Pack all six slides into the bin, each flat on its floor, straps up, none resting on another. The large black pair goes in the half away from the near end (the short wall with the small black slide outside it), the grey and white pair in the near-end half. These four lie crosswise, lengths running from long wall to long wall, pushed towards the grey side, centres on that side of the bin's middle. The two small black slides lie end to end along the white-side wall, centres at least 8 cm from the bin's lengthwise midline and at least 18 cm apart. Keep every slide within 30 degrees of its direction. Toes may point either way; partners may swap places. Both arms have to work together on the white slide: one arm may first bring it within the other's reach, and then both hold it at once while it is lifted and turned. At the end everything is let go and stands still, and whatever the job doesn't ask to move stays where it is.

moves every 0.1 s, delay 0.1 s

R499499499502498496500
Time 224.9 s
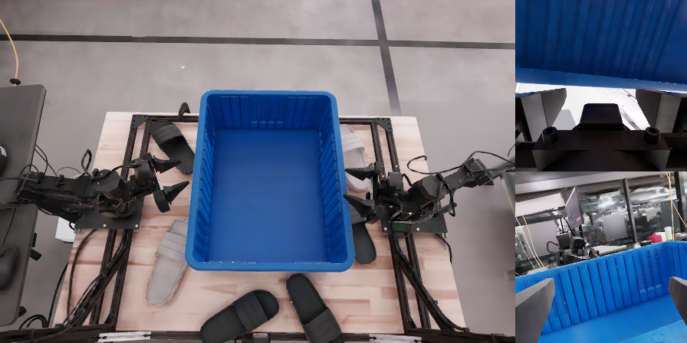C566 R560694331406481529525518595080 L448705342590506543457523587080

R499499498505497492500
R502499498507494487500
R504499497507492485500
R513502495505489479500
R521505492503487475500
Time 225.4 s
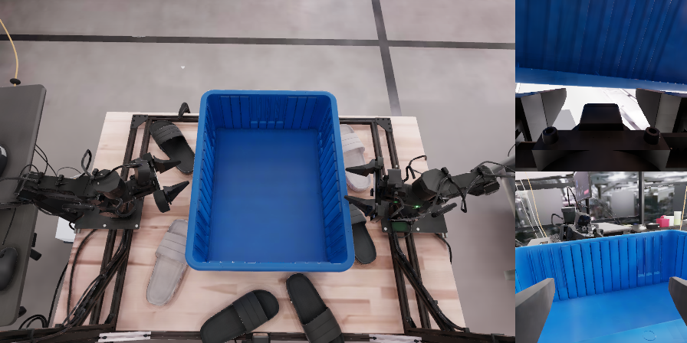C566 R561694330402498519519505598080 L448705342590506543457522587080

R529519491505487467500
R532531492508487462500
R529547494511484457500
R524557496511481455500
R521559496504478460500
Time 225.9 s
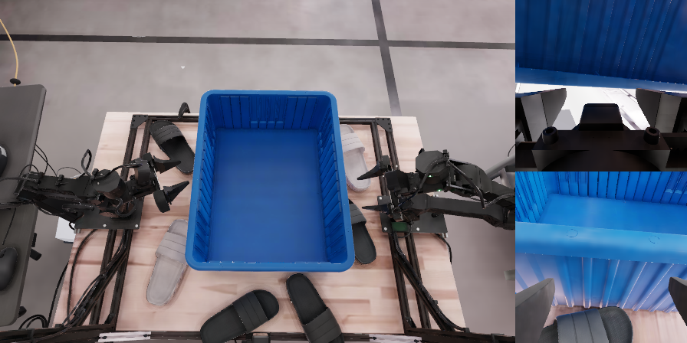C566 R575709327418558500492489599080 L448705342590506543457522587080

R520557497497480466500
R512547494492485478500
R505540493492490486500
R502523496495496493500
R500507498498499498500
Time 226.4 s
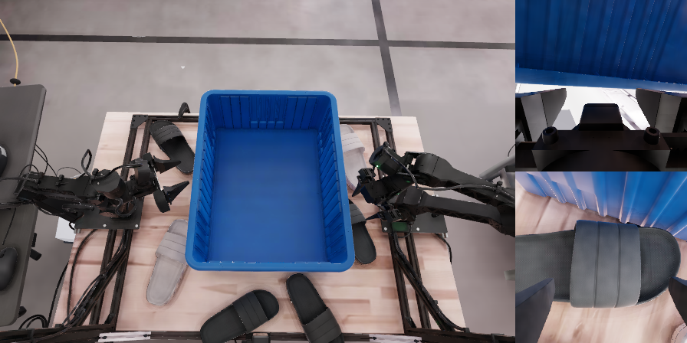C566 R582734324454586478464505593080 L448705342590506543457522587080

hold
hold
hold
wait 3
R494514495 L499504493501504507500
R488528491499500501500 L498507485502508513500
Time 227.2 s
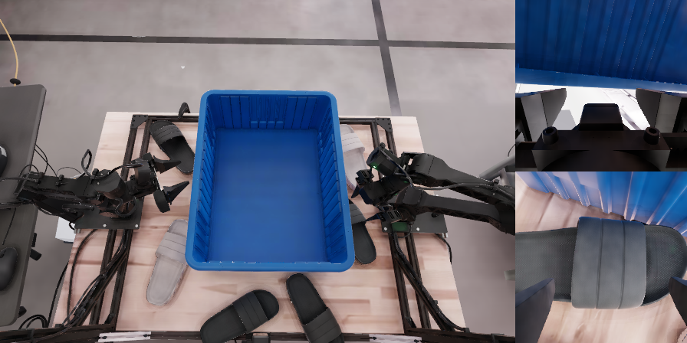C566 R581735324455586477463506593080 L448705342590507542457522588080

R488524496 L496513474503515521500
R491514503 L495518466503519527500
R493510502 L490524455504525534500
R494511498 L485527448505529538500
R496509496 L479529444505531540500
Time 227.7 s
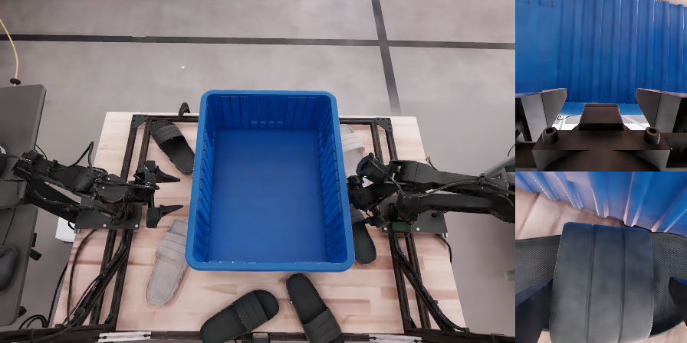C566 R576744323454585476463506593080 L445713325587546515483502598080

R498506495 L476528442505531540500
R500504496500501500473 L475526448506526535500
R500502498500501500473 L477524453506522531500
R500501500500500500483 L484525464505515523500
R501502500500500500486 L490526473504510517500
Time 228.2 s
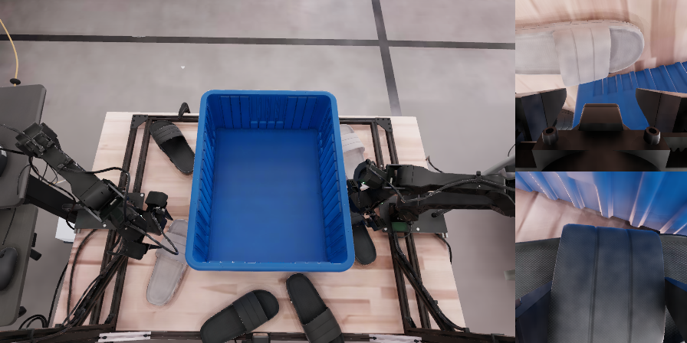C566 R575746321454586477464506593068 L435727300544589490530496595080

R501502499500500500486 L496515487502505508500
R500501499500500500487 L499505496
R506493500
R512485501500500499490
R516470502500503497490
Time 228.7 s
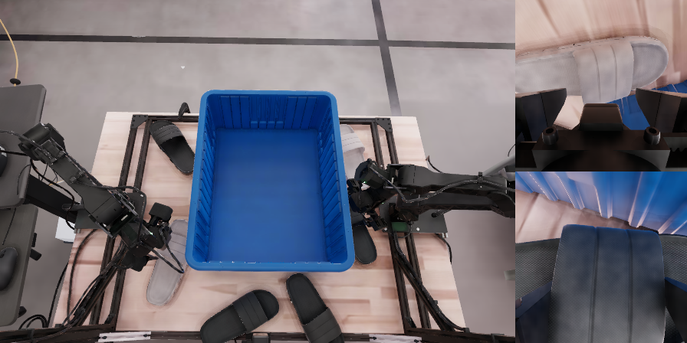C566 R577745321454586477465506593067 L433732295533594490536498593080

R515458504501506497490
R515445506501511497490
R513437509502514497490
R509432511502517498490
R506431513502519500490
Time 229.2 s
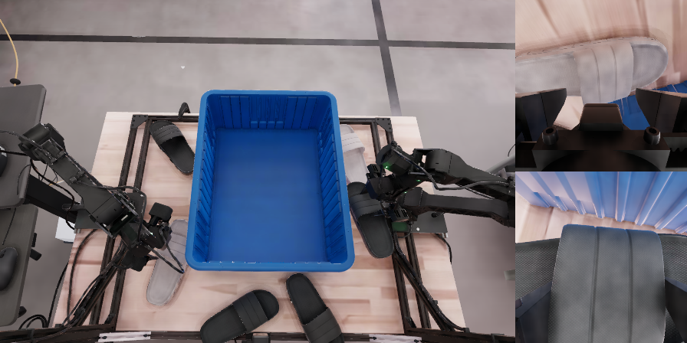C566 R584720324455588486480505598067 L433732295533594490536498593080

R496432515500523503490
R488433517498525504490
R469445521493530504490
R455456524488534505490
R443471525484536504490
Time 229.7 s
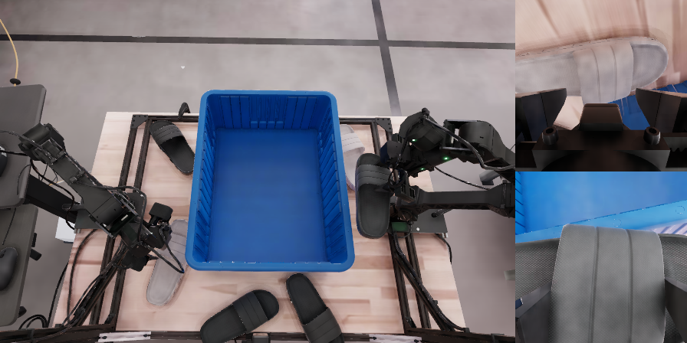C566 R578689333449586503524510597067 L433732295533594490536498593080

R439480526483537504490
R436491527482539503490
R436497527480542503490
R445506526479544502490
R454513524479546500490
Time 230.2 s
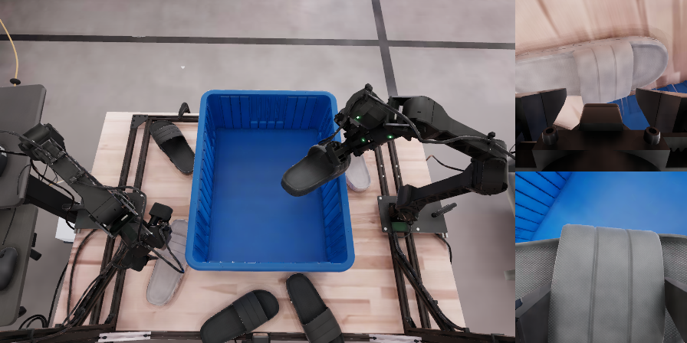C566 R548685345452587512577536552067 L433732295533594490536498593080

R469523522480547496490
R480530521481547492490
R491536520483547489490
R497539518485547487490
R504544517489548484490
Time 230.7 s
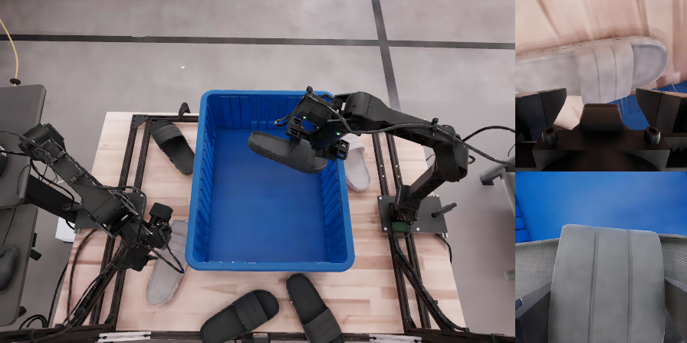C566 R537699354475596515590528467067 L433732295533594490536498593080

R507545517492548483490
R510545515496545483490
R511542514498542484490
R511537512501535485490
R511533510502530486490
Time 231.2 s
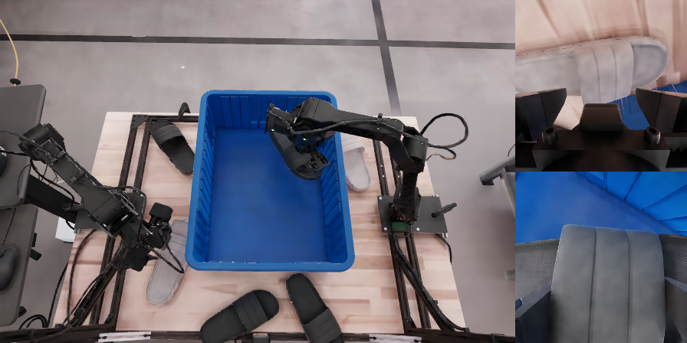C566 R540720360516598511544503410067 L433732295533594490536498593080

R506519505502517493490
R501506501501506498490
hold
hold
hold
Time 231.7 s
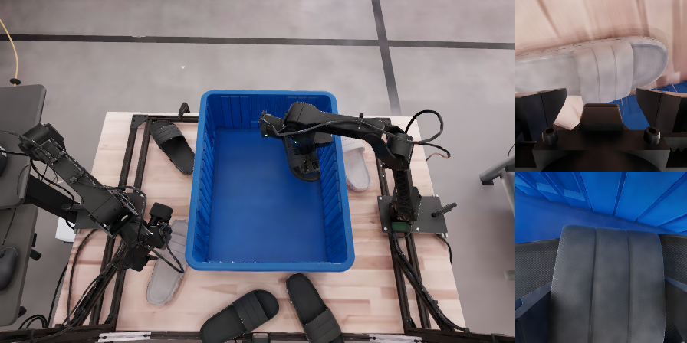C566 R542727362527596509525502403067 L433732295533594490536498593080

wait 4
R506516503502511495490 L504511498
R512533507504522489490 L509522496
R514536506503522488490 L511522503
R511529504502515491490 L511515511
R507520501501508495490 L508512509
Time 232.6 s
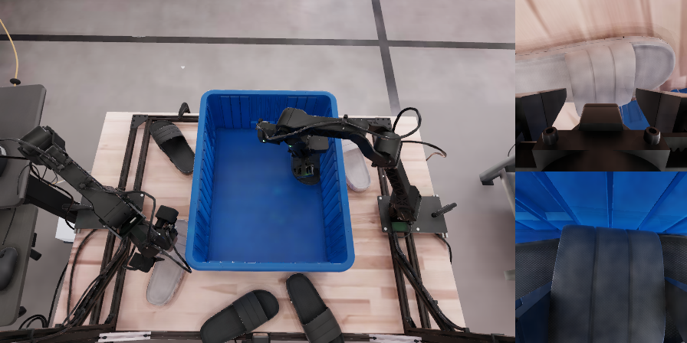C566 R546738364540591505502505400067 L436739296533594490536498593080

R503516500501504497490 L505512501
R501510500500501498514 L502511496
R501504500500500499514 L501509493
R501501499500500500511 L500505495500499499476
L500503499500499499476
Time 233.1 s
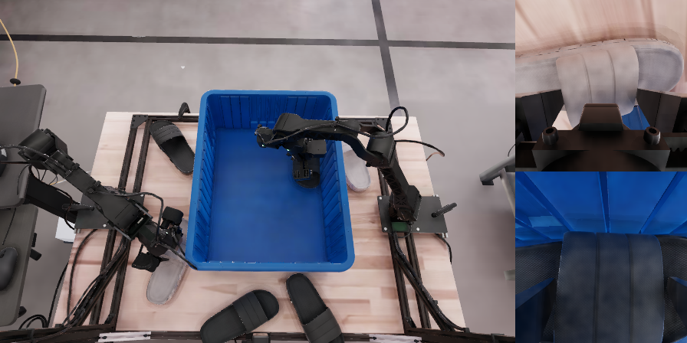C566 R547744364544590504497506400078 L438744295532594489537498593076

R495489499 L500501500500500500485
R490478498500500501500 L500500500500500500486
R488464502500498509500 L500501500501500500486
R490457507501496515500
R501446513498497521500 L499488502
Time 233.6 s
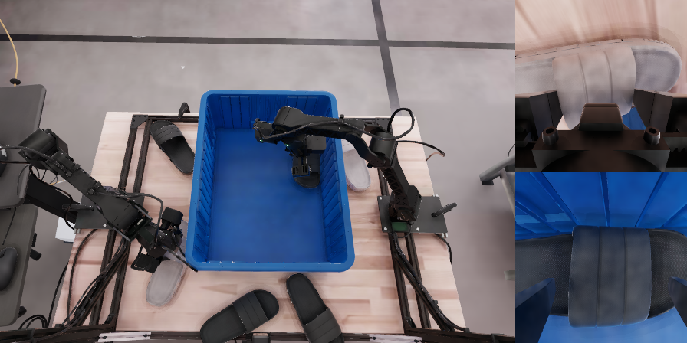C566 R543734365538593505498506400079 L438745295533594490536497593070

R510440514495498525500 L499476502500500501490
R522438515494499527500 L497459505498496502490
R528440515496499526500 L496449509498494503490
R542454516498499521500 L493438515496489504490
R552465517499499516500 L492432519494485504490
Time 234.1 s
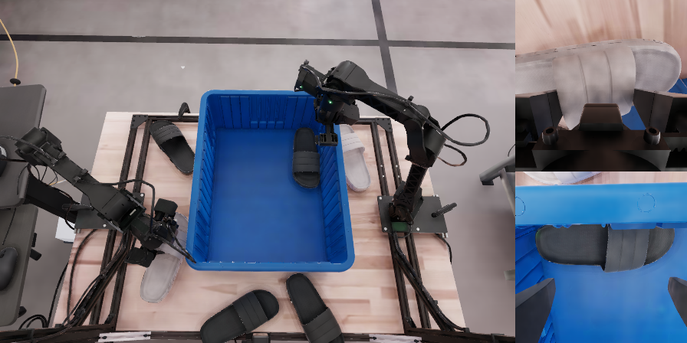C566 R552704373496600500499499400079 L437727298530595491530499595070

R558496517499497507500 L494428522493483502490
R558518517498494500500 L496429525494482500490
R546544516496489497500 L510434528497485496490
R535556516495484498500 L523439529500488493490
R524559513496483500500 L544459529505497495490
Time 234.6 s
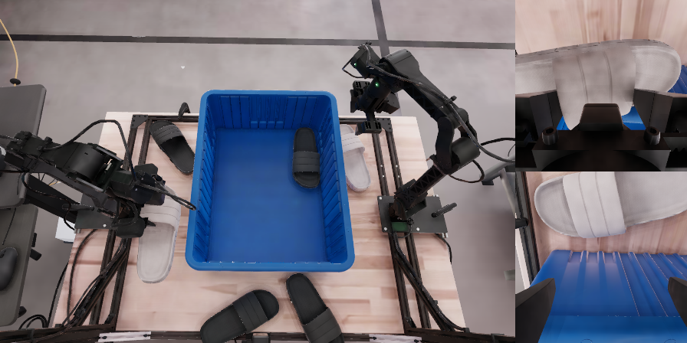C566 R578709381488599494509495401079 L438693310533594492502508600070

R519555511497485502500 L559475528508504498490
R511547506499489502500 L568492526508512501490
R506542503500492502500 L570503523505516503490
R502523501500496501500 L569511519502520502490
R501508500 L570517517500523501490
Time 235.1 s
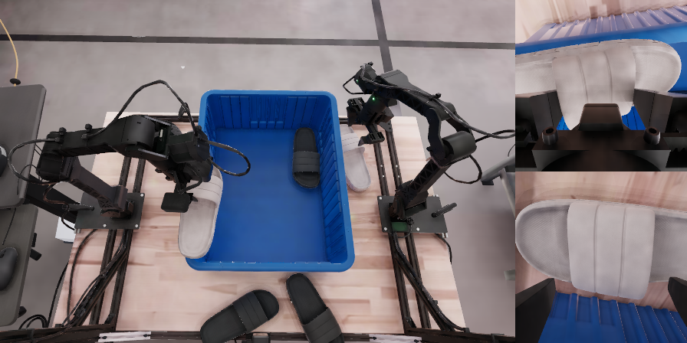C566 R586733385487599488530493405079 L468687323532594495517500599070

L566527507500531500490
L563535499501537499490
L553544484502542499490
L545548473503544499490
L534549465502542499490
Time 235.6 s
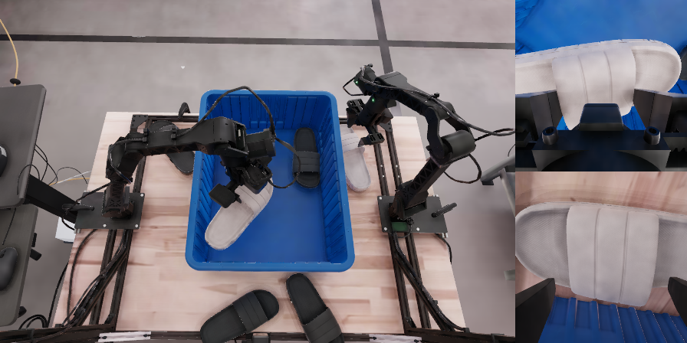C566 R586734385488598488530492405079 L498704323523595477569501572070

L526547463501540499490
L516541466500535499490
L510535470500530499490
L505520484500516499490
L502505494500505499490
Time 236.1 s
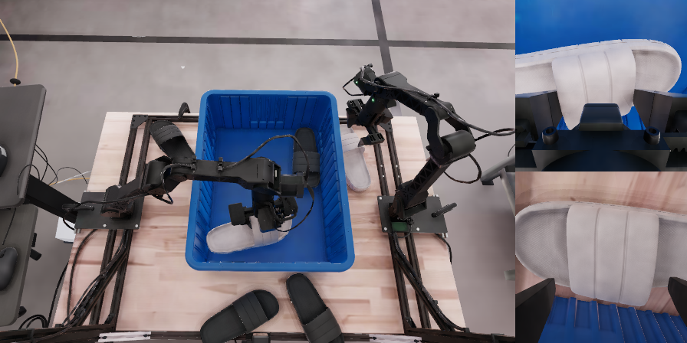C566 R586734385487598488530492405079 L507726307506594467598500519070

hold
hold
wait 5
R502504498501500501500 L502513493499508500490
R504508496 L503525485499516499490
R501515497 L503530483499517499490
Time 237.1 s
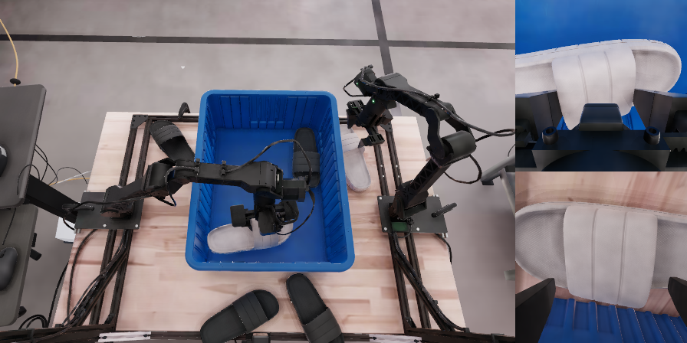C566 R587735384487598488530492405079 L508729305504594466599500512070

R498520498 L501527487499513500490
R496518503 L500521490499509500490
R495513507 L500518494500507500490
R496510506 L500515497500504500490
R497511502 L500513499
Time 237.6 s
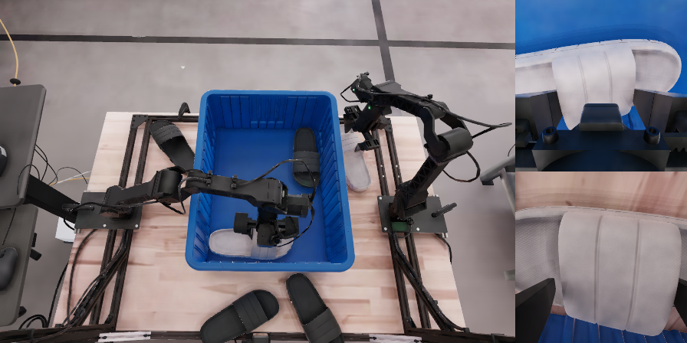C566 R586743385487598488530493405079 L508740299498593464600499493070

R499511498 L500509500500500501514
R499509496 L500504499500500500510
R499505497501500500479 L500502500500500500508
R499503499501500500479 L499502500
R500501500500500500486 L500488505
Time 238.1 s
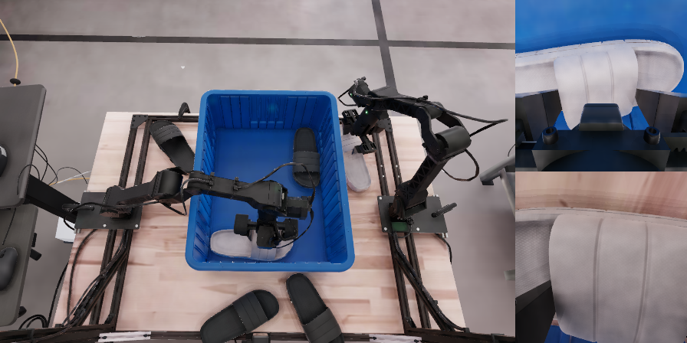C566 R585747384487598489530493405072 L508743299498593464600499492078

R500500501500500500488 L500477509
R500500501500500500488 L485475511497494506500
R500500500500500500488 L470480510494487511500
R501488499 L460475516488473518500
R501477498501500499490 L459467525484461521500
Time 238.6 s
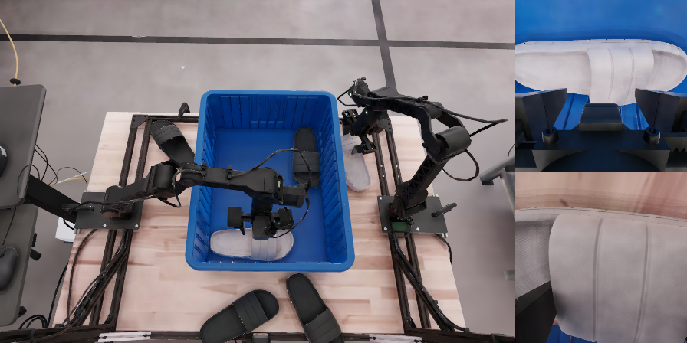C566 R585747384486598489530493405070 L501733304494591458599509505078

R503462496503501496490 L468458535479457519500
R505455493505503494490 L479454538476459515500
R507443489509503493490 L494450544475470499500
R508436485512503492490 L503449546477479485500
R508432481516500493490 L514456544488495465500
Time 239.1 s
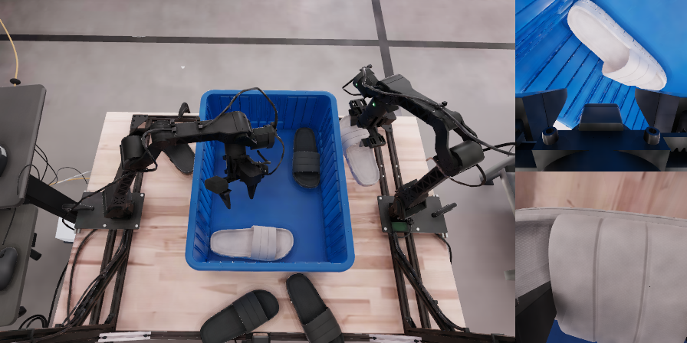C566 R587725381495600498527499404070 L491710323515568428575539553078

R507433480518497495490 L519464539499506455500
R498436478519483498490 L521474535509512450500
R491439476519471499490 L521479533513512450500
R481456477514459498490 L523484535515511450500
R476470479511453496490 L524486537515509449500
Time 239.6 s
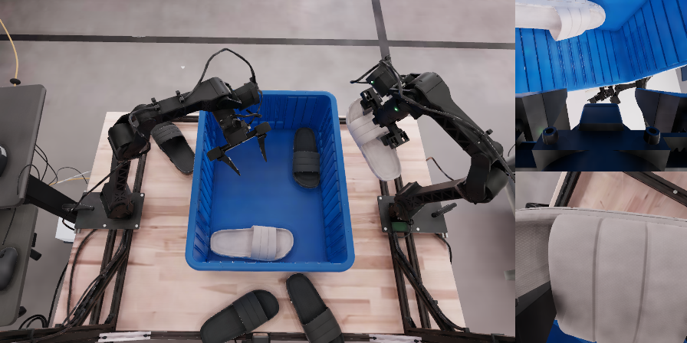C566 R586695371496596527553525419070 L500695342551542425586471542078

R473482481508450493490 L519494539502504455500
R472486482508450492490 L513498542489502461500
R472490482509450491490 L502511542499496474495
R472492481510450490490 L495520540514488484495
R472494482510450489490 L500520532528484486493
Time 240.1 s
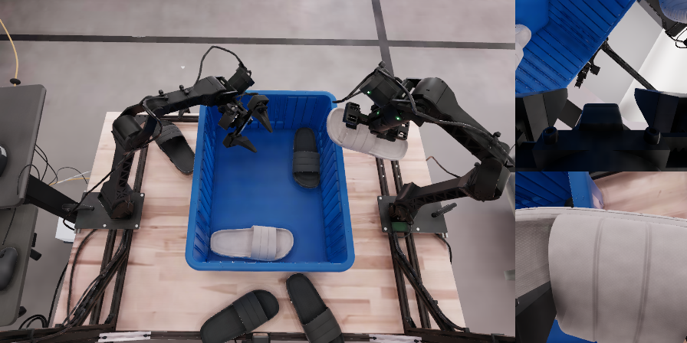C566 R574687363481593530597522493070 L506695363568507427549421538076

R472495481510451489490 L507515524534486483500
R473497480511451489490 L517511511531490485495
R473498479512451489490 L523510502523493489500
R472502478512451488490 L515506498511497495500
R471504477511451488490 L504502500504499498500
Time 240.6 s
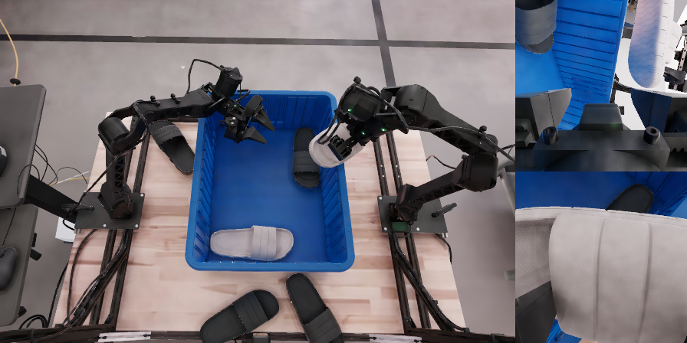C566 R559685355474593526569498573070 L511702369583520447525403503069

R468513471509452486490
R466521466507453485490
R468529464504460484490 L500502499
R471532465501467485490 L500502499
R477530470500475488490
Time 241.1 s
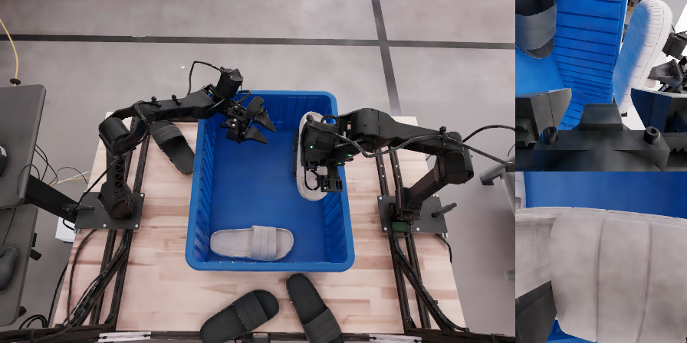C566 R542694341481597517494481598070 L512703370583520448524403502069

R481526474500480491490
R490514486500490496490
R496504496
hold
hold
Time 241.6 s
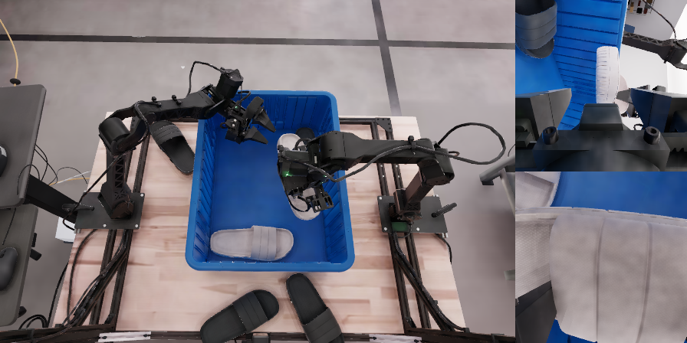C566 R535703332488598513471484594070 L512703370583520448524403502069

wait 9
L511502494
L521504487
L525506485499500500495
L522505488499499500495
L516504492500499501485
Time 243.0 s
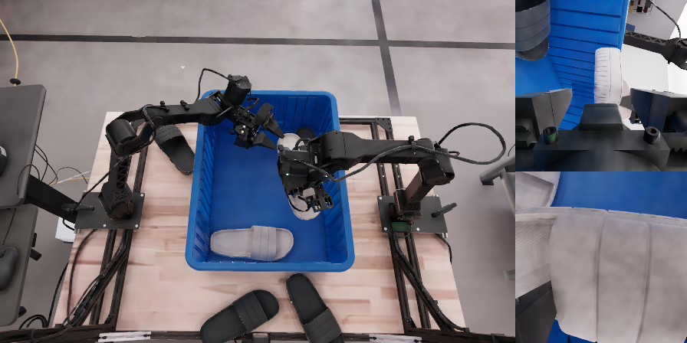C566 R535703332488598513471484594070 L520705364583520448524403501065

L511503493500500501487
L506503496500500500461
L503501498500500500467
L501501500500500500480
L500503501499500501492
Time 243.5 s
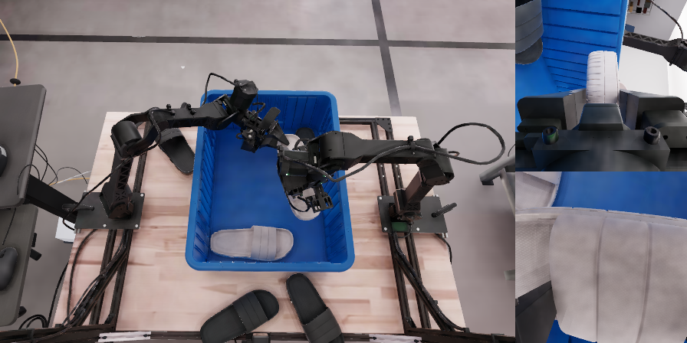C566 R535703332488599512471485594070 L523705362583520448524403500030

L500503501499500501492
L500503500500500501491
R500496500502494500490 L493498498501494501490
R499493500504488501490 L486493496502488501490
R499491500505483501490 L480489493503483501490
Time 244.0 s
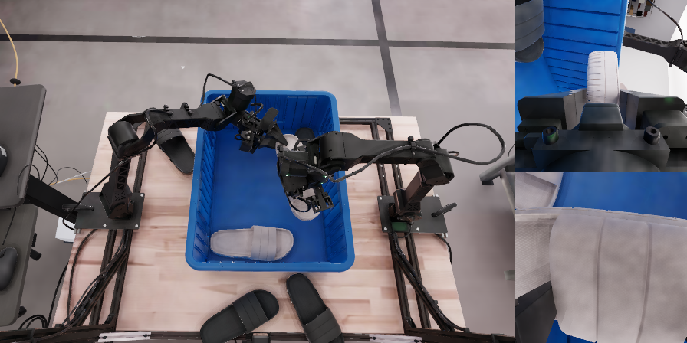C566 R535703332487598513466483593070 L522704361585521452524403500029

R499491500506481501490 L477487490504481502490
R497489501507479502490 L475485487505478502490
R497488502507477502490 L474482486506477501490
R496487502508476502490 L474482484506475502490
R495487502508475502490 L473481482506474502490
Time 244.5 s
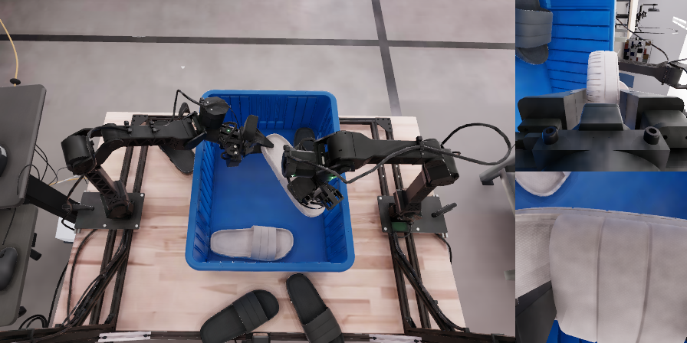C566 R533698332480597517436474573070 L510695355596526487527404500029

R495486503509475502490 L475481479507474502490
R494486504509475503490 L476482479507474502490
R493486504509475503490 L479483478506475502490
R493487504508476502490 L481484478506476502490
R493487504508478502490 L484485480506477502490
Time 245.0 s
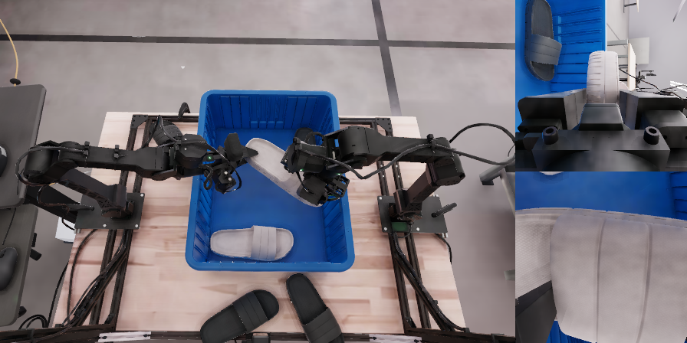C566 R529691333469593519413464534070 L499686344590528533531405498029

R492487504508479502490 L486486481506479502490
R493490503506483502490 L489489483506482502490
R494491502505485502490 L492491485505485501490
R496495501503491501490 L496496492503492501490
R498498501 L499498496
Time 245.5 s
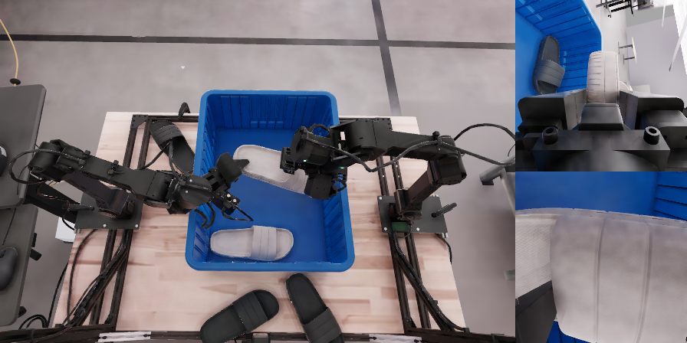C566 R526686334462591518408461502070 L494680335575525562533406498029

hold
hold
hold
L500500499500500500521
L500500500500500500521
L500500500500500500515
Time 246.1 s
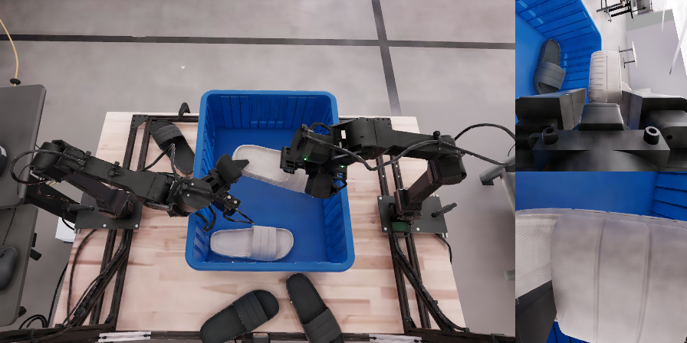C566 R525685335460590518409460501070 L494680335574525563534406497040

hold
L500498500
hold
hold
L491497493500500500531
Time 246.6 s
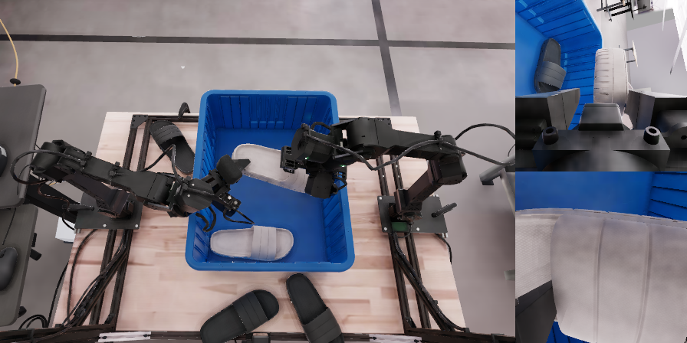C566 R525685335460590518409459501070 L494680335574525563534406497049

L482494485499500500531
L479495472497503501519
L480496465494506502500
L492504449484512505500
L504511439476516508500
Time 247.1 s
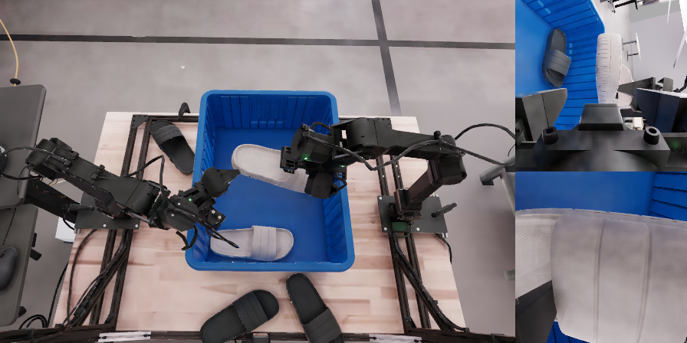C566 R525685335460590518409459501070 L486677322577530557536407501078

R496510498500500497490 L510517432469515510500
R492518498500500494490 L510519432467512512500
R487530497500499491490 L510520433467508514500
R484535497500498490490 L509522433468506517500
R481545496500498489490 L508527435475507519500
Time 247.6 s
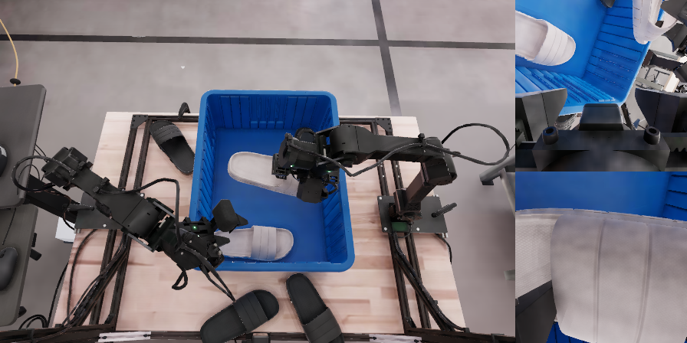C566 R522694334469593517405468501070 L490685290574565516556427539078

R478551495500497488490 L507532437481508521500
R478552494500497489490 L507540444492513521500
R480548495500498491490 L506547449499518521500
R483540496501498494490 L506552455501518519500
R485536496501498495490 L505555459500515519500
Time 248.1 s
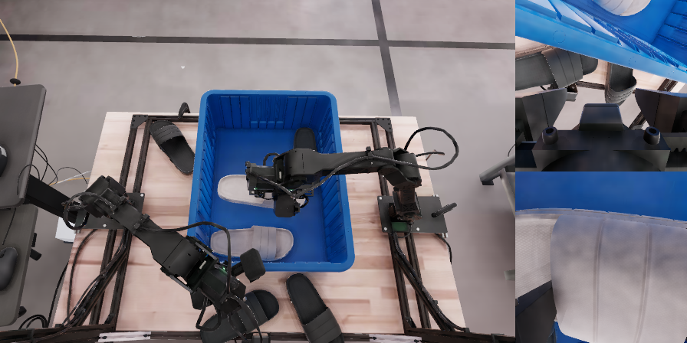C566 R511721331487598516401487496070 L494707260542590488587464535078

R491520498 L505554468495502519500
R497506499 L505552475491492520500
R499498500 L505545484490485517500
L505539489491485514500
L503522494495490507500
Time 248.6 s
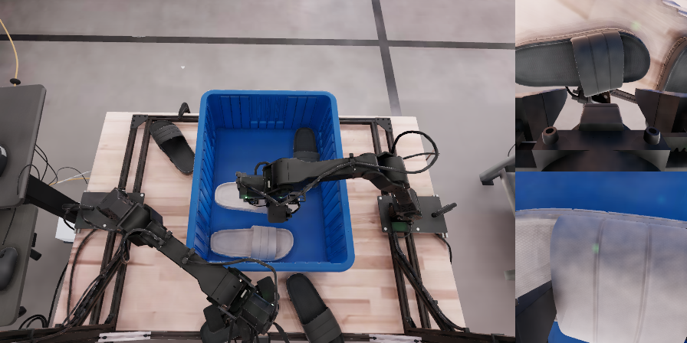C566 R510727330489598517401490495070 L496730249518596480589493546078

L501508498499497503500
hold
hold
hold
hold
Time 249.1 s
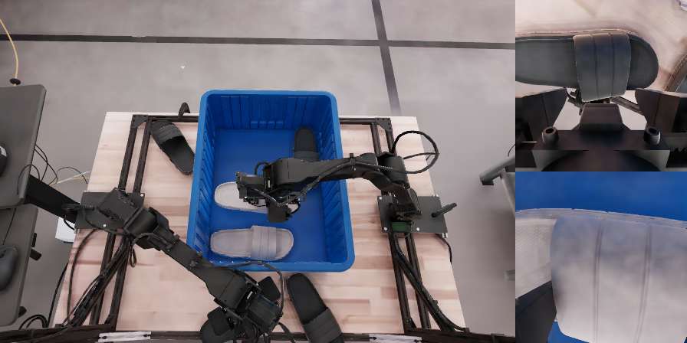C566 R509727330489598517401489495070 L497734248515597479586498551078

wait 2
R495514497500499498490 L502511497
R490528493500499497490 L504523494
R490532492500499497490 L510524498
R491528493 L513516501
R494522496500499499490 L511511502
R497518499 L505512499
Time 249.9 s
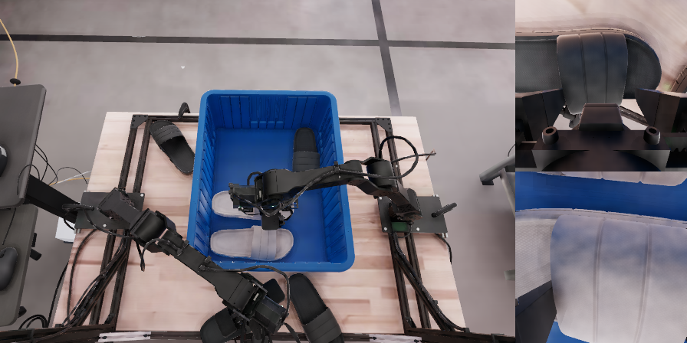C566 R506738328491598516401492493070 L500742248515597478586498551079

R498515500 L499512495
R499513500 L496510494
R500509500500500499514 L497506496500499499471
R501505500500500499511 L499503499500499499471
R500502500500500500508 L500500500500500500482
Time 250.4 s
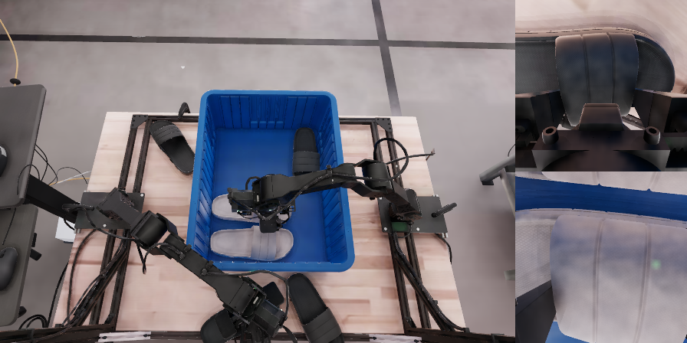C566 R505744327492598517400493493075 L500747246515596478586498551066

L500499500500500500488
R502488498 L500500500500500500488
R504476496 L500500500500500500488
R505463490498502501500
R506458485497503501500
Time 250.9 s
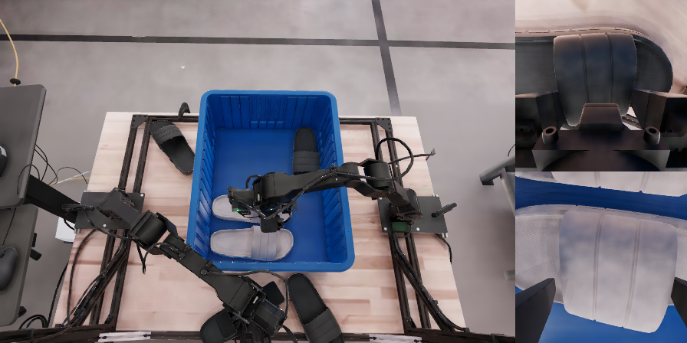C566 R505738326492598516401493493079 L500746246515596478586498551062

R511452471494507503500
R516451460491511505500
R518452453488513507500
R518453450487512507500
R520455449486511506500
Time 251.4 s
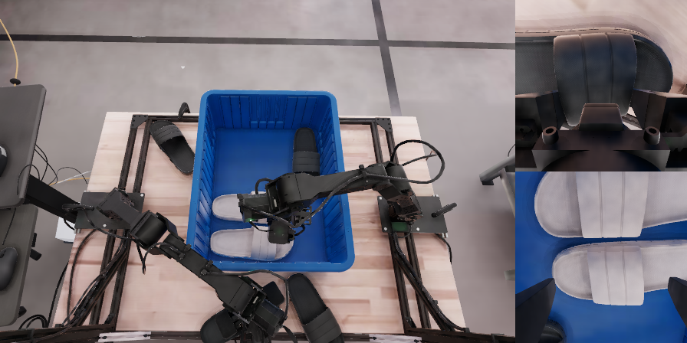C566 R511714309485599506402485510079 L500746246515596478586498551062

R522458446485510506500
R522466443485509505500
R524473439487507503500
R525493438492506499500 L497490499501500499490
R525508437497506496500 L496479500
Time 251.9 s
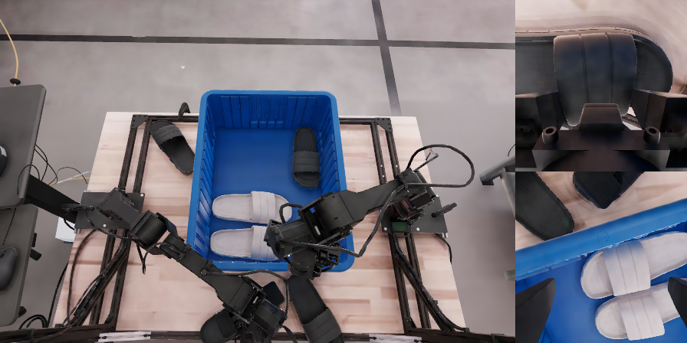C566 R522697281476596487406481529079 L500746246515596478586498551062

R526526441500513491500 L491464499503503496490
R526536446501520488500 L488455499505506492490
R526543452502528487500 L488443500502508490490
R526548455503533487500 L489436501497508490490
R524548462503533489500 L495431505491506489490
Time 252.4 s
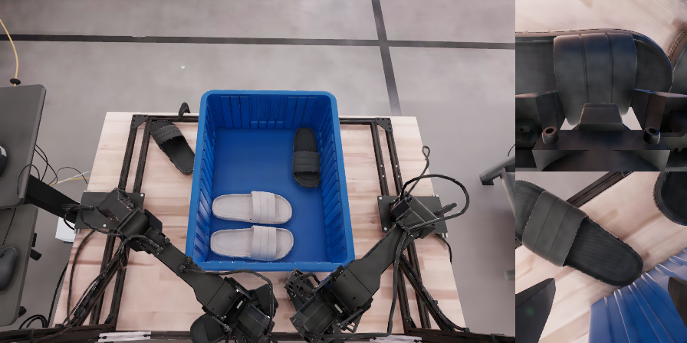C566 R536712254489599494419495558079 L495725245523595480589487543062

R521547468504531492500 L499430507488504488490
R515542477503523495500 L508434515487501488490
R510538485502516497500 L514435521486499487490
R504523493501507498500 L523448537484487493490
R501508498 L526460547482477500490
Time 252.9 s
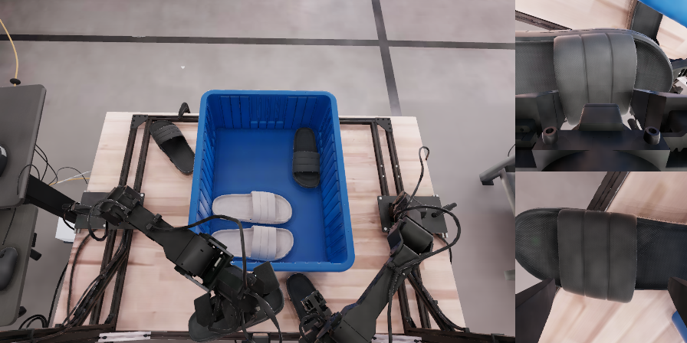C566 R545733242498600502448497586079 L499692252541582461586479546062

L529480557479466510490
L528491560477461515490
L528504561477459518490
L529512560477459519490
L529520558479461518490
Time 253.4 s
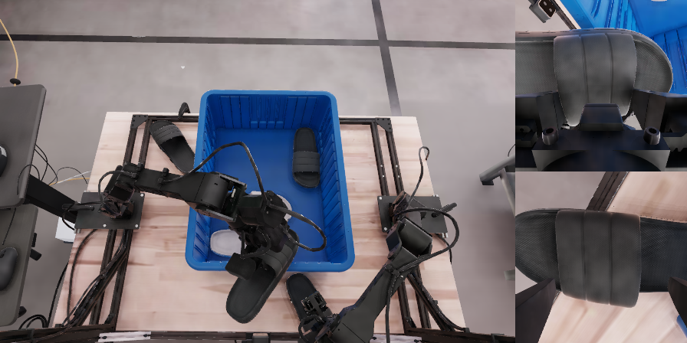C566 R546734242498600503449497586079 L514685282552577463541516590062

L528525558480463517490
L529529557482466514490
L529532555484467512490
L529537550489473509490
L530540547492479505490
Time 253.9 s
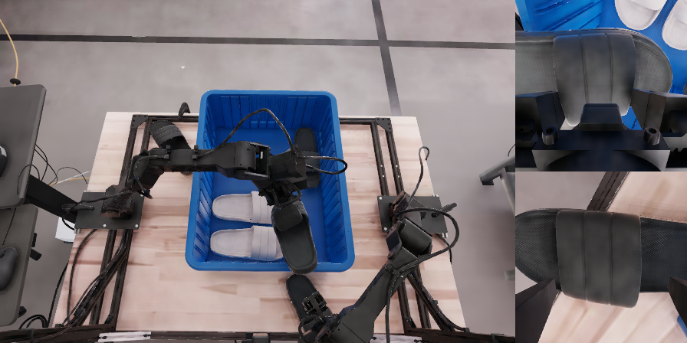C566 R546734242498600503449497586079 L528699311552581472475545585062

L531543537505493500490
L530545527516504496490
L525540512524512494490
L521537505525514495490
L512520501515509497490
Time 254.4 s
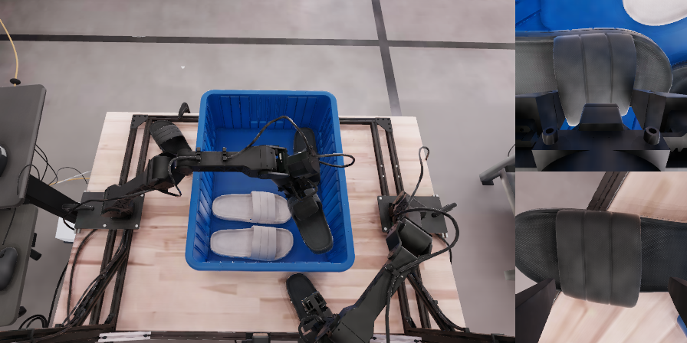C566 R546734242498600503449497586079 L541720324556582488475530592062

L504507500505503499490
L500498502
hold
hold
hold
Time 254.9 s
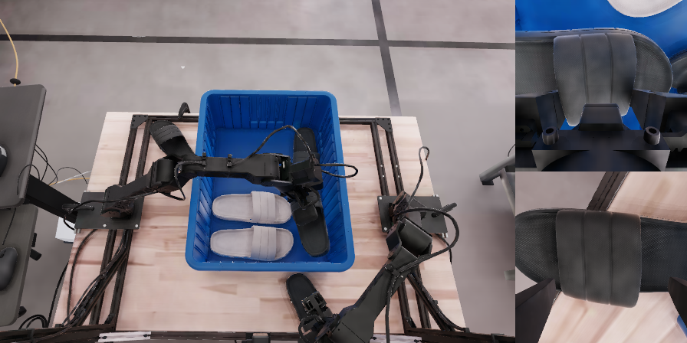C566 R546734242498600503449497586079 L543724324557582492482522596062

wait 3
R500503497499499501500 L507517497509505499490
R501505493497498501500 L513534494518511499490
R500514494 L511537493517510500490
R500521497 L506531495511506500490
R502520496 L503521499505502500490
R504516492 L502517499
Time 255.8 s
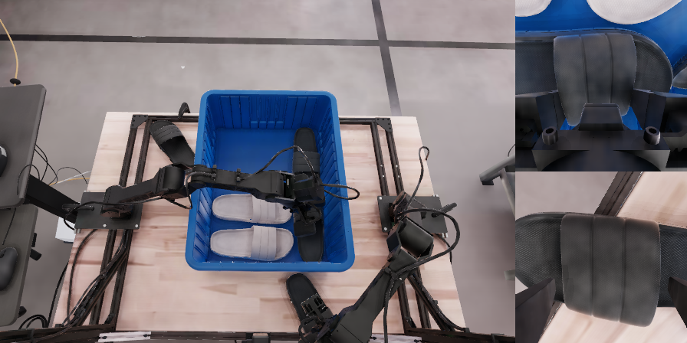C566 R546740240498600500448499585079 L546737321557582501494502600062

R503513494 L500511499501500500518
R501512498 L500505500501500500518
R499510501 L500501501500500500514
R497510503
R498506502500500500477 L492491500
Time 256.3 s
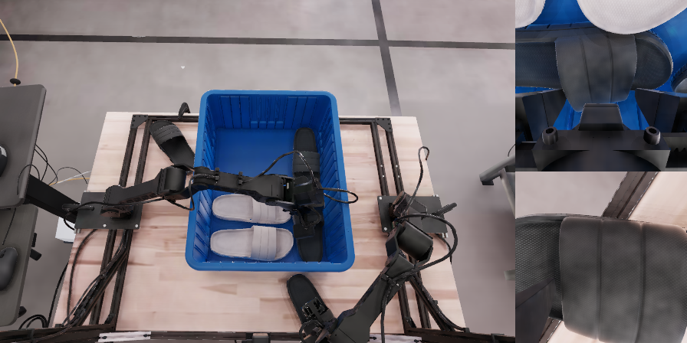C566 R547746239498600500448499585079 L547740321557582503495500600078

R500503501500500500477 L484479500
R500502500501500500486 L474470504500501502500
R500501500500500500489 L467466507500501503500
R499500500500500500489 L454466518500503506500
R500501500500500500489 L445467526499505509500
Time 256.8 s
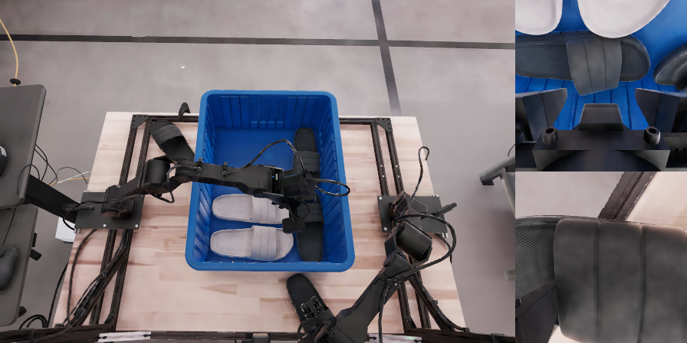C566 R546747239498600500448499585068 L535727323555584502496500600079

R499490497 L439470531498506510500
R499479495500498500490 L439472533498505510500
R495462497497492502490 L439475534498504508500
R492453501495486503490 L439475533499503507500
R487443508492476506490 L439477534499502505500
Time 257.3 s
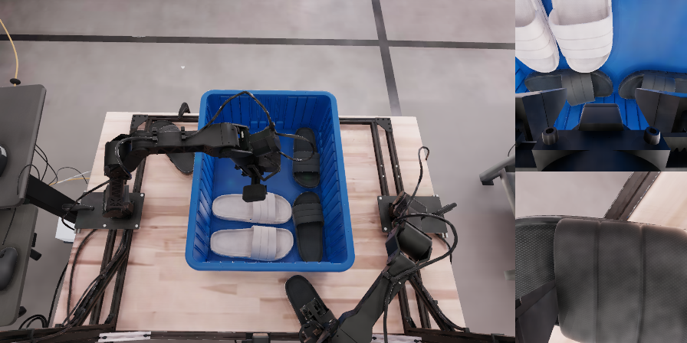C566 R545738238497600498442499581068 L506711340542591495503504600079

R484436514490470508490 L439477534499501504500
R481435522490465512490 L439478534500499503500
R480435525490463516490 L438479535502497502500
R480439531491468518490 L436483534503495502500
R480441536491474518490 L436487535503493502500
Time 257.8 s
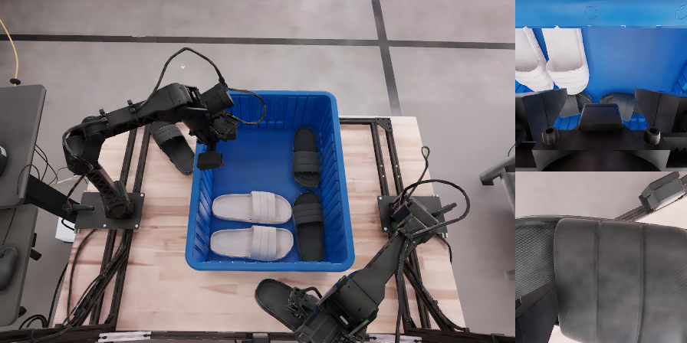C566 R534707246486596477408496539068 L475699357537593496502504600079

R479450543493487514490 L435498535502488505500
R478455549493496511490 L436509535502484507500
R479468557496503508490 L439524534500481510500
R479480563500504506490 L443535534499480512500
R479495566505502505490 L447543532498479512500
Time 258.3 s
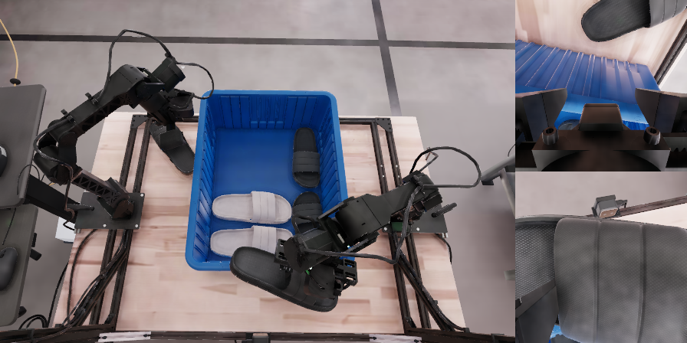C566 R523685270472589464405480526068 L444702374526596506477501597079

R480504567509500504490 L449546531499479511500
R481515565512498502490 L455546527499481510500
R481522564513497500490 L460546524500483509500
R482529563514496497490 L472542518501488506500
R484532562514495496490 L481539514501492504500
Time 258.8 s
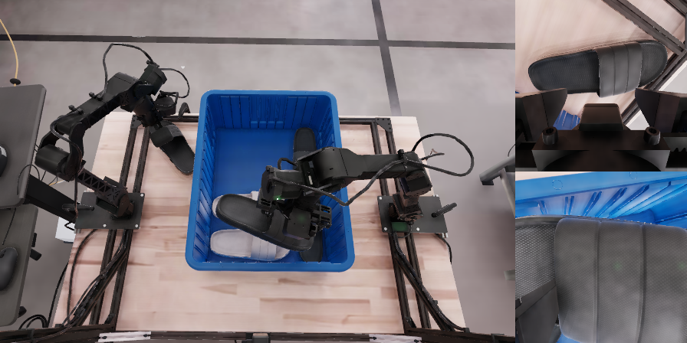C566 R513691303470593479406474520068 L421725388507599510448495585079

R487535559513495494490 L492522507500496501500
R487537559512495493490 L496508503
R489539558510496492490
R490539557508496491490
R491538552506496492490
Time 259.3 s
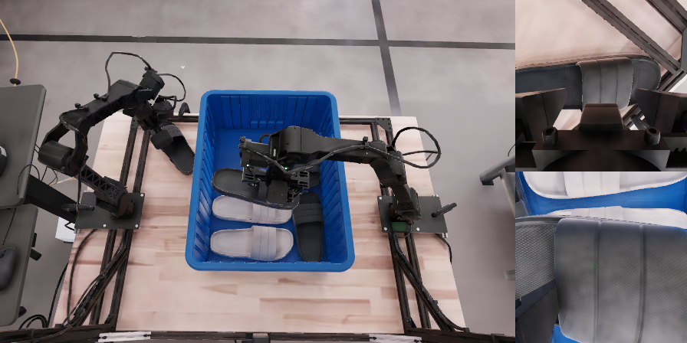C566 R508710333484599496402484507068 L417732390504599511443493582079

R492538548505497493490
R493533538503497495490
R493530532502498497490
R496516517
R499504506
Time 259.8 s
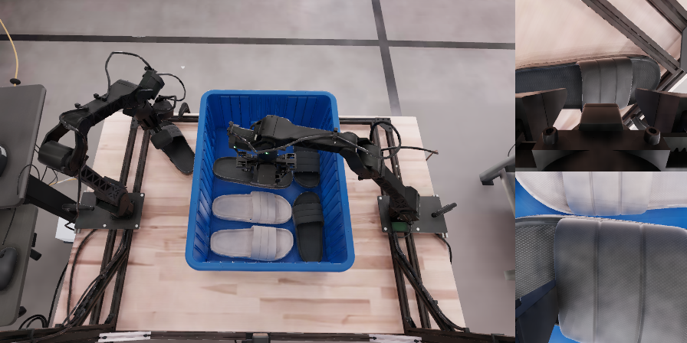C566 R505728352494600500400494501068 L417732390504599511443493582079

R500498500
hold
hold
R499498501
hold
hold
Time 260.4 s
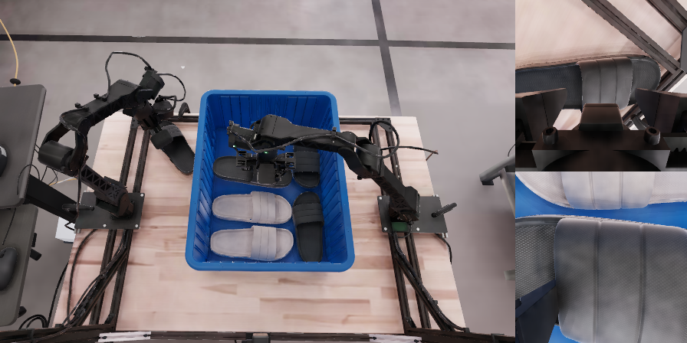C566 R505728353494600501400494501068 L417732390504599511443493582079

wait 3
R499512507500498498490 L501513501
R497525516500496497490 L502525503
R497529517500495497490 L497525509
R497527513500495498490 L492519514
R498521507500496499490 L494515511
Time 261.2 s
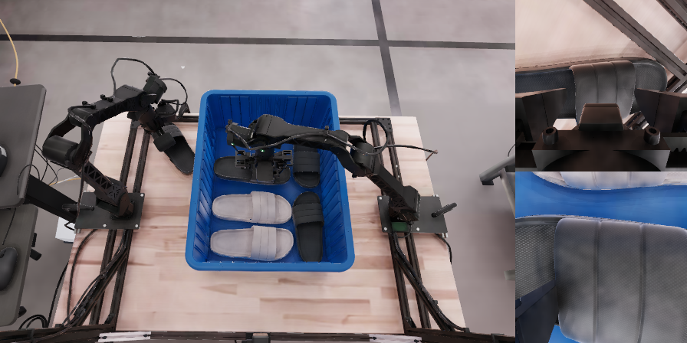C566 R504737358497600500400497497068 L417740392504599511443494582079

R499517505499498499490 L499513504
R500514502 L502510499
R501513501 L503508495
R500509500500499500514 L503505496500500500476
R500504500500499500513 L501503499500500500476
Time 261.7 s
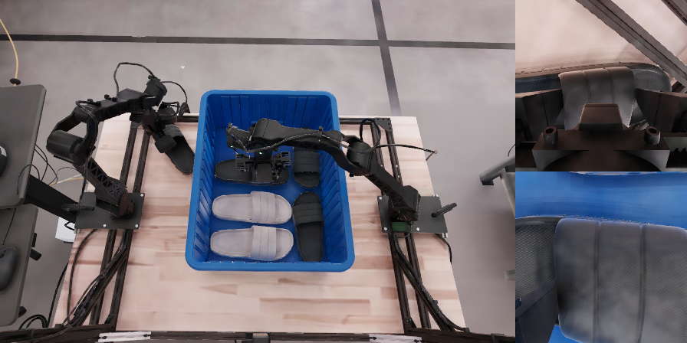C566 R504745360498600499400498494069 L417746393504599511444494582074

R500501500500500500510 L501501500500500500485
L500501500500500500489
R501488501 L500500500500500500490
R500476500 L500500500500500500490
R508465498 L500488500
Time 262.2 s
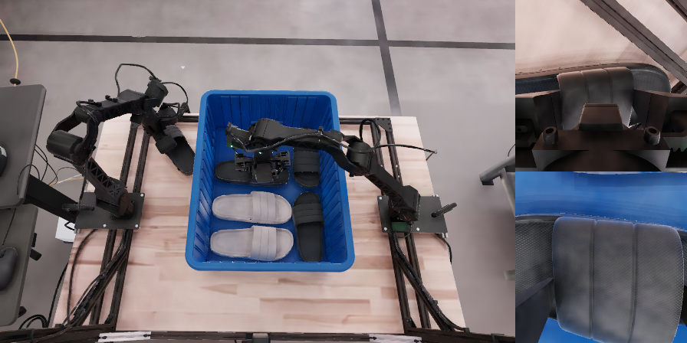C566 R504742360497600499400497493079 L417746393504599511443493582065

R515462496501500501500 L501477499499501500490
R528458491501499504500 L505461497499505498490
R538456489502500507500 L509452496498508496490
R542457487503500511500 L514441493498514493490
R541459487504500513500 L518435491499518491490
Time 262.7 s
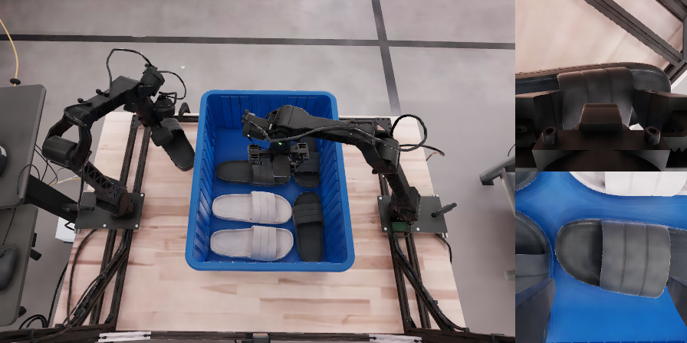C566 R518718355489599502401489493079 L420727392510599507452499587065

R540461488506500517500 L523432489502524491490
R539463488506500519500 L526432488505528491490
R537466489507500522500 L534437489507523490490
R536466489507500523500 L541441490507517489490
R535467489508500525500 L553456492503500490490
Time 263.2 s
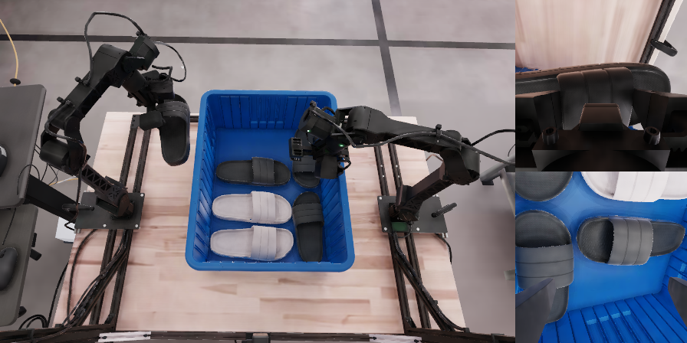C566 R535700350459591511409460490079 L433697388528596506486498599065

R535468490508500526500 L562467494499487491490
R532470491508500526500 L568480495495475492490
R530473491508500525500 L570486496495471492490
R526478493507500523500 L570494497494464491490
R521481494506500521500 L568500497492460491490
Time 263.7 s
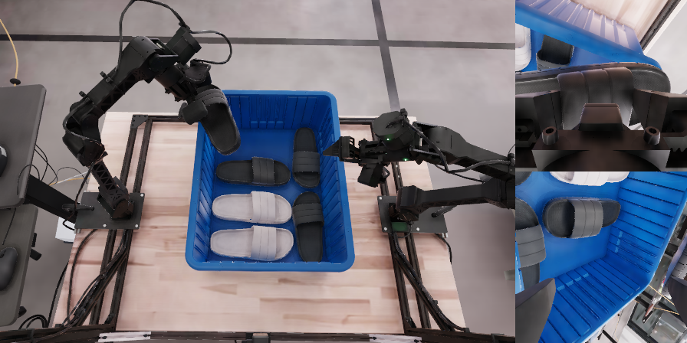C566 R551683345424562522435426482079 L465685385536592515456503590065

R512491497503500511500 L555514499489455493490
R503497499501500503500 L543525499486452496490
L527541503486451501490
L517551504486451504490
L509559505490464508490
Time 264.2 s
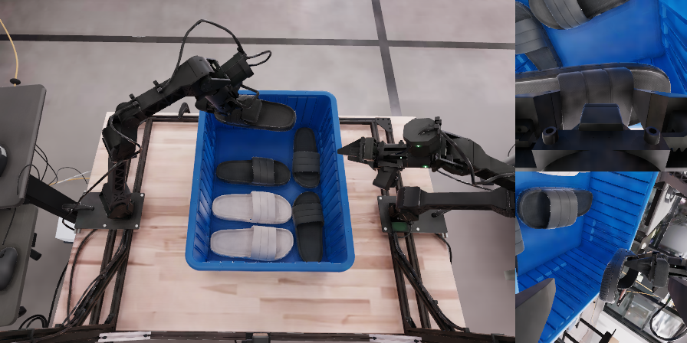C566 R556678343416548525447418478079 L487699385522595524405515528065

L506560505492475511490
L502552502495490511490
L501544502496497509490
L500524501498501505490
L500508500
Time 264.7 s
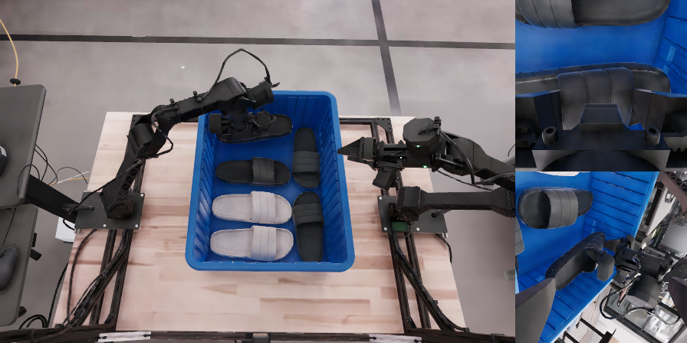C566 R556678343416548525447418479079 L489724386499598518400499497065

hold
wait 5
L499515500498500502490
L499530499496501505490
L498535499495502505490
L498532498495502504490
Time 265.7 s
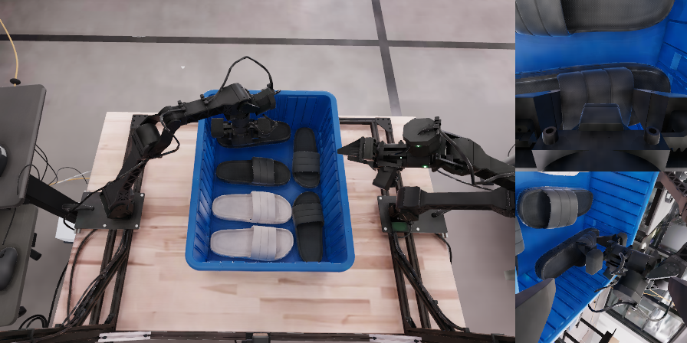C566 R556678343416548525447418479079 L488732386494599514400495498065

L498524499496501503490
L498520499497500502490
L499514500
L500513500
L500509500500500501515
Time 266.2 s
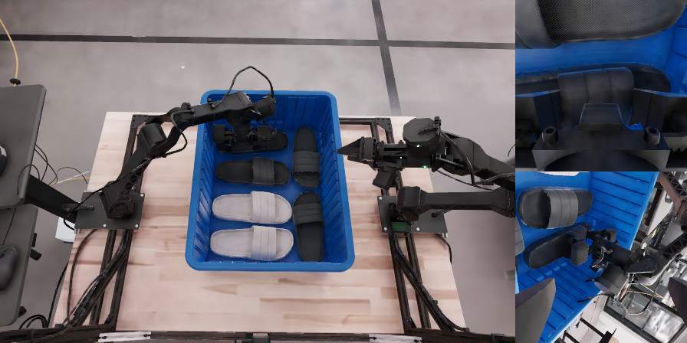C566 R556678343416548525447418479079 L487743386491599509400491499065

L500505499500501501515
L500501500500500500512
hold
L500488499
L500477497
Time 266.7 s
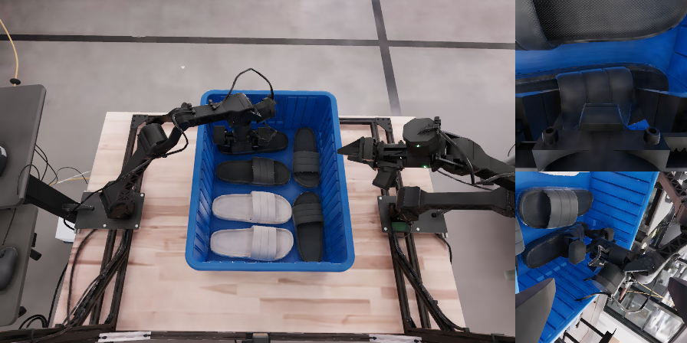C566 R556678343416548525447418479079 L488744386492599510400492500079

L502463494502500499500
L504456491505499498500
L503446485509499493500
L500440480513500488500
L489440475512507485500
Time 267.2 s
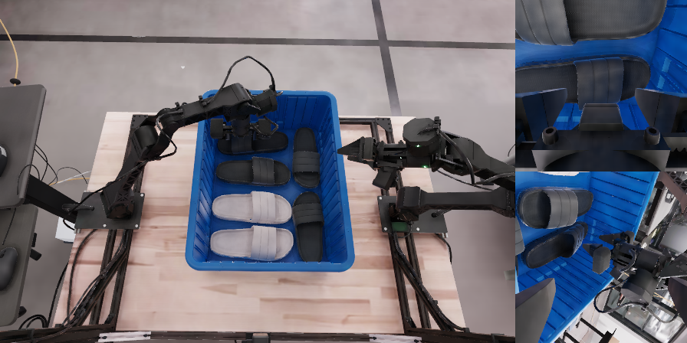C566 R556678343416548525447418479079 L489722381497598519400497499079

L480443473510514485500
L472449475509516483500
L468454475508514481500
L463464475506509479500
L460470476504504479500
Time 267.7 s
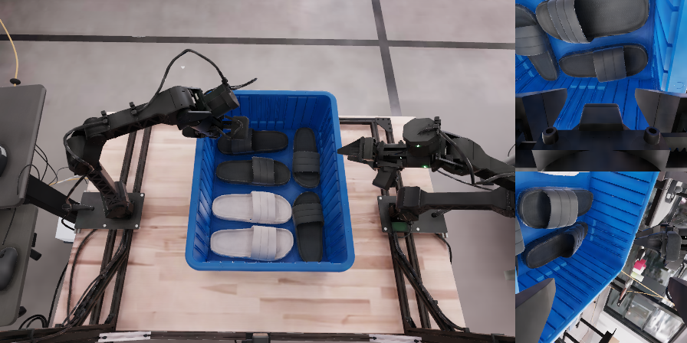C566 R556678343416548525447418479079 L477696368532589531406526521079

L458477477502501477500
L458479477502499476500
L461482480502499476500
L464484482502499477500
L470487485503499480500
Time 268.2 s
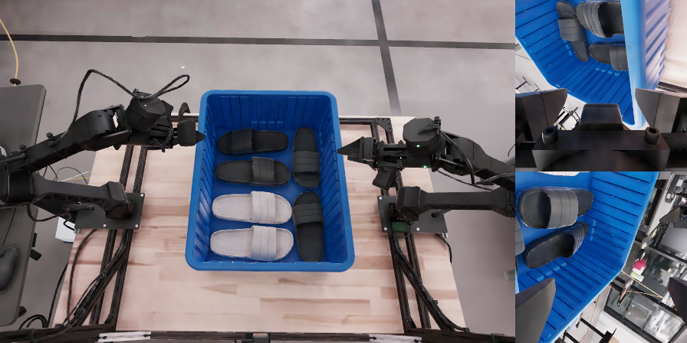C566 R556678343416548525447418479079 L457684357565568535424560524079

L475490487503499482500
L487494494501499490500
L496497498500499496500
hold
hold
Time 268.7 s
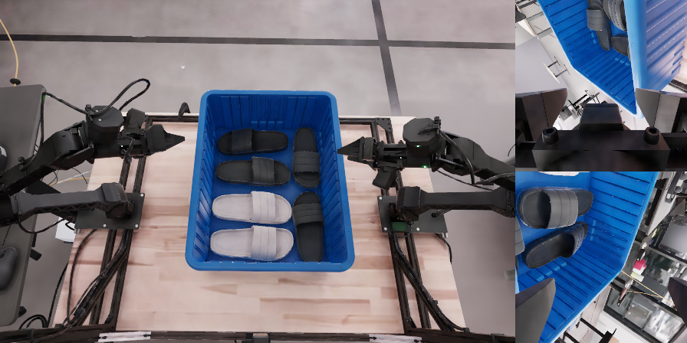C566 R556678343416548525447418479079 L448679353577551538438574525079

hold
hold
hold
hold
hold
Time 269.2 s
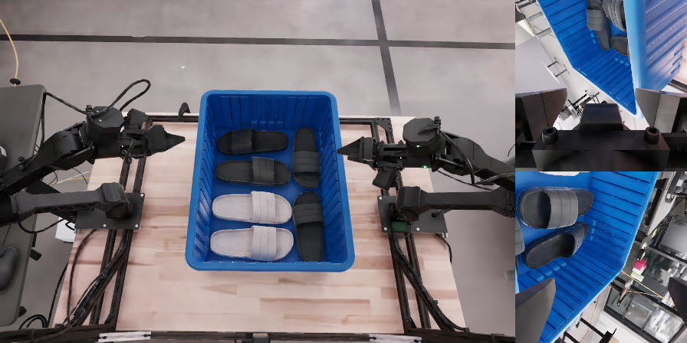C566 R556678343416548525447418479079 L449680353577551538438574525079

hold
hold
hold
hold
hold
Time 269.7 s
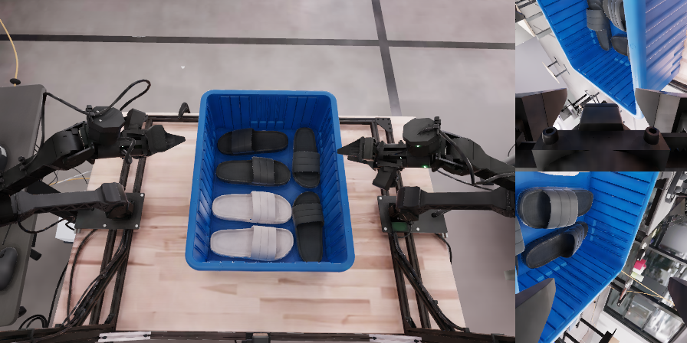C566 R556678343416548525447418479079 L449680353577551538438574525079

hold
hold
hold
hold
hold
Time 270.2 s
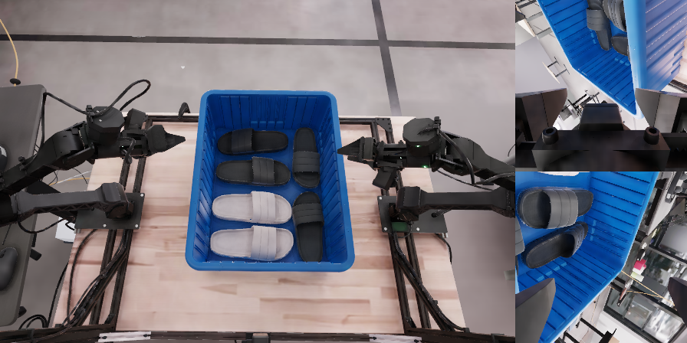C566 R556678343416548525447418479079 L449680353577551538438574525079

done
